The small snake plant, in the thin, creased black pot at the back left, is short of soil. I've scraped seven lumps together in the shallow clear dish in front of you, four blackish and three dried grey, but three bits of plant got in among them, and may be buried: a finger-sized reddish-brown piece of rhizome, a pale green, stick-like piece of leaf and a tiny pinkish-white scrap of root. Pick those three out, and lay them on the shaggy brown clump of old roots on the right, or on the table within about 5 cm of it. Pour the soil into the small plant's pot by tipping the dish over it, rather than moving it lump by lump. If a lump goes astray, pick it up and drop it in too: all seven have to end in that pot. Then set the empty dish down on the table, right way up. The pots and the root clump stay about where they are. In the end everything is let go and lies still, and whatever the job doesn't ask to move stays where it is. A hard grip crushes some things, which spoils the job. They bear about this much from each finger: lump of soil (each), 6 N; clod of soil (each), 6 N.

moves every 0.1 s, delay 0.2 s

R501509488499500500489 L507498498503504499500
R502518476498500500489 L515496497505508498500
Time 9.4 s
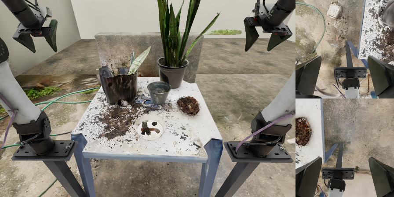C534 R616543400500587549600499502087 L395543401500589545600500501087

R501515477498500500493 L514495497505507498500
R502510473501499499483 L520489495509510497500
R502511472502499499484 L523487494511512496500
R503521464500499500490 L527487493512514495500
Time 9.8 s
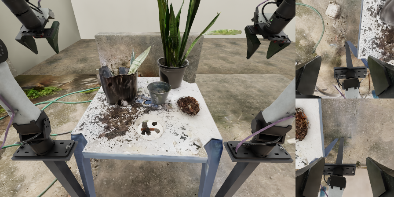C534 R616549395500590544600500501073 L397544401502589546600499497087

R501513475 L521487495510512496500
R499513477501498500482 L522488496510512496500
R498516476501497500482 L524489497511513495500
R497523467499497501489 L528488495512515495500
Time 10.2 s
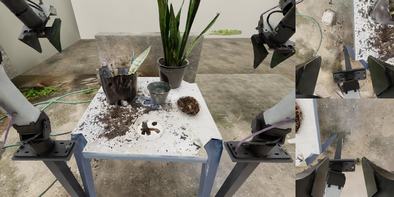C534 R617555385501591541600499500057 L402542400509585551599497488087

R497516474 L523487496511512495500
R491515477501495501486 L524485496512513495500
R485519477500493501486 L526486496512514495500
R481524473499493501492 L529487495512516495500
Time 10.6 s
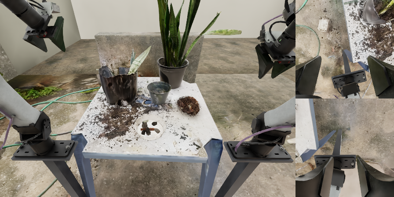C534 R617562376502592539600498500041 L408541398518581556597494477087

R474523475500487501500 L533484494514518494500
R470522479501482501500 L535483493516519493500
R475517485501484501500 L530484494514516493500
R472516488501484500500 L530483495515516493500
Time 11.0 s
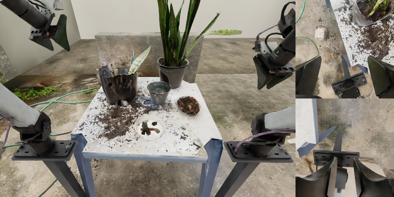C534 R612570367498593537600498510030 L416540397529576559593493464087

R468515491502484500500 L530482496515516493500
R468515491501485500500 L530484495514516494500
R469515492501489500500 L530482495515516494500
R468515494501491500500 L531481495515517493500
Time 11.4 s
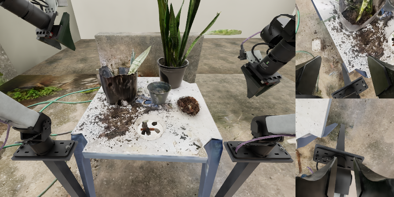C534 R601576363488593535594499534030 L424538395541568561587492451087

R467514495502491500500 L529482494515516493500
R466513497502492500500 L529481494515516493500
R465512500503493500500 L529481494515516494500
R466512502502493500500 L527481494514515494500
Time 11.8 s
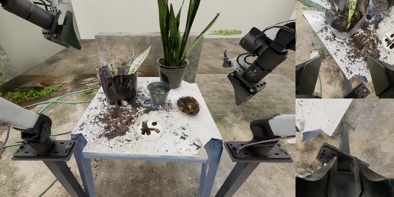C534 R590581360482593531586500551030 L431537394551561561580493440087

R464512503501492499500 L524482495513513494500
R462511504502490499500 L521483495512512494500
R467509504502490500500 L517483496511510495500
R465508506503490501500 L512484496509508496500
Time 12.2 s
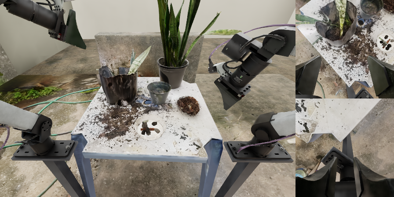C534 R577585358477594527575500566030 L439535392561553558571496429087

R463507506502488501500 L508486497508506497500
R463506505502487501500 L506488496507504497500
R460504506502486502500 L505489496506504497500
R455499507503484503500 L504489496506504498500
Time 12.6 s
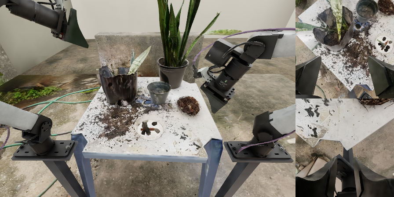C534 R566589358476594522564499576030 L442534392565550557567497426087

R454496507503483504500 L504489496505504498500
R450495506503481505505 L503490497505503498500
R450496506502480505505 L502492498504502498500
R452496504501481505500 L502495499
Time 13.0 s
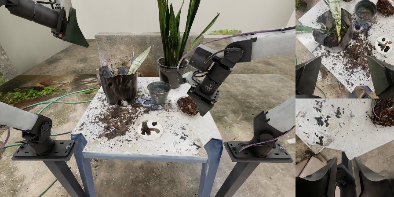C534 R555593359475595519552497585031 L442532392567548557566499425087

R450497503500480504500
R449497501500479504500
R452497501499480504500 L500503500
R452498500499479504500 L500503500
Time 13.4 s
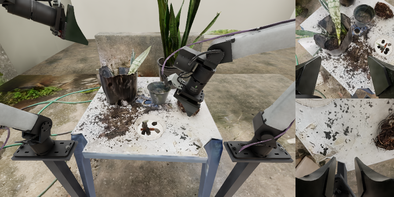C534 R542595360472595514537497593034 L443530391568544558565500424087

R451499500499478503500 L500503500
R453499499499479503500
R457499498499480503505
R464499497498482503505
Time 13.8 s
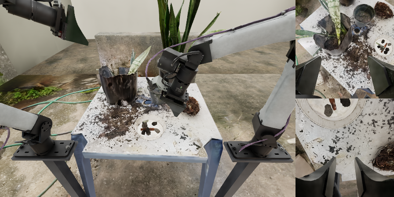C534 R531596361470595509521497598034 L443530391568545558564500424087

R467498497498484502500
R472498496498486502500
R479498495498489501500
R484498494498490500500
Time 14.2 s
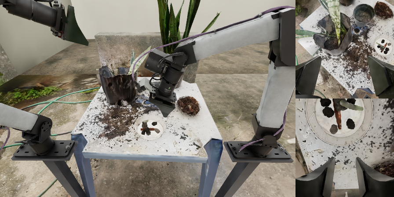C534 R518597362467594504504497600039 L443531391568545558564500423087

R486498495498491500500
R487499494497492500500
R490500494497493499500
R490500493497493499500
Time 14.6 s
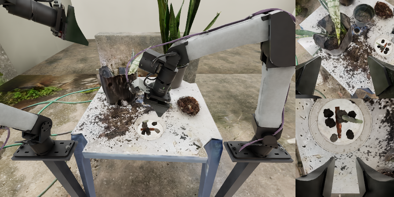C534 R513597363466594502497496600039 L443531391568545558564500423087

R490500493497493499500
R493499492497493498500
R496499493497495498500
R499499493497496498500
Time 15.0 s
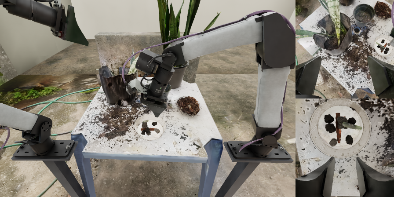C534 R509598363465594501493496600039 L443531391568545558564500423087

R500499492496497498500
R501499492496497498500
R501499492496497498500
R501499494497497498500
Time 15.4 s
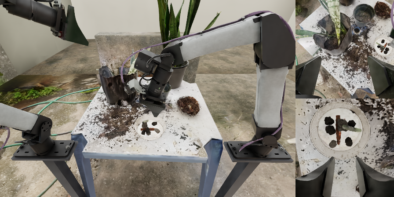C534 R508598363465594500491496600039 L443531391568545558564500423087

R501500495
R501501497
hold
hold
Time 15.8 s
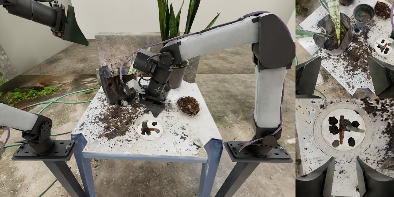C534 R508597362466594497489499599039 L443531391568545558564500423087

hold
hold
R498502502501496501500
R497504503502492502500
R495506505502486502500
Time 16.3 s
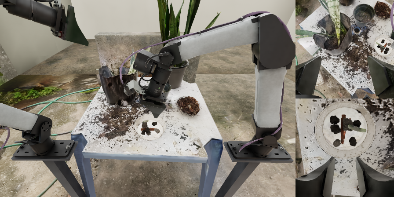C534 R509598361467594496488500599039 L443531391568545558564500423087

R495509506502481502500
R494512508503478503495
R492511508503475504495
R490509511503474506494
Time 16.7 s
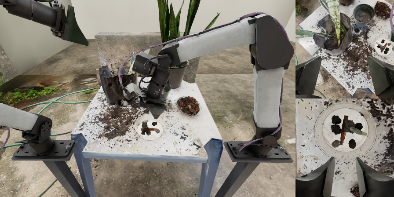C534 R508600361468594493474499596038 L443531391568545558564500423087

R490510512504474506500
R488509513504474507500
R487508512504473507500
R486508513504473508495
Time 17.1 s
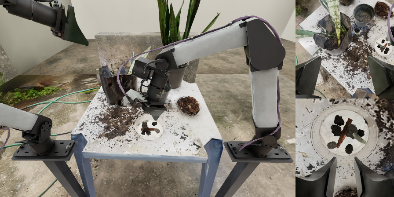C534 R507604362470594486450497587032 L443531391568545558564500424087

R487508513503474507495
R491506510503481506500
R492504509502483505500
R494504508502484505500
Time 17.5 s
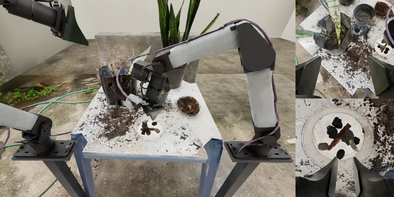C534 R504607364470593480430493571028 L443531391568545558564500424087

R495505508502486504500
R496506508501487503500
R496506507501487503500
R497504507501488502500
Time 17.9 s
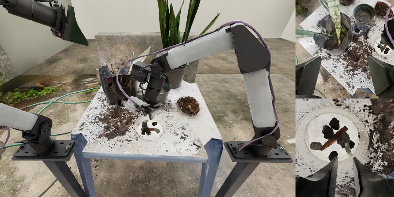C534 R502609366470593478420488559028 L443531391568545558564500424087

R500504506500490501500
R502503504500494501500
R504502503
R505502502
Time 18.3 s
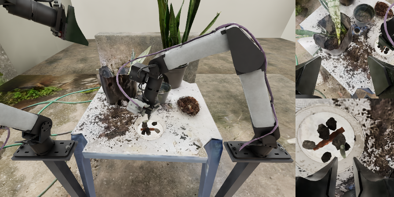C534 R500610367470592476414485548028 L443531391568545558564500424087

R505502502
R506502502
R505502502
R505502500
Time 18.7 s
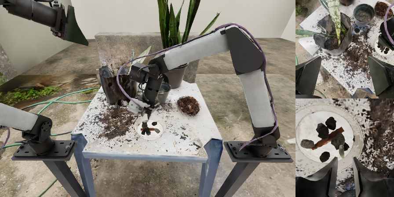C534 R500610367470592475413484546028 L443531391568545558564500424087

R504502499
R504502498
R504502498
R503501499
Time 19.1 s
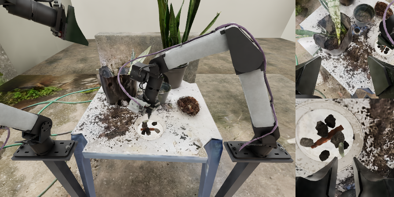C534 R500610368470592475413484547028 L443531391568545558564500424087

hold
hold
hold
hold
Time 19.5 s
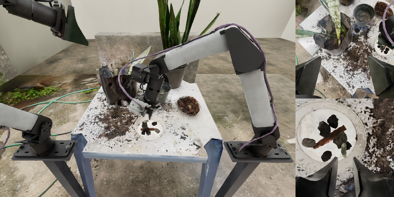C534 R501611368471592474413485547028 L443531391568545558564500424087

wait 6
R501500502501501500500
R502503503503501500500
R502505503
R500505504503501501500
R495503506504501503500
R493503507504501503500
R492504508504501503500
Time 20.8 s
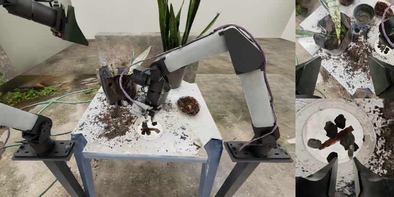C534 R504613366474593473412489547028 L443531391568545558564500424087

R492504509504501504500
R492506508504501503500
R494508508503501503500
R493509508503501502500
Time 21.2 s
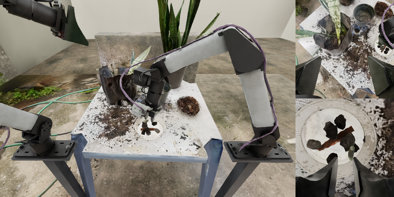C534 R503614367473593473413488547028 L443531391568545558564500424087

R494511507503501502500
R494511506503501502500
R495513505503501501500
R495511505
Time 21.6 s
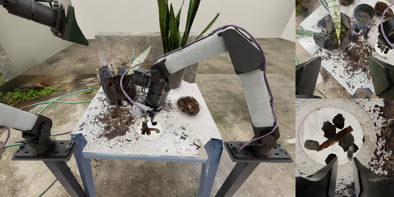C534 R503615367472592474413487547028 L443531391568545558564500424087

R495509505
R496509505
R496509505
R496509505
R497509505
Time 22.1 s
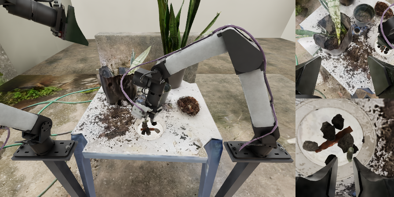C534 R503616367471592474413486547028 L443531391568545558564500424087

R498508504
R500506503
R500503501
hold
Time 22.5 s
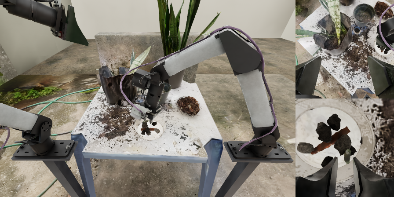C534 R502618368471592476413485547028 L443531391568545558564500424087

hold
hold
hold
R501499499499500500495
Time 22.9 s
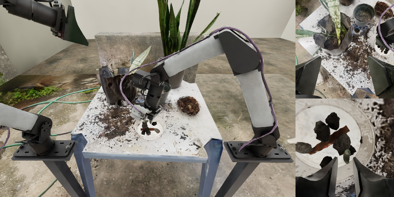C534 R502618369471593477413484547028 L443531391568545558564500424087

R501500500499500500495
R500499499499500500495
R500499498500500500495
R500500499500500500495
R500499499500500500495
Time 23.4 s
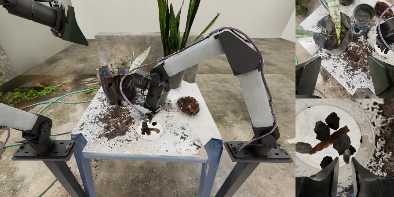C534 R502618369471593477413484547023 L443531391568545558564500424087

R500499500500500500495
R500499500500500500495
R500499500500500500495
R500499500500500500495
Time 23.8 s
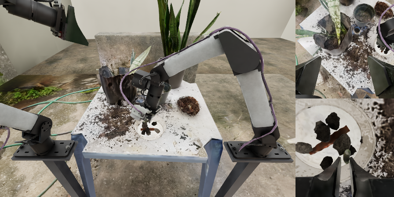C534 R502618369471593477413485548015 L443531391568545558564500424087

R500499500500500500495
R499499500500500501495
R499499500500500501495
R499499500500500501495
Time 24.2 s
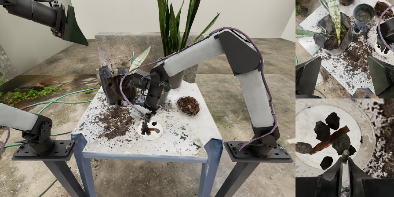C534 R502618369471593477413485548009 L443531391568545558564500424087

R500500500500500500495
R501494499500500500508
R501487499
R502477499
R503466500
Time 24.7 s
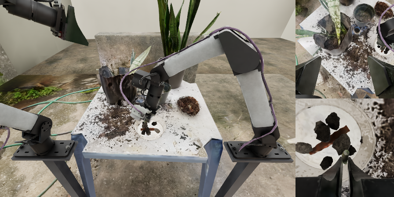C534 R502618369471593477413485548009 L443531391568545558564500424087

R511455506
R516445511
R511450511501499504500
R506460509501498504500
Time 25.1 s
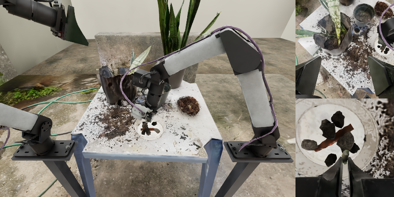C534 R504615369473593476413488548009 L443531391568545558564500424087

R501473503501497503500
R499480499501497503500
R498480500501497503500
R497480500501497504500
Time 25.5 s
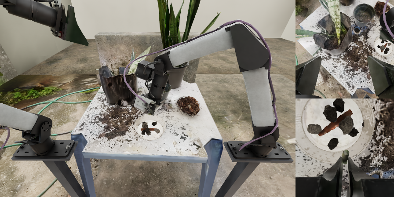C534 R507609371473593477414487550009 L443531391568545558564500424087

R496480501501497504500
R496484500501498504500
R497490500
R499498499
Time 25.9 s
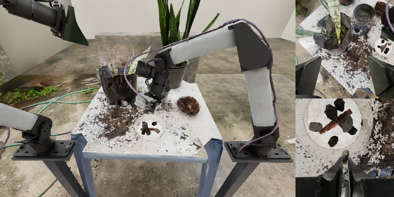C534 R507606372472593477413486548009 L443531391568545558564500424087

R500502499
R500502499
R500502500
R500502500
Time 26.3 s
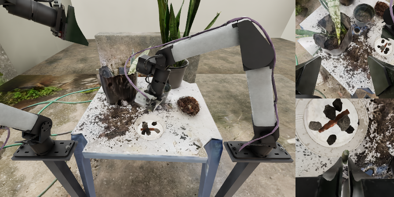C534 R506603371470593477413484547009 L443531391568545558564500424087

R500502500
R500502501
R500502501
R500502501
R500502501
R511503501501504498500
R521503502503508497500
R536504502505513495500
R543502505508518494500
R531500509509515496500
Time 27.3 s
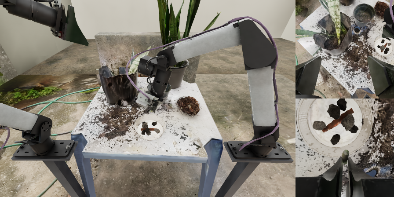C534 R508604371471593476414485548009 L443531391568545558564500424087

R531501512510517496500
R535504513510518495500
R537506512510518494500
R540504512511519493500
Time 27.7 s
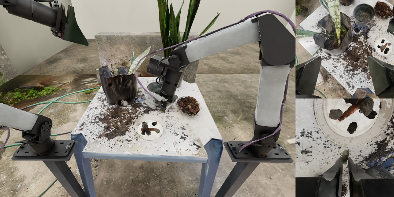C534 R521604370473595484420488559009 L443531391568545558564500424087

R541503513511520493500
R539504512510518494500
R541504513511519493500
R544504512512520493500
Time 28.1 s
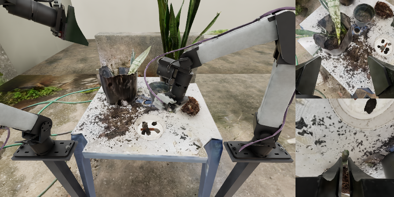C534 R532605371477597491428489569009 L443531391568545558564500424087

R540504511511518493500
R542504511511519493500
R544504512512520493500
R542505510511518492500
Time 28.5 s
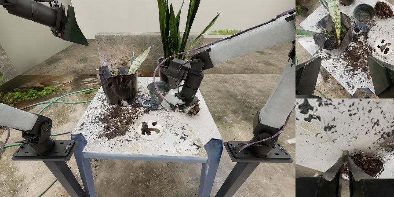C534 R545605372482598501441488580009 L443531391568545558564500424087

R541508510511520492500
R539512511512520491500
R533512509510517492500
R524516509509512495500
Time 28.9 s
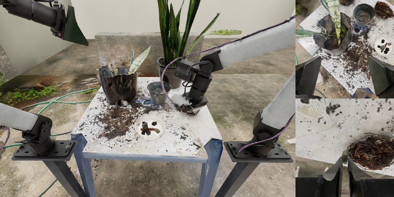C534 R555606373487599508451486586009 L443531391568545558564500424087

R516518510508508497500
R514520509508506498500
R512518509507504498500
R509514509507504498500
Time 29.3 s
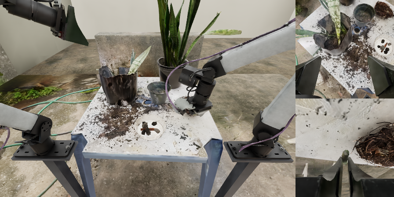C534 R563611373494599513461486591009 L443531391568545558564500424087

R507512509506503498500
R506512508506503498500
R507514507505503497500
R508516506505502496500
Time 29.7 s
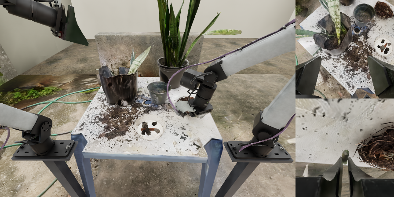C534 R563614374493599514462484591009 L443531391568545558564500424087

R509517505504502496500
R510517505504503495500
R509514505504502495514
R509511505504502495514
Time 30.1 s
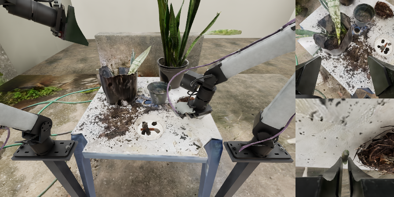C534 R563616374491598515463483591009 L443531391568545558564500424087

R509509504504502495510
R510509504503502495500
R511509504503502495500
R511509503503502495500
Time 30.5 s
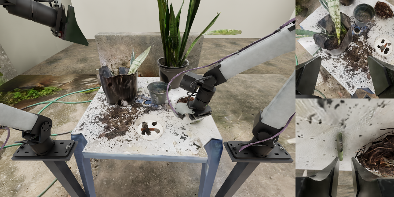C534 R563617375491598516463482591022 L443531391568545558564500424087

R510507503503502495500
R506503503503502497500
R502501503
hold
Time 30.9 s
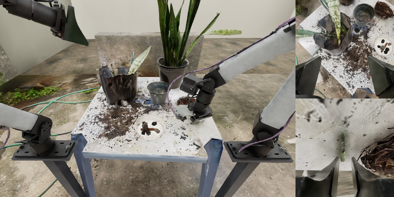C534 R565619375495598517463482591023 L443531391568545558564500424087

hold
hold
R500500498
R500500498
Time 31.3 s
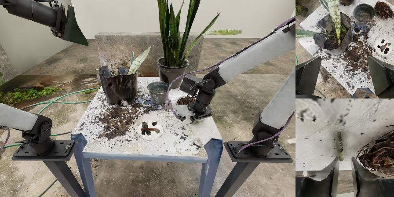C534 R565619376496598520464480591023 L443531391568545558564500424087

hold
R500486498
R499472498
R484458496498501503500
R468446495497502507500
R457457490495503510500
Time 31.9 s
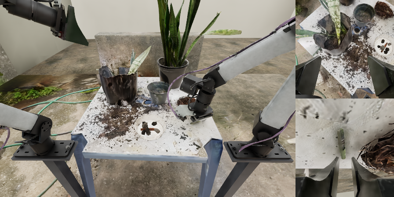C534 R566618376497598519465482592023 L443531391568545558564500424087

R457474483491504510500
R459489477488505509500
R468495480489504506500
R464495481489504508500
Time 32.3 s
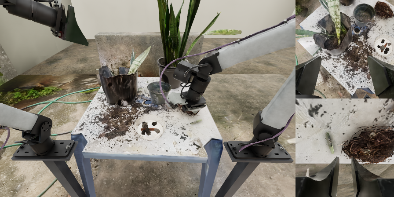C534 R555606376489597520468477592023 L443531391568545558564500424087

R459493482490504510500
R450492481489504511500
R458492484491503510500
R456492484491503511505
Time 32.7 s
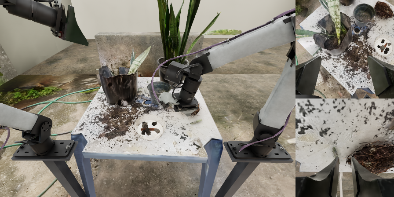C534 R544607371485598512474484595023 L443531391568545558564500424087

R453492484491504512505
R445492483490504514500
R452492486491502513500
R451491486491503514500
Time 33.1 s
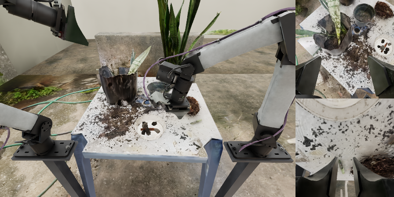C534 R534607368481598507479489597027 L443531391568545558564500424087

R449490486491503514500
R446491485491503514500
R455491487493501513500
R462493488493501511500
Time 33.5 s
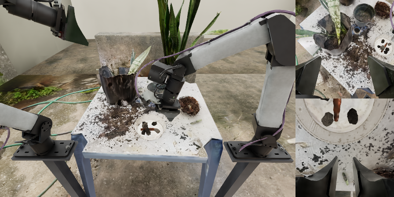C534 R525608365475597503483493598027 L443531391568545558564500424087

R465495490494500510500
R464496491495500510500
R466496491495499509500
R469494491496499509500
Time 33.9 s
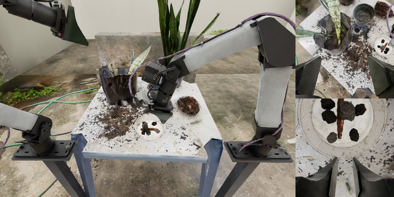C534 R517609363470595500487496599027 L443531391568545558564500424087

R473491493496498509500
R476492493497498508500
R476494494497498508500
R476496493497498507500
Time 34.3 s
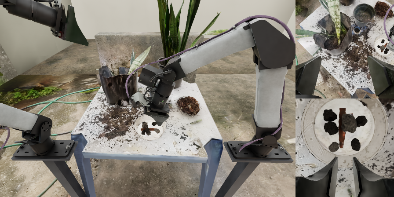C534 R513611362468595498488498599027 L443531391568545558564500424087

R476498493497497507500
R477495494497497507500
R478493495498497507500
R479490495498498507500
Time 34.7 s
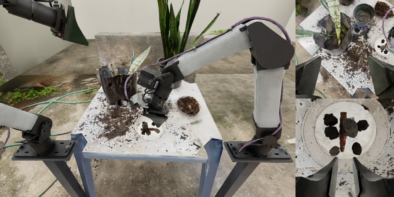C534 R512613361468595498488498599027 L443531391568545558564500424087

R480489495498497507500
R480490495498497507500
R481490496498497507500
R484492496498498506500
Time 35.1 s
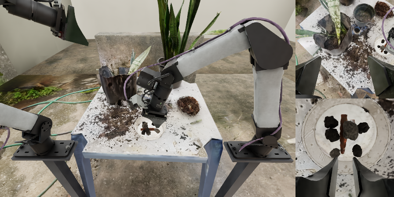C534 R511613361467594498488498599027 L443531391568545558564500424087

R490495496498498504500
R496498497
hold
hold
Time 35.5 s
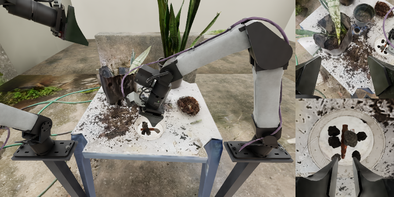C534 R506611360462592496486499599027 L443531391568545558564500424087

hold
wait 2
R499502499500502496500
R498504497499504492500
R500507497499504492500
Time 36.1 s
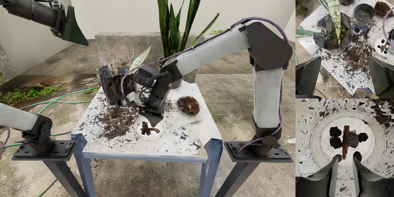C534 R506611359461592495486500599027 L443531391568545558564500424087

R509510497499504492500
R515511500500504493500
R515511501501503494500
R515513501501503494500
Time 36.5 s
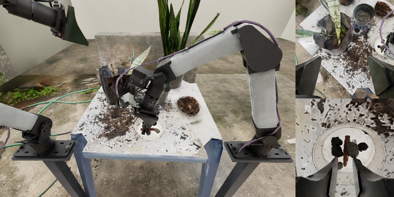C534 R502611358462592494487501599027 L443531391568545558564500424087

R515515501501503494500
R515517501501503494500
R515519501501503494500
R515519501501502494500
R514519502501502494500
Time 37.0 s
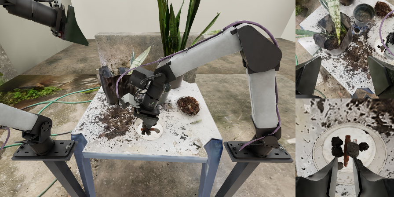C534 R502612358463593494487501599027 L443531391568545558564500424087

R516517502501502494500
R519516502501502495500
R522515502501502495500
R523513502501502495500
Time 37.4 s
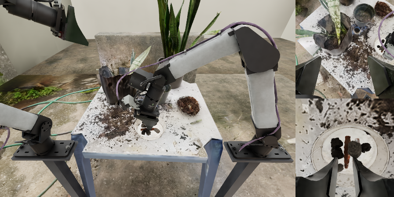C534 R502614358463593494487502599027 L443531391568545558564500424087

R522512502501502495500
R521512501501502494500
R519513501501502494500
R518514501501502494500
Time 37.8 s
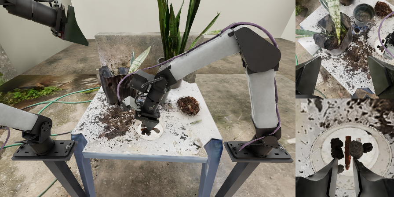C534 R503615358462592494487501599027 L443531391568545558564500424087

R517515501501502494500
R516516502501502494500
R516516502501502494500
R516516502501502493500
R516516503501502494500
R516516503501502494500
R516516503501502494500
R516516502501502494500
R516515502501502494500
R515514500500502494500
R515514501500502493500
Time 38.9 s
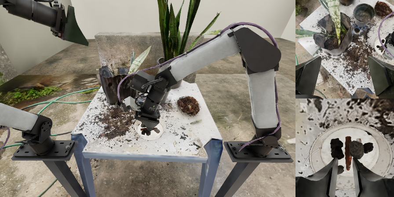C534 R503616358462592494487501599027 L443531391568545558564500424087

R515514500500502493500
R515514500500502493500
R515514500500502494500
R515513501500502493500
R515514501500502493500
R515513501500502494500
R515513500500502494500
R515514500500502493500
R515511500500502493500
R515509501500502493500
R515507502500502494500
R515505502500502493500
R515502502500501493500
R514500502500501494500
R513498503500501494500
R513496503501501494500
R513496503501501494500
R510495504501501496500
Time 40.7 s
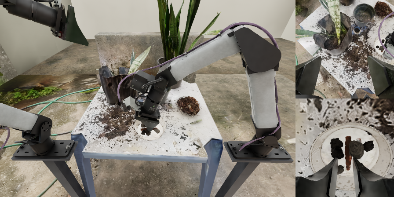C534 R503616358463593494487501599027 L443531391568545558564500424087

R507495504501501497500
R506494504501501497500
R506494505501501498500
R505494505
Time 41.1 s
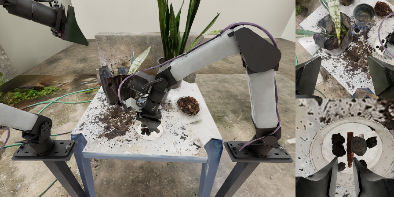C534 R505616358465594493488502599027 L443531391568545558564500424087

R503494505
R501494504
R499493503
R498494502
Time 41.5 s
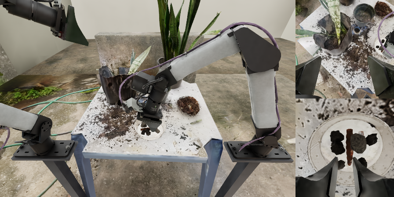C534 R506616358467594494488503599027 L443531391568545558564500424087

R498495501
R498496501
R498496501
R498496501
R498496500
R498496500
R498496500
R498497500
R499497500
R499497500
R500497500
R500498500
hold
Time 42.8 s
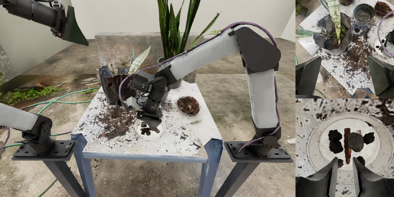C534 R506616359467594495489502599027 L443531391568545558564500424087

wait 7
R501502501
R500503504
R500505504
R500506503
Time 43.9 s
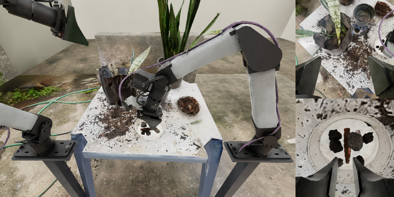C534 R506615359466594495489501599027 L443531391568545558564500424087

R499507501
R500509499
R500510499
R500511499
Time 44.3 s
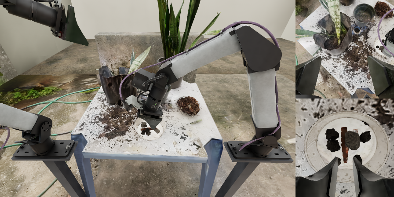C534 R506615360466594495489501599027 L443531391568545558564500424087

R502510499
R505510500
R507510500
R508510500
R506508500
R505506500
R504506500
R503506500
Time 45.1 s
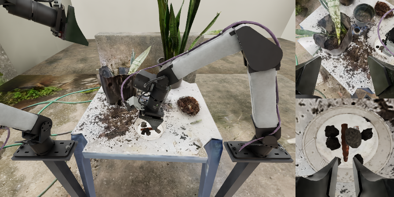C534 R508616360467594495489501599027 L443531391568545558564500424087

R503506500
R502506500
R502506500
R502505500
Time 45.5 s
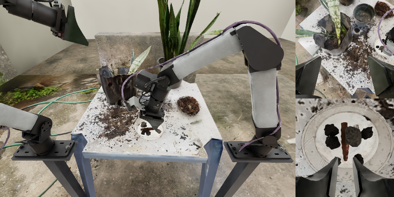C534 R508616360467594495489501599027 L443531391568545558564500424087

R502505500
R502505500
R502505499
R502504499
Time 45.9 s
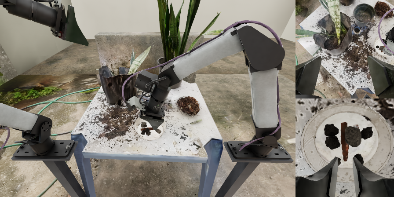C534 R508616360466594496489501599027 L443531391568545558564500424087

R502504499
R502504499
R502504499
R502504500
R502504500
R502504500
R502504500
R502503500
R502503500
R502503500
R502503500
R502503500
R500504500
R499505499
R498506500
R496507499
R495507499
R494508500
R491501500
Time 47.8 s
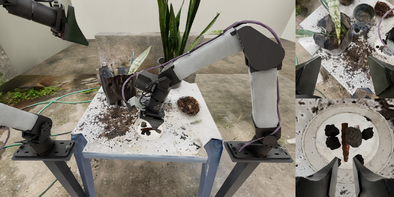C534 R508616360466594495489501599027 L443531391568545558564500424087

R489499500
R488499500
R487500500
R487500500
R487500500
R487500500
R487500500
R487500500
R487500500
R487500500
R487500500
R487500500
R487500500
R487500500
R487500500
R487500500
R490500500501500502495
R492500501501500502495
R492500500501500502495
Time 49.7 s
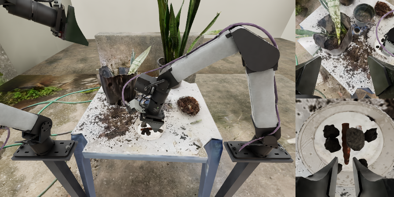C534 R509619360469595494489503599026 L443531391568545558564500424087

R493500499501500501495
R493500499501500501495
R493500498501500501495
R493500497500500501495
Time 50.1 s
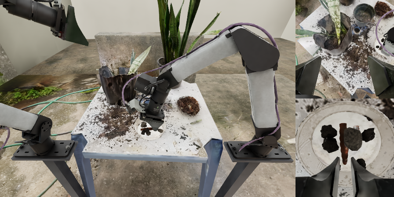C534 R509619361468595495489501599019 L443531391568545558564500424087

R493500497500500501495
R493499496499500501495
R494499497499500501495
R494499497499500501495
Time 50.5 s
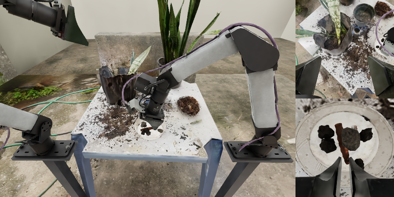C534 R509619361468595497489500599013 L443531391568545558564500424087

R495499497499500501495
R495499497499500501508
R495499497
R495499497
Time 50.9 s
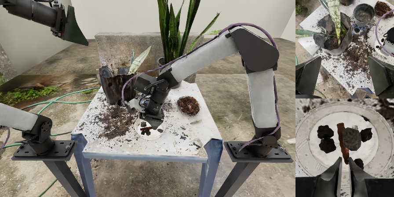C534 R509619362468595497489500599012 L443531391568545558564500424087

R495499497
R495499497
R495499497
R495499497
R495495497
R495490497
R495485497
R496480497
R497474498
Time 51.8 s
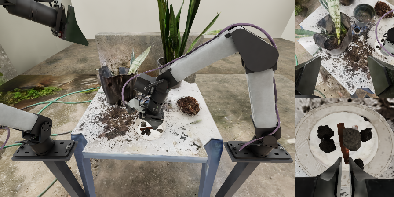C534 R509619362469595497489500599012 L443531391568545558564500424087

R498468500
R503458505499500503500
R509448510500500504500
R507450509500500505500
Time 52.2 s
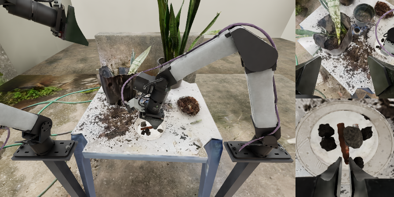C534 R509618361471596496489501599012 L443531391568545558564500424087

R503454507501499507500
R497460503501499508500
R495465500501498507500
R494467500501498507500
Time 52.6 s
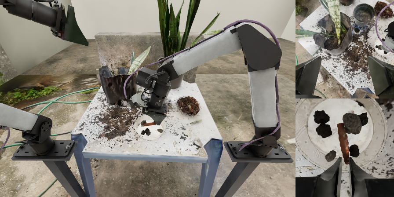C534 R513614364473596495491502600012 L443531391568545558564500424087

R493466500501498508500
R493469501502499508500
R494476501501500506500
R497487501501500503500
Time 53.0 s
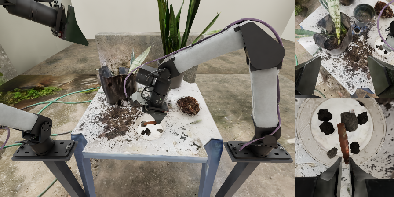C534 R512610363471596495489502599012 L443531391568545558564500424087

R499497501
R502502500
R502503500
R501502501
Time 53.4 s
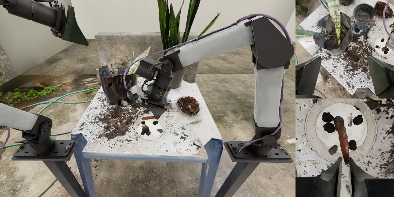C534 R511605363467594496489501599012 L443531391568545558564500424087

R500502501
R500502501
R500502500
R500502500
R500502500
R501502500
R512503504500505500500
R524504508500509499500
R537505512500515499500
R539502516501518501500
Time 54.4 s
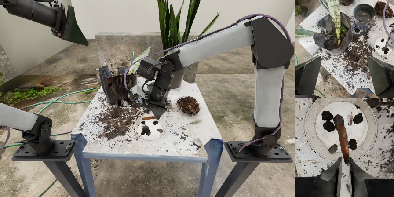C534 R513606364468595495490501599012 L443531391568545558564500424087

R529499515502517503500
R528500516503517503500
R530502517503518502500
R533504517503519501500
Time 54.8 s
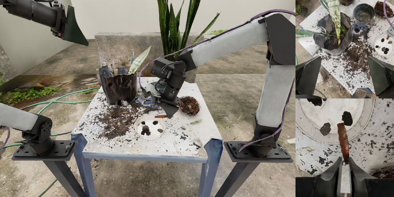C534 R525607367470595497503504600012 L443531391568545558564500424087

R535506519503521501500
R533508519504521501500
R527508516504518500500
R518513513504514500500
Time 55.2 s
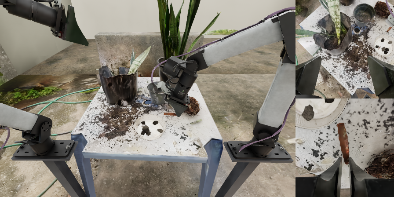C534 R537608371469595502521505598012 L443531391568545558564500424087

R511517511504509501500
R510519509503507501500
R508517509504506501500
R503511509504505501500
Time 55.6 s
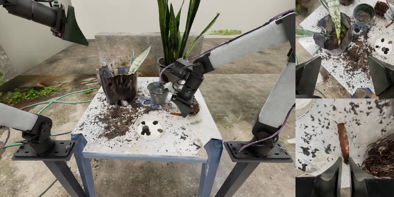C534 R544612374470595506532504595012 L443531391568545558564500424087

R500511507504504501500
R500511507503503501500
R502514505503503500500
R503516504502503499500
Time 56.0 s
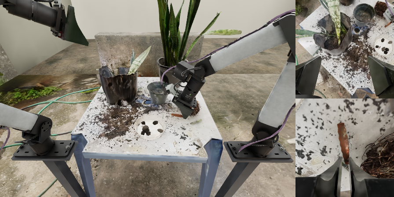C534 R545614375469595507534504594012 L443531391568545558564500424087

R502517503502503499500
R502517503502503499500
R503516503501503498516
R503514503501503498516
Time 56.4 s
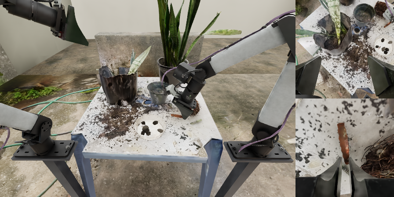C534 R545616375468594509534503594012 L443531391568545558564500424087

R503513502501503497511
R504512502501503497500
R504512502500503497500
R505512502500503497500
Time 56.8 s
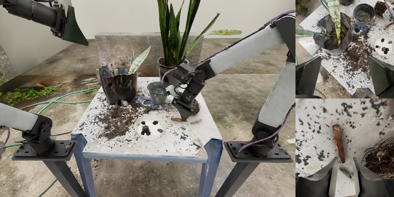C534 R545616375467594509534503594027 L443531391568545558564500424087

R505510501500503497500
R503506501
R501502502
hold
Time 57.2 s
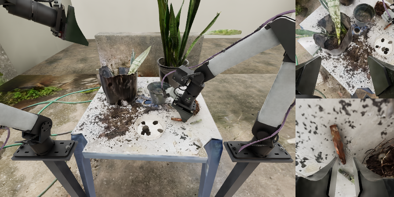C534 R546619376470595509536502593027 L443531391568545558564500424087

hold
hold
hold
R500486499
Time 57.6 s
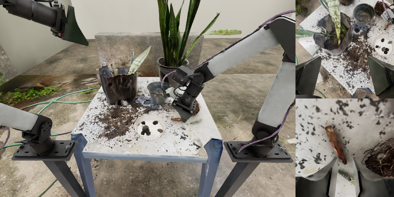C534 R546619376470595510537502593027 L443531391568545558564500424087

R499472499
R488460497500496501500
R475448495501492502500
R463455491502487504500
R458468485501483503500
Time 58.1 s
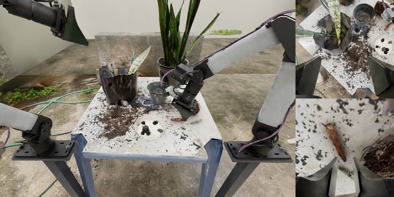C534 R545616376471595509537502593027 L443531391568545558564500424087

R461482482500482501500
R461491482499481499500
R460494483499480500500
R457493484500479501500
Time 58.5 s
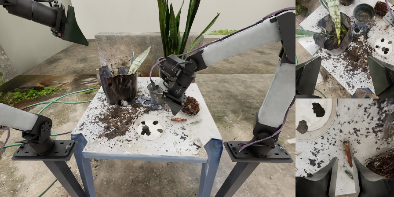C534 R531607374466593509524500597027 L443531391568545558564500424087

R469492487499483501500
R468492486499483502500
R468493485498482502500
R465494483498481502500
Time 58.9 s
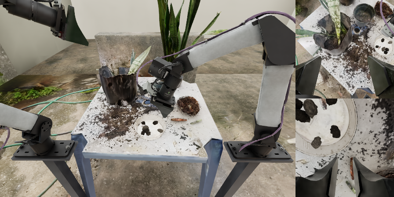C534 R519608372466594505510498600027 L443531391568545558564500424087

R473494484497484502500
R479496485497487501500
R482498487497490501500
R481499487497491502500
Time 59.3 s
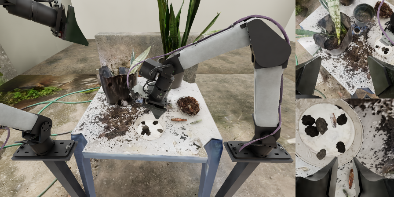C534 R511609370464593502498497600027 L443531391568545558564500424087

R483500486497491502500
R484497488497492502500
R483496490497493503500
R484496490497493504500
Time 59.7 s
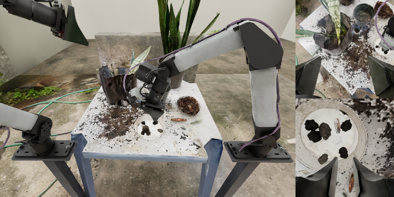C534 R509611368466594501495497600027 L443531391568545558564500424087

R485498490497494503500
R484500490498494504500
R484499490498494504500
R485495491498494504500
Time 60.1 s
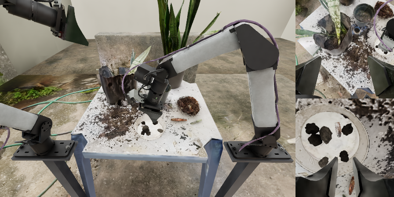C534 R508613368467594500494498600027 L443531391568545558564500424087

R486493492498495504500
R487493493498495504500
R487493493498495504500
R487492493498495504500
R489493493498495504500
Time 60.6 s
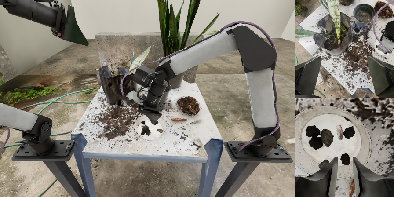C534 R507614367467594500493498600027 L443531391568545558564500424087

R493496495498496503500
R498498497
hold
hold
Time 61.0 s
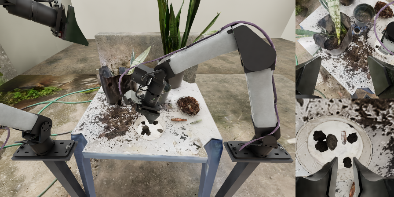C534 R504612366464593497489499599027 L443531391568545558564500424087

hold
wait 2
R500502501501501500495
R500504501501501500495
R500506501
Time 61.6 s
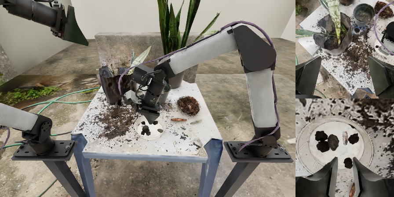C534 R504612365464593495488500599027 L443531391568545558564500424087

R501509500
R502512500
R503515499
R505518498
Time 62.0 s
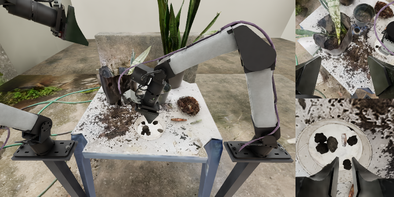C534 R502612366462592496488499599023 L443531391568545558564500424087

R507519497499501497500
R508520497499501496500
R509520496499501496500
R509518496499501496500
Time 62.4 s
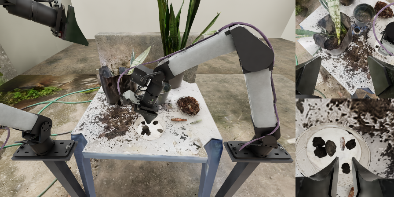C534 R501613366461592497488499599023 L443531391568545558564500424087

R509515496499501496500
R509512496499501497500
R509512496499501497500
R509512496499501497500
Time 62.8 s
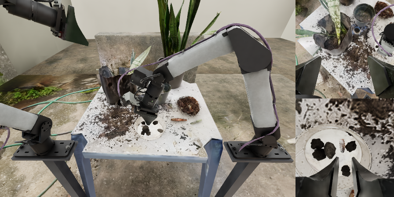C534 R501615366461592496488499599023 L443531391568545558564500424087

R510512496499501496500
R508509496499501497500
R505506498
R503503499
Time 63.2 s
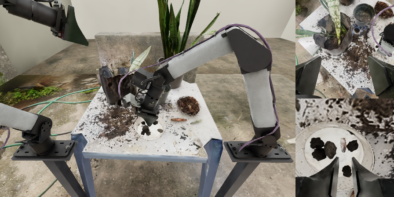C534 R502617366462593496488499599023 L443531391568545558564500424087

hold
hold
hold
R498499500
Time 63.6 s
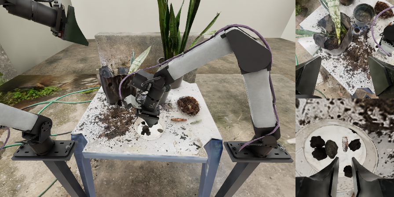C534 R503618365463593496488500599023 L443531391568545558564500424087

R496499500
R494499500
R491498501
R489496502
R487496502
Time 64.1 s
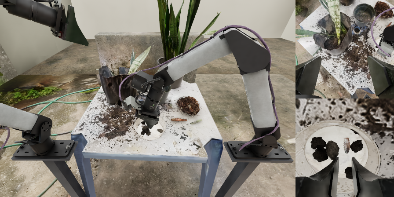C534 R503619364464593495488501599023 L443531391568545558564500424087

R488497501
R489498501
R490499501
R491500502
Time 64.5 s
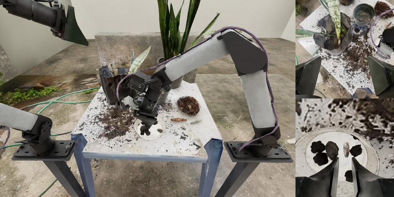C534 R501619364463593495488500599023 L443531391568545558564500424087

R493500502
R495500502
R496500502
R496500502
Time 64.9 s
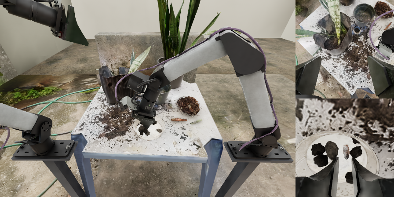C534 R499619364463593495488500599023 L443531391568545558564500424087

R498500502
hold
hold
hold
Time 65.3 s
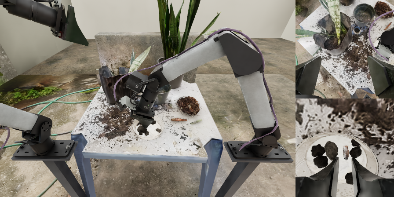C534 R498619364462593495488500599023 L443531391568545558564500424087

R500499500
R499498500
R498498500
R497498500
R496498499
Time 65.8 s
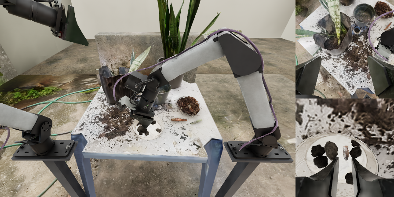C534 R497619364463593495488500599023 L443531391568545558564500424087

R495498499
R496498499
R498498500
hold
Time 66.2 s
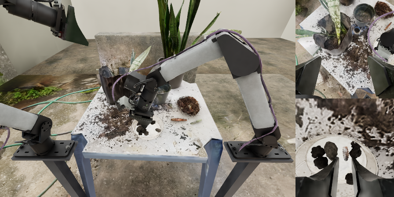C534 R496619364464593495488500599023 L443531391568545558564500424087

R499498500
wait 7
R500499500501500500495
R500499500501500500495
R500499500500500500495
R500499501500500500495
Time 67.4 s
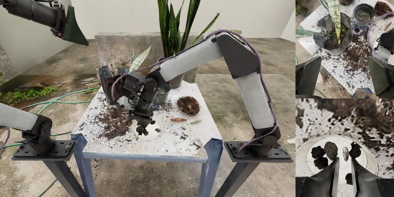C534 R496619364464593495488500599020 L443531391568545558564500424087

R500499501500500500495
R500499501500500500495
R501499501500500500495
R501500501500500500495
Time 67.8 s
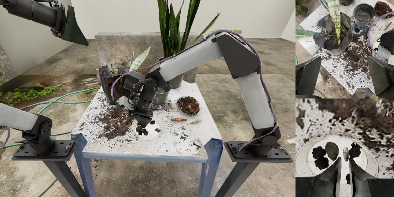C534 R496619364463593495488500599014 L443531391568545558564500424087

R501500501500500500495
R501500500500500500495
R501500500500500500495
R501500500500500500495
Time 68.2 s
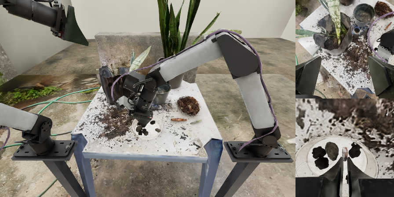C534 R496619364463593495488500599007 L443531391568545558564500424087

R501495501500500500495
R501491500500500500508
R500486500
R499481501
R500475503
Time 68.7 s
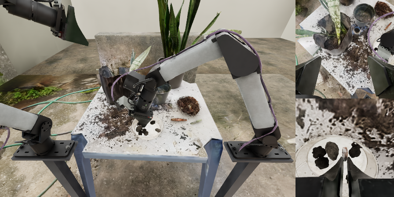C534 R496619364464593495488500599007 L443531391568545558564500424087

R503471503
R510464506
R516455510501499503500
R512457510502499504500
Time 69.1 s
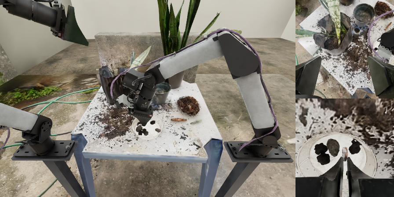C534 R497616364466594495488501599007 L443531391568545558564500424087

R506465508502499505500
R501477503502498504500
R500484501501497503500
R499485501502497503500
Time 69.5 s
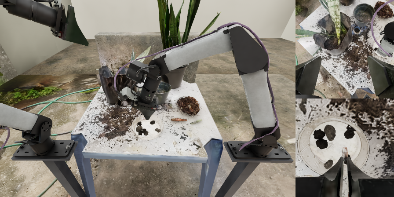C534 R500609366466594496490501600007 L443531391568545558564500424087

R498484501502497504500
R497484501502498504500
R497486501501499504500
R498492501
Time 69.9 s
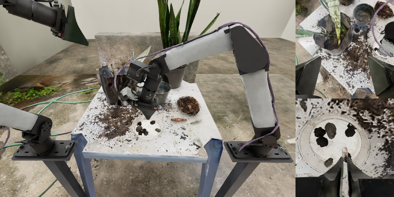C534 R501608366466594496489500599007 L443531391568545558564500424087

hold
R500502500
R500502500
R500502499
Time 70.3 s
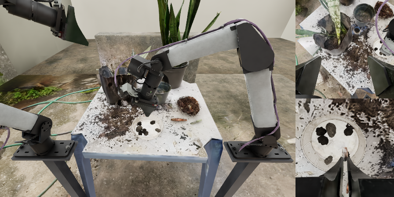C534 R500605367463593497488499599007 L443531391568545558564500424087

R500502499
R500502499
R500502499
R500502499
R500502499
R500502499
R513503505500497499500
R525504511500494498500
R538505516501490497500
R546505517501488497500
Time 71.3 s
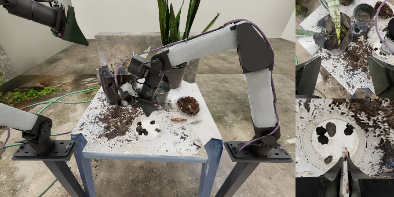C534 R501605367463593496487500599007 L443531391568545558564500424087

R542503513501487498500
R541503511501486498500
R542505510501485497500
R545507511500484497500
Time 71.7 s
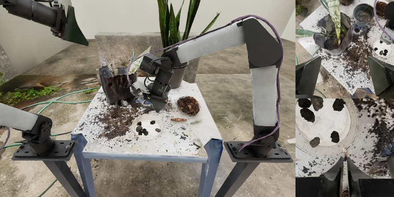C534 R513605375465594494480499598007 L443531391568545558564500424087

R535506506500487497500
R535507505500487497500
R537509505500485497500
R542511505499484496500
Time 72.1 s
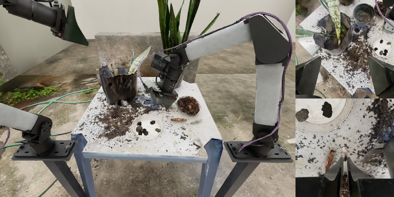C534 R524606381467594492471498596007 L443531391568545558564500424087

R533509503499488497500
R525514499499490497500
R518518494498492498500
R517522494498493498500
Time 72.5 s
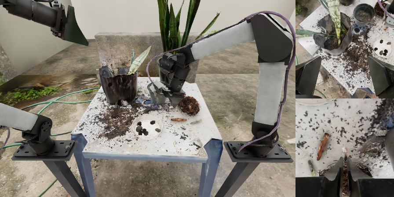C534 R533608386470595490462497593007 L443531391568545558564500424087

R514521497499495499500
R510517499500496500500
R505516498500497500500
R503516497
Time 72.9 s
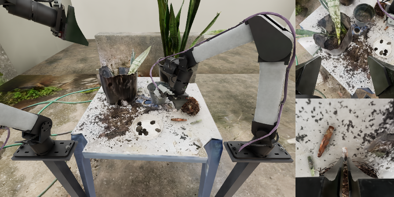C534 R538612385473595487457500590007 L443531391568545558564500424087

R503518496
R504520495
R504522495
R505522495
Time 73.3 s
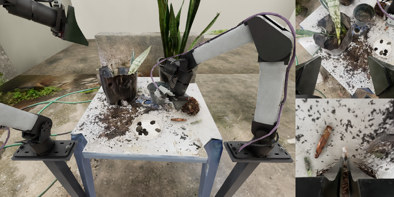C534 R538613386472595488456498590007 L443531391568545558564500424087

R505520495498499498517
R506519494497499498517
R506518494497499498512
R506518493497499497500
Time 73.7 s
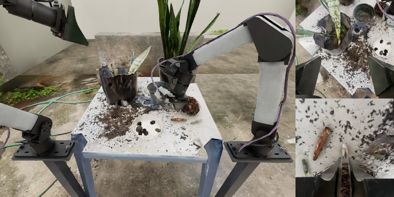C534 R538615386471595489455497589012 L443531391568545558564500424087

R506518493497499497500
R506518492497499497500
R506516493497499497500
R503509496
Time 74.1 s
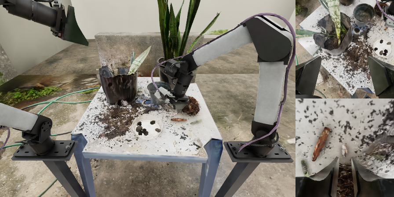C534 R538616386471595488455497590023 L443531391568545558564500424087

R499503499
hold
hold
hold
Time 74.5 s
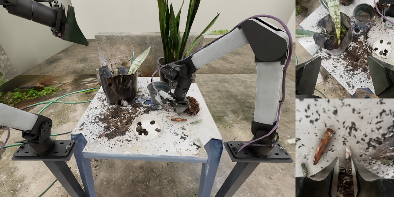C534 R539619385473595487455499589023 L443531391568545558564500424087

hold
R501486499 L508511498498501500494
R501472499 L517521496496502500494
R504459498 L524532495494502500488
R505446498 L525533497494499499492
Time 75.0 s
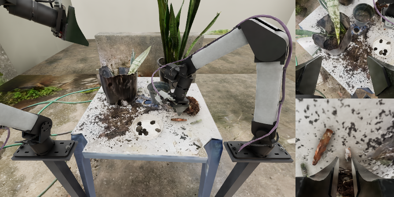C534 R539619385473595487455500589023 L444532390569546556563499422084

R507441497 L522527500496497498495
R514448492502505502507 L522524502498497497490
R521458489501510501507 L523524503498497497491
R527466486500514500505 L525526502498497497494
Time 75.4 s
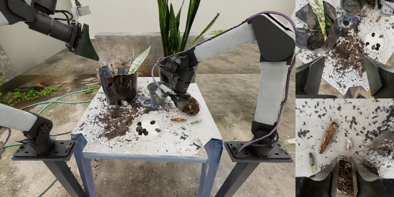C534 R540609385473595486455500589025 L453546387571553546558492419072

R525477487498514499500 L519516504499496497500
R528483484498515498507 L519517505499496497491
R531485483498517498507 L522520506498497496491
R537484480499519498505 L528530503496498497494
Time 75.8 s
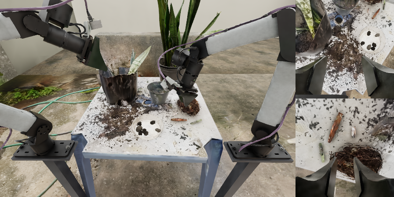C534 R544601382470595490462498592031 L460555384572555542557488419063

R529483486501516499500 L522524504496498498500
R529484487501516499507 L522523505497497498490
R531486486501517498507 L524523505497497497490
R537486484500519497505 L529531502496499497494
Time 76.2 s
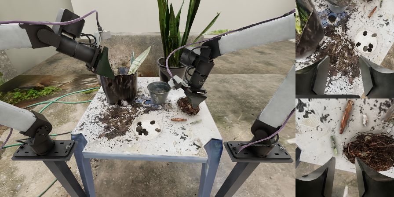C534 R552599378469595492473499596037 L467563383573557538555483418056

R531486487501516497500 L522525503496498498500
R531487488501516497507 L523523504497498497491
R535489486501517496507 L526523504497498496491
R540489483501519496505 L530531501496499497494
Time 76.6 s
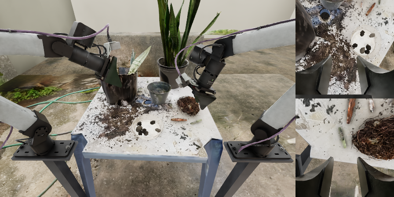C534 R559596374466594495486500599045 L474573382574559533554478419045

R533489487502516496500 L523526502496498498500
R531489487501516496506 L522524502497498497490
R532491487500516496506 L524524503497498496490
R536492485500517496500 L528532501495499496494
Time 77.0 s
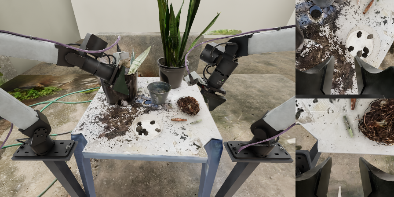C534 R567594370466594500499500600052 L481582380574561528552474419036

R530492487501514496500 L521527501496499497500
R527493487501512495500 L520527501497499497500
R525494489500512495500 L520524502499499496500
R526495489500512495500 L521529501499499497500
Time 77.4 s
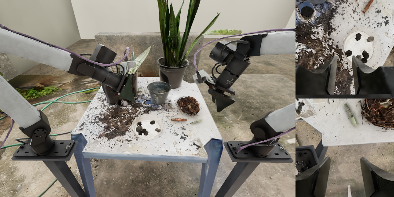C534 R573592367465594504511500599056 L487592379575562525552469420028

R522495491501510496500 L514523501
R516496493501507496500 L511518503500498497500
R513498495501506496500 L510514504501497497500
R511498496501505496500 L508517503501498498500
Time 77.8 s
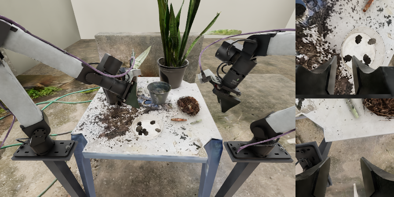C534 R577591365466594505517501598056 L492600379575562522550467420028

R511498497501505496500 L506518501
R511498497502505496500 L505515502
R509498498501504497500 L504510503501497499500
R507499499501503498500 L503511503
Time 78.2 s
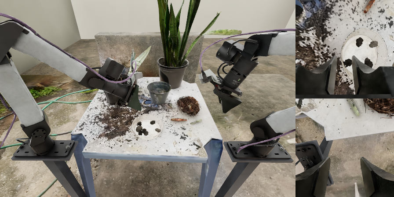C534 R578591364468594506519501598056 L494604379576561522550466420028

R504500500 L502512502
L501515502
L501516501
L501513501
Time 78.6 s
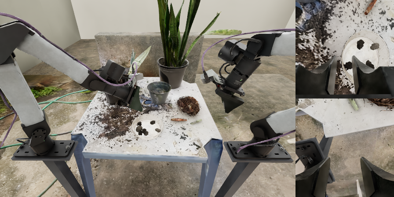C534 R581591364470595508522499597056 L495605379577560523550466420028

L500509501
L500507501
L499506501
L499507501
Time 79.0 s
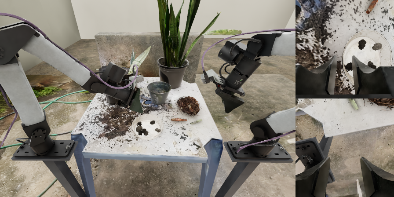C534 R581591364470595508523499597056 L495607379577560523550466420028

L499507500
L499507500
L499504500
hold
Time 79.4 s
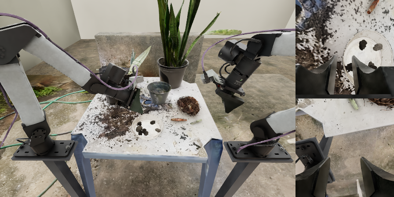C534 R581591364470595508523499597056 L495608379576560524551467421028

hold
hold
hold
hold
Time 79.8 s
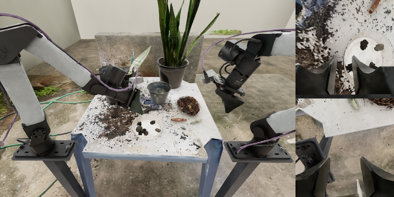C534 R581591364470595508523499597056 L495609379576560525552467421028

L501504499
L503508499
L503511498
L503511497
L503509497
L504507498
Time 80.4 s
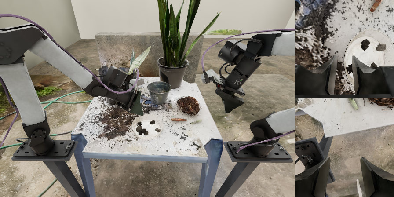C534 R581591364470595508523499597056 L496611379576561524552467421028

L503505499
L503505500
L503505500
L503504499
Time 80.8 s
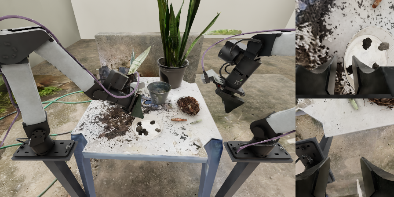C534 R581591364470595508523499597056 L496615378576561524552467421028

L502505498
L502505499
L502504500
L502502500
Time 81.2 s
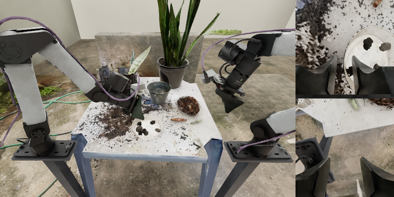C534 R581591364470595508523499597056 L497616377576561524552467421028

hold
hold
hold
hold
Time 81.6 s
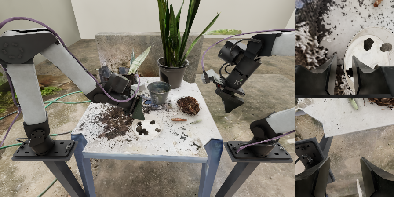C534 R581591364470595508523499597056 L497617377576560524552467421028

L500500500500500500485
L500500500500500500485
L500500500500500500491
hold
hold
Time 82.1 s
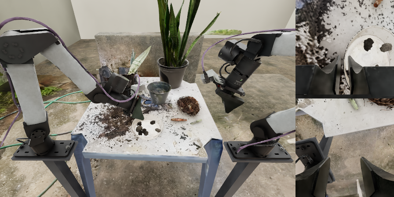C534 R581591364470595508523499597056 L497617377576560524552467421014

hold
L500500500500500500494
L500500500500500500494
hold
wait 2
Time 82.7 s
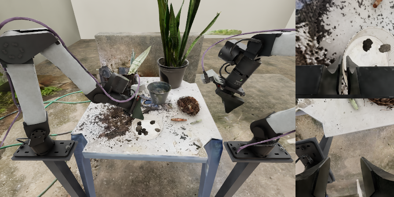C534 R581591364470595508523499597056 L497617377576560524552466421007

hold
L499500500500500500493
L499501500500500500493
L499501500500500500494
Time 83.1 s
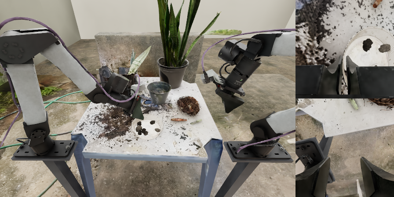C534 R581591364470595508523499597056 L497617377576560524552466421007

L499501500500500500494
L499501500500500500494
hold
hold
hold
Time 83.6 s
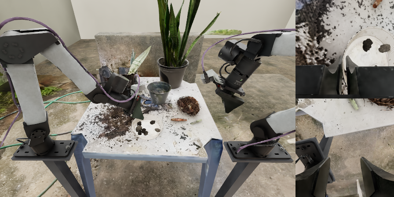C534 R581591364470595508523499597056 L497617377576560525551466421006

hold
L499494500
L500488500
L497477501
L494466502500499500495
L485455508501498500495
L479446516503496499495
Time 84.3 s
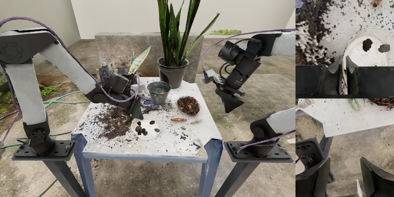C534 R581591364470595508523499597056 L497617377576560524552466421006

L470440523505495499495
L465438524505495500495
L461436523505496500495
L459436521504497500495
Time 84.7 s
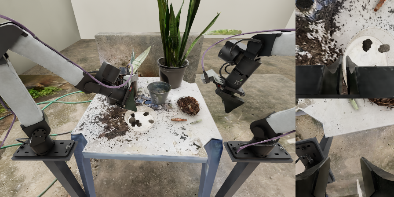C534 R581591364470595508523499597056 L488604381573561530558468425006

L457436517504498501495
L456437514503498501495
L456437512503499501495
L456437511503499501495
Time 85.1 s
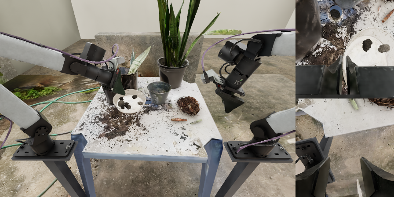C534 R581591364470595508523499597056 L476590390569560540565472429006

L457439514503500501495
L458441516503500501495
L465450517504501501495
L473460518503503501495
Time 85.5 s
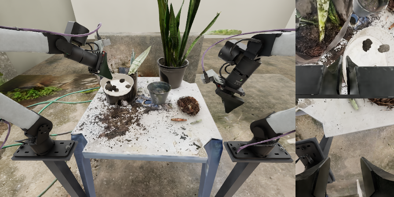C534 R581591364470595508523499597056 L459572401563560549573477435006

L480471519502504501495
L489479511501505501495
L492479515503506500495
L493476521505506500495
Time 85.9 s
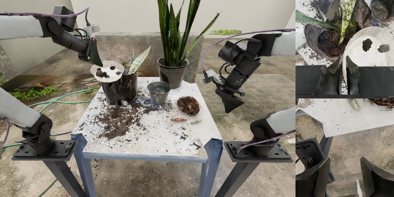C534 R581591364470595508523499597056 L448562411559560554576481438006

L490474532507506501495
L493477523507505500495
L496479523507506500495
L498481526507506500495
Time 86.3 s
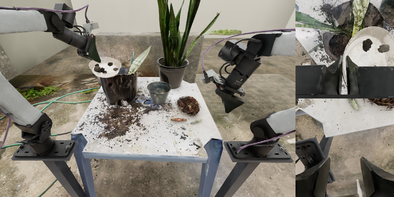C534 R581591364470595508523499597056 L444561420557561555577484438006

L497480538508505500495
L498482528507505500495
L499481529508505500495
L500477532509505499495
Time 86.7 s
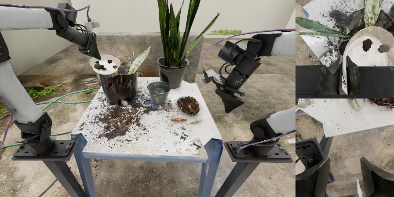C534 R581591364470595508523499597056 L441561430556561556576488437006

L499476536510504499495
L498479534509504499495
L499480528509504499495
L500477525509504499495
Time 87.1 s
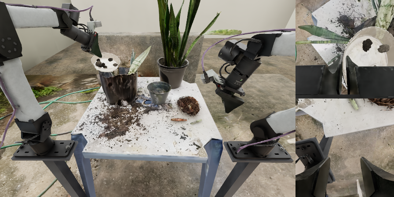C534 R581591364470595508523499597056 L440562440555561557576491436006

L501476521509504498495
L502475516509504498495
L502477514508504498495
L502477513508504498495
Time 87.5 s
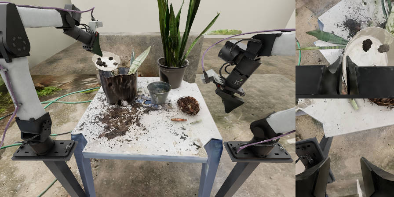C534 R581591364470595508523499597056 L439562446554561558576494435006

L502477515508504498495
L501478514508504498495
L502478514507504498495
L502477512507504498495
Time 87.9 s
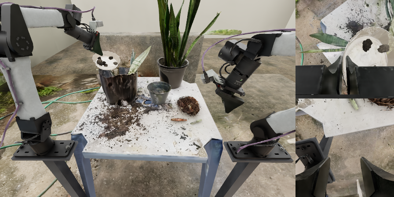C534 R581591364470595508523499597056 L438562449554561559576496435006

L503477509507504497495
L502479505506503497495
L502480503506503497495
L502480503506503497495
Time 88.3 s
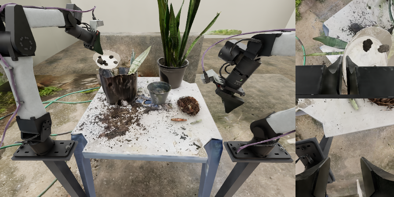C534 R581591364470595508523499597056 L438562452554560559575497434006

L502480503506503497495
L503480503505503497495
L502481503505503498495
L503483503505503498495
L502491501503502499495
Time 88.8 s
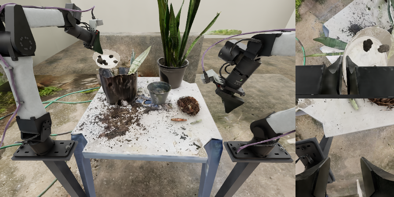C534 R581591364470595508523499597056 L438560452555558560575497434006

L501497499
L500498499
L500498499
L500498499
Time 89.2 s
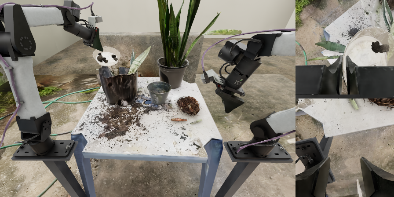C534 R581591364470595508523499597056 L439557453557556560573498432006

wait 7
L501494497505499503495
L502490495510499507495
L503486492516499511495
L505484490520499514495
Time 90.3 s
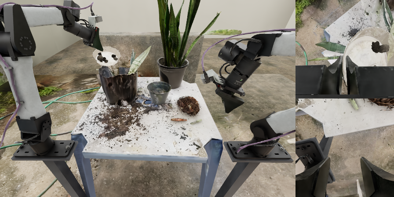C534 R581591364470595508523499597056 L439557453557555561573500432006

L507483490523499516495
L505483492525498516495
L504484492526497517495
L503484493526496517495
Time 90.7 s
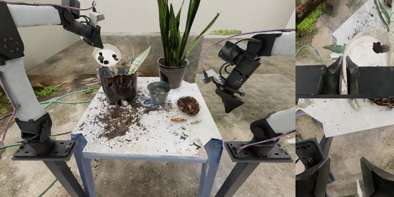C534 R581591364470595508523499597056 L441552449553550568571517432006

L504484492527496517495
L504484492527495517495
L504485490528495517495
L504484489528494517495
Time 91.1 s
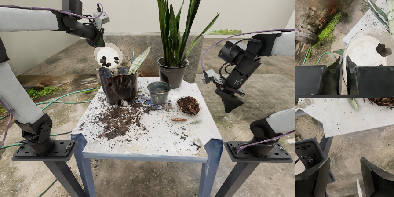C534 R581591364470595508523499597056 L447548442548539578564546438006

L504484487529494516495
L504482487529494516495
L504482486530493515495
L504481485530493515495
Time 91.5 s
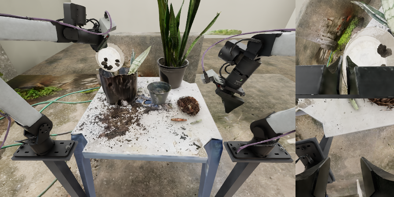C534 R581591364470595508523499597056 L452547435544527585553569451006

L504483483530493515495
L504482482530493514495
L503483480531493513495
L502484480529493512495
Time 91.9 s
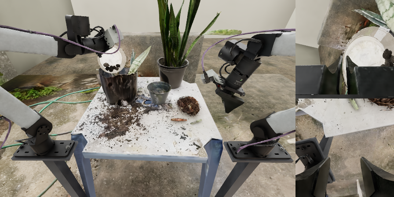C534 R581591364470595508523499597056 L457546429543514589542585467006

L498484486523492508495
L496484489521492506495
L496487490519493505495
L498499489515494507495
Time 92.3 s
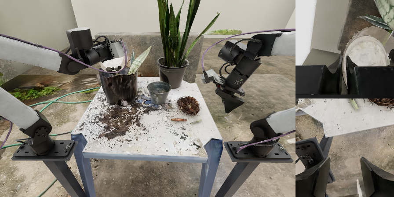C534 R581591364470595508523499597056 L461544422543496590528596491006

L500506491511494508495
L500509496507494506495
L500512497506495506495
L500514497505495506495
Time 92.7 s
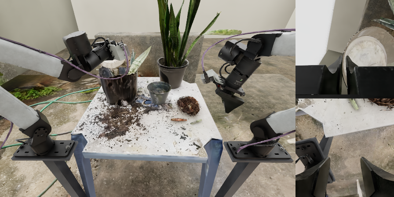C534 R581591364470595508523499597056 L462540418542483589525597506006

L501516495505496507495
L503516494505496507495
L501516497503496506495
L500515499501496505495
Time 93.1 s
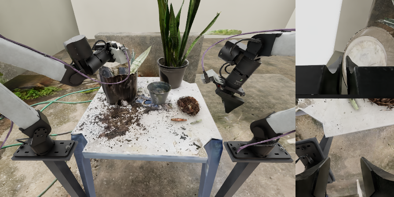C534 R581591364470595508523499597056 L463539416542478588522597514006

L498515501499496504495
L498516502498496503495
L499518502497496503495
L499519502497497504495
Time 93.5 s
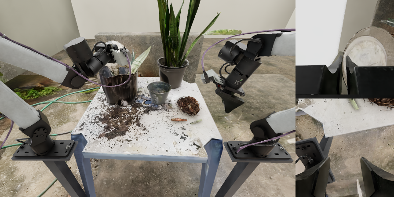C534 R581591364470595508523499597056 L464539415542474587520596519006

L499517502497497504495
L499510501498498502495
L499503501
hold
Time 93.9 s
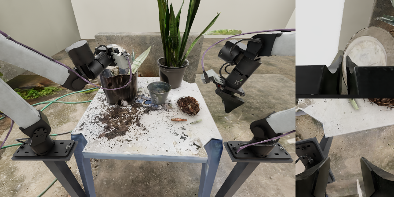C534 R581591364470595508523499597056 L463543415541477588516597518006

hold
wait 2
L499497497496500497495
L497493494492500495495
L495488490486501492495
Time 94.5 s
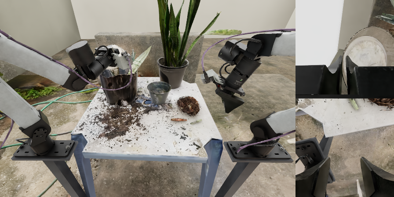C534 R581591364470595508523499597056 L463543416540477589516597518006

L491479487483500488495
L490473486480500485495
L490478486476500485495
L491489486473500486495
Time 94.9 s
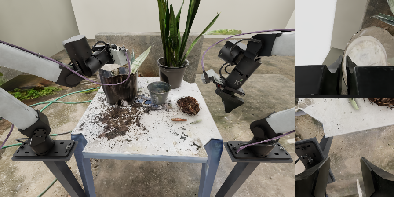C534 R581591364470595508523499597056 L462539412539483591523597508006

L491497486471500487495
L492504485471499488495
L491506484471499488495
L493510481471500488495
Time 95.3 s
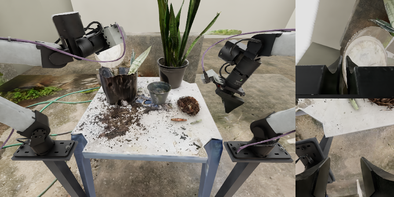C534 R581591364470595508523499597056 L461532409538495592539591488006

L494512478471501487495
L501523475472502487495
L508532474472503488495
L508529479478503491495
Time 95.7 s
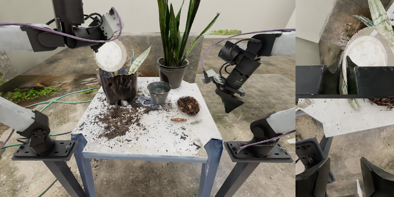C534 R581591364470595508523499597056 L461533406538512592548582469006

L511529481480503491495
L515531483480503490495
L517530483481504490495
L519536483480504491495
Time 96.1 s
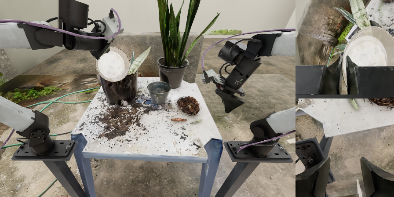C534 R581591364470595508523499597056 L463542401541527587554570453006

L520541482479505491495
L518543482479504492495
L519545481478505492495
L521543480478505491495
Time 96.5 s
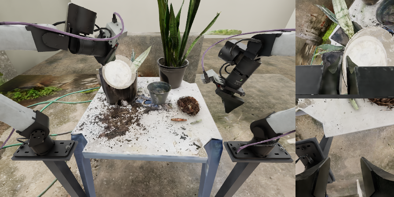C534 R581591364470595508523499597056 L469552397547537580559555441006

L519539481480504491495
L521539481480504491495
L524537481480504489495
L524531483481504488495
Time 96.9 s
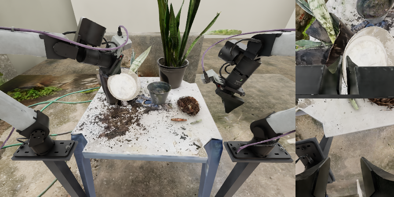C534 R581591364470595508523499597056 L474565393551548571560540430006

L525532482481504487495
L526531482480504486495
L524528484482504487495
L525529483481504487495
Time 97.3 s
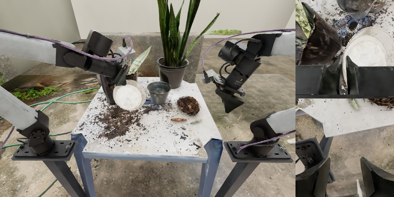C534 R581591364470595508523499597056 L478576390556555562560526424006

L526530483480503487495
L524527485481503488495
L524528486481503488495
L524528486480503486495
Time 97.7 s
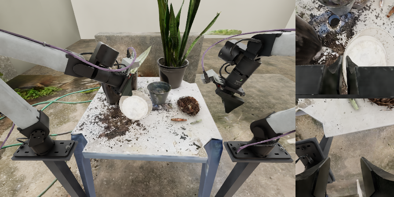C534 R581591364470595508523499597056 L486589384563560549558505419006

L523525487482503487495
L522527486480503487495
L522524487480503486495
L518516490483502487495
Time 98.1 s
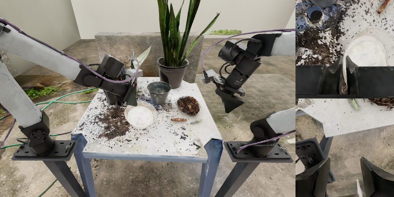C534 R581591364470595508523499597056 L490599381567563539557490418006

L515515491487502490495
L513510492492502492495
L511512494494501494495
L508513493495501496495
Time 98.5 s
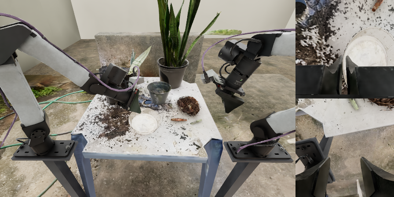C534 R581591364470595508523499597056 L495609379573562529554473420006

L507509494496501496495
L505507495496501496495
L505506495496501497495
L504508494496501497495
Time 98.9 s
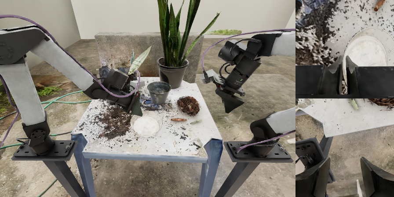C534 R581591364470595508523499597056 L496613379574561528554471421006

L503509494496501498495
L502509493496502498495
L502508494496502499495
L500508493496502500529
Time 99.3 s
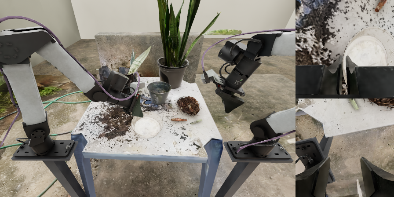C534 R581591364470595508523499597056 L497615379576559529553470421006

L498507493496501501529
L498506493496501501522
L499505494496501501500
L499504494496501501500
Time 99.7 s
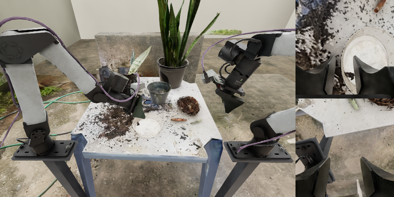C534 R581591364470595508523499597056 L497615379576558528553469421033

L499504494497501501500
L499504495497501501500
L499503495
L499503497
L498502498
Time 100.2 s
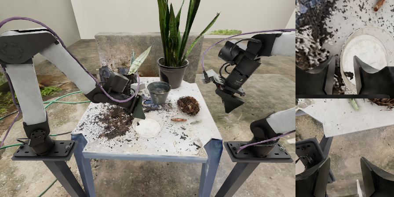C534 R581591364470595508523499597056 L497616378576559527552468421034

L498502499
L498502499
L498502499
hold
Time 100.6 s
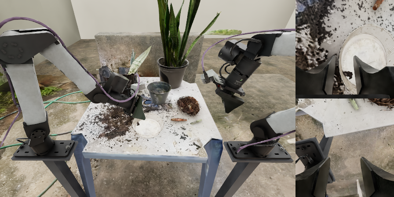C534 R581591364470595508523499597056 L497616378577559526552467421034

hold
hold
hold
hold
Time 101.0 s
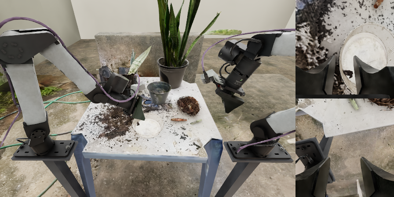C534 R581591364470595508523499597056 L497617377576560525552467421034

L499492503500500499505
L498485505500500499505
L495470508500500499514
L492455510501500500511
L491434513502499499517
L492421514504500498511
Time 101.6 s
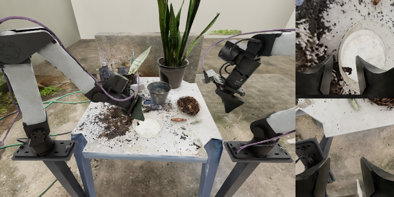C534 R581591364470595508523499597056 L496616376575561523552466422042

L488419514504499503507
L483425513504498508500
L477431514503497512500
L470435516503495515500
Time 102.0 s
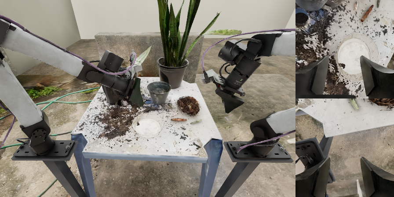C534 R581591364470595508523499597056 L495592381576559526553466422059

L460441523504494516500
L453445529505493516500
L449460530505494516509
L451471529504495516509
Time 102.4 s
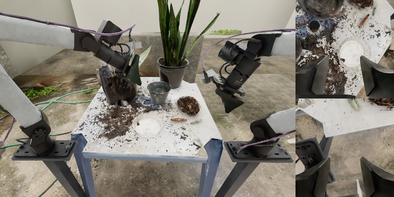C534 R581591364470595508523499597056 L491571387570565530558472424059

L454481527504496516506
L467490519503498513500
L467493521503498511508
L465492525504499510507
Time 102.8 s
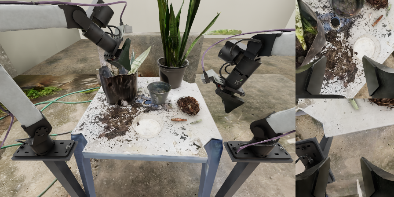C534 R581591364470595508523499597056 L479561396560571536566481427068

L461487533505498510500
L471487525505499508500
L472489523505500508507
L472491522504500508507
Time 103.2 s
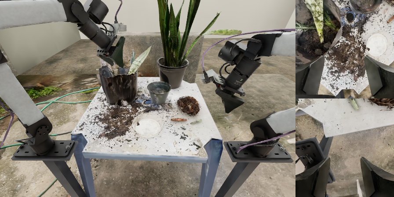C534 R581591364470595508523499597056 L470560403553576538570486430075

L470490526504499507505
L471490525504499507500
L476490519504501506505
L481490515504501505505
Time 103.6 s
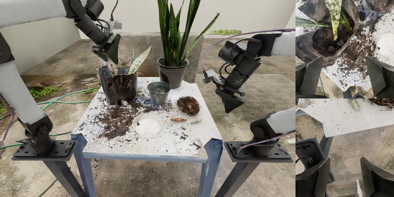C534 R581591364470595508523499597056 L462558410547578540572492432082

L483491513504501504500
L486492512503501504500
L487492511503501503500
L488492511503501503500
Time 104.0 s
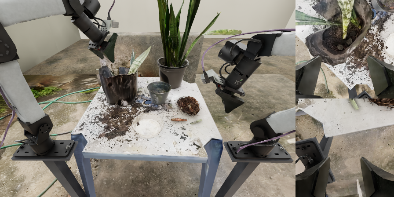C534 R581591364470595508523499597056 L456558415543580542574496432086

L488492509503501503500
L489491510503501503500
L491491509503501502500
L492492507503501502500
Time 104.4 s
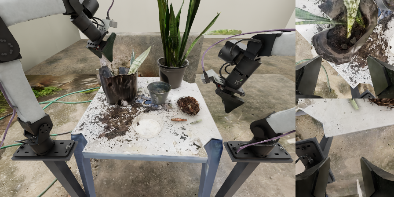C534 R581591364470595508523499597056 L454557417542581542574497433086

L494492505503501501500
L495492504503501501500
L495492504503501501500
L495492504503501501500
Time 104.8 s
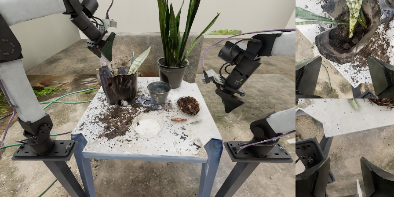C534 R581591364470595508523499597056 L453557418541581542574498432086

L496493504
L497496502
L498499501
hold
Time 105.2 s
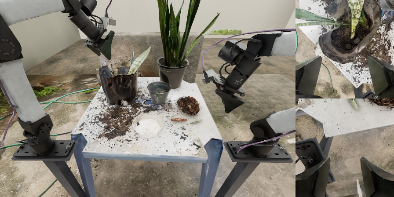C534 R581591364470595508523499597056 L452555419541580544573500432086

hold
hold
hold
hold
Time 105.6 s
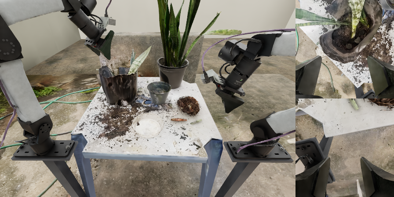C534 R581591364470595508523499597056 L452555419541580544573500431086

hold
hold
hold
hold
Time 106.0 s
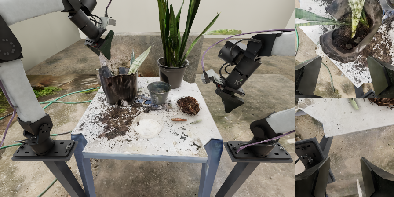C534 R581591364470595508523499597056 L452555419541580544573500431086

hold
hold
hold
hold
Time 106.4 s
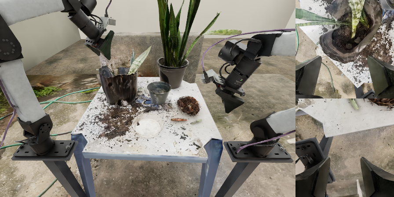C534 R581591364470595508523499597056 L452555419541580544573500432086

hold
hold
hold
hold
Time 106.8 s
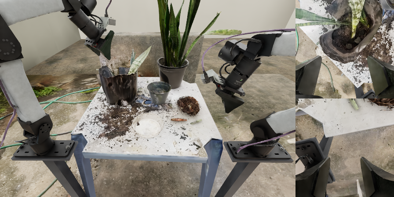C534 R581591364470595508523499597056 L452555419541580544573500432086

done
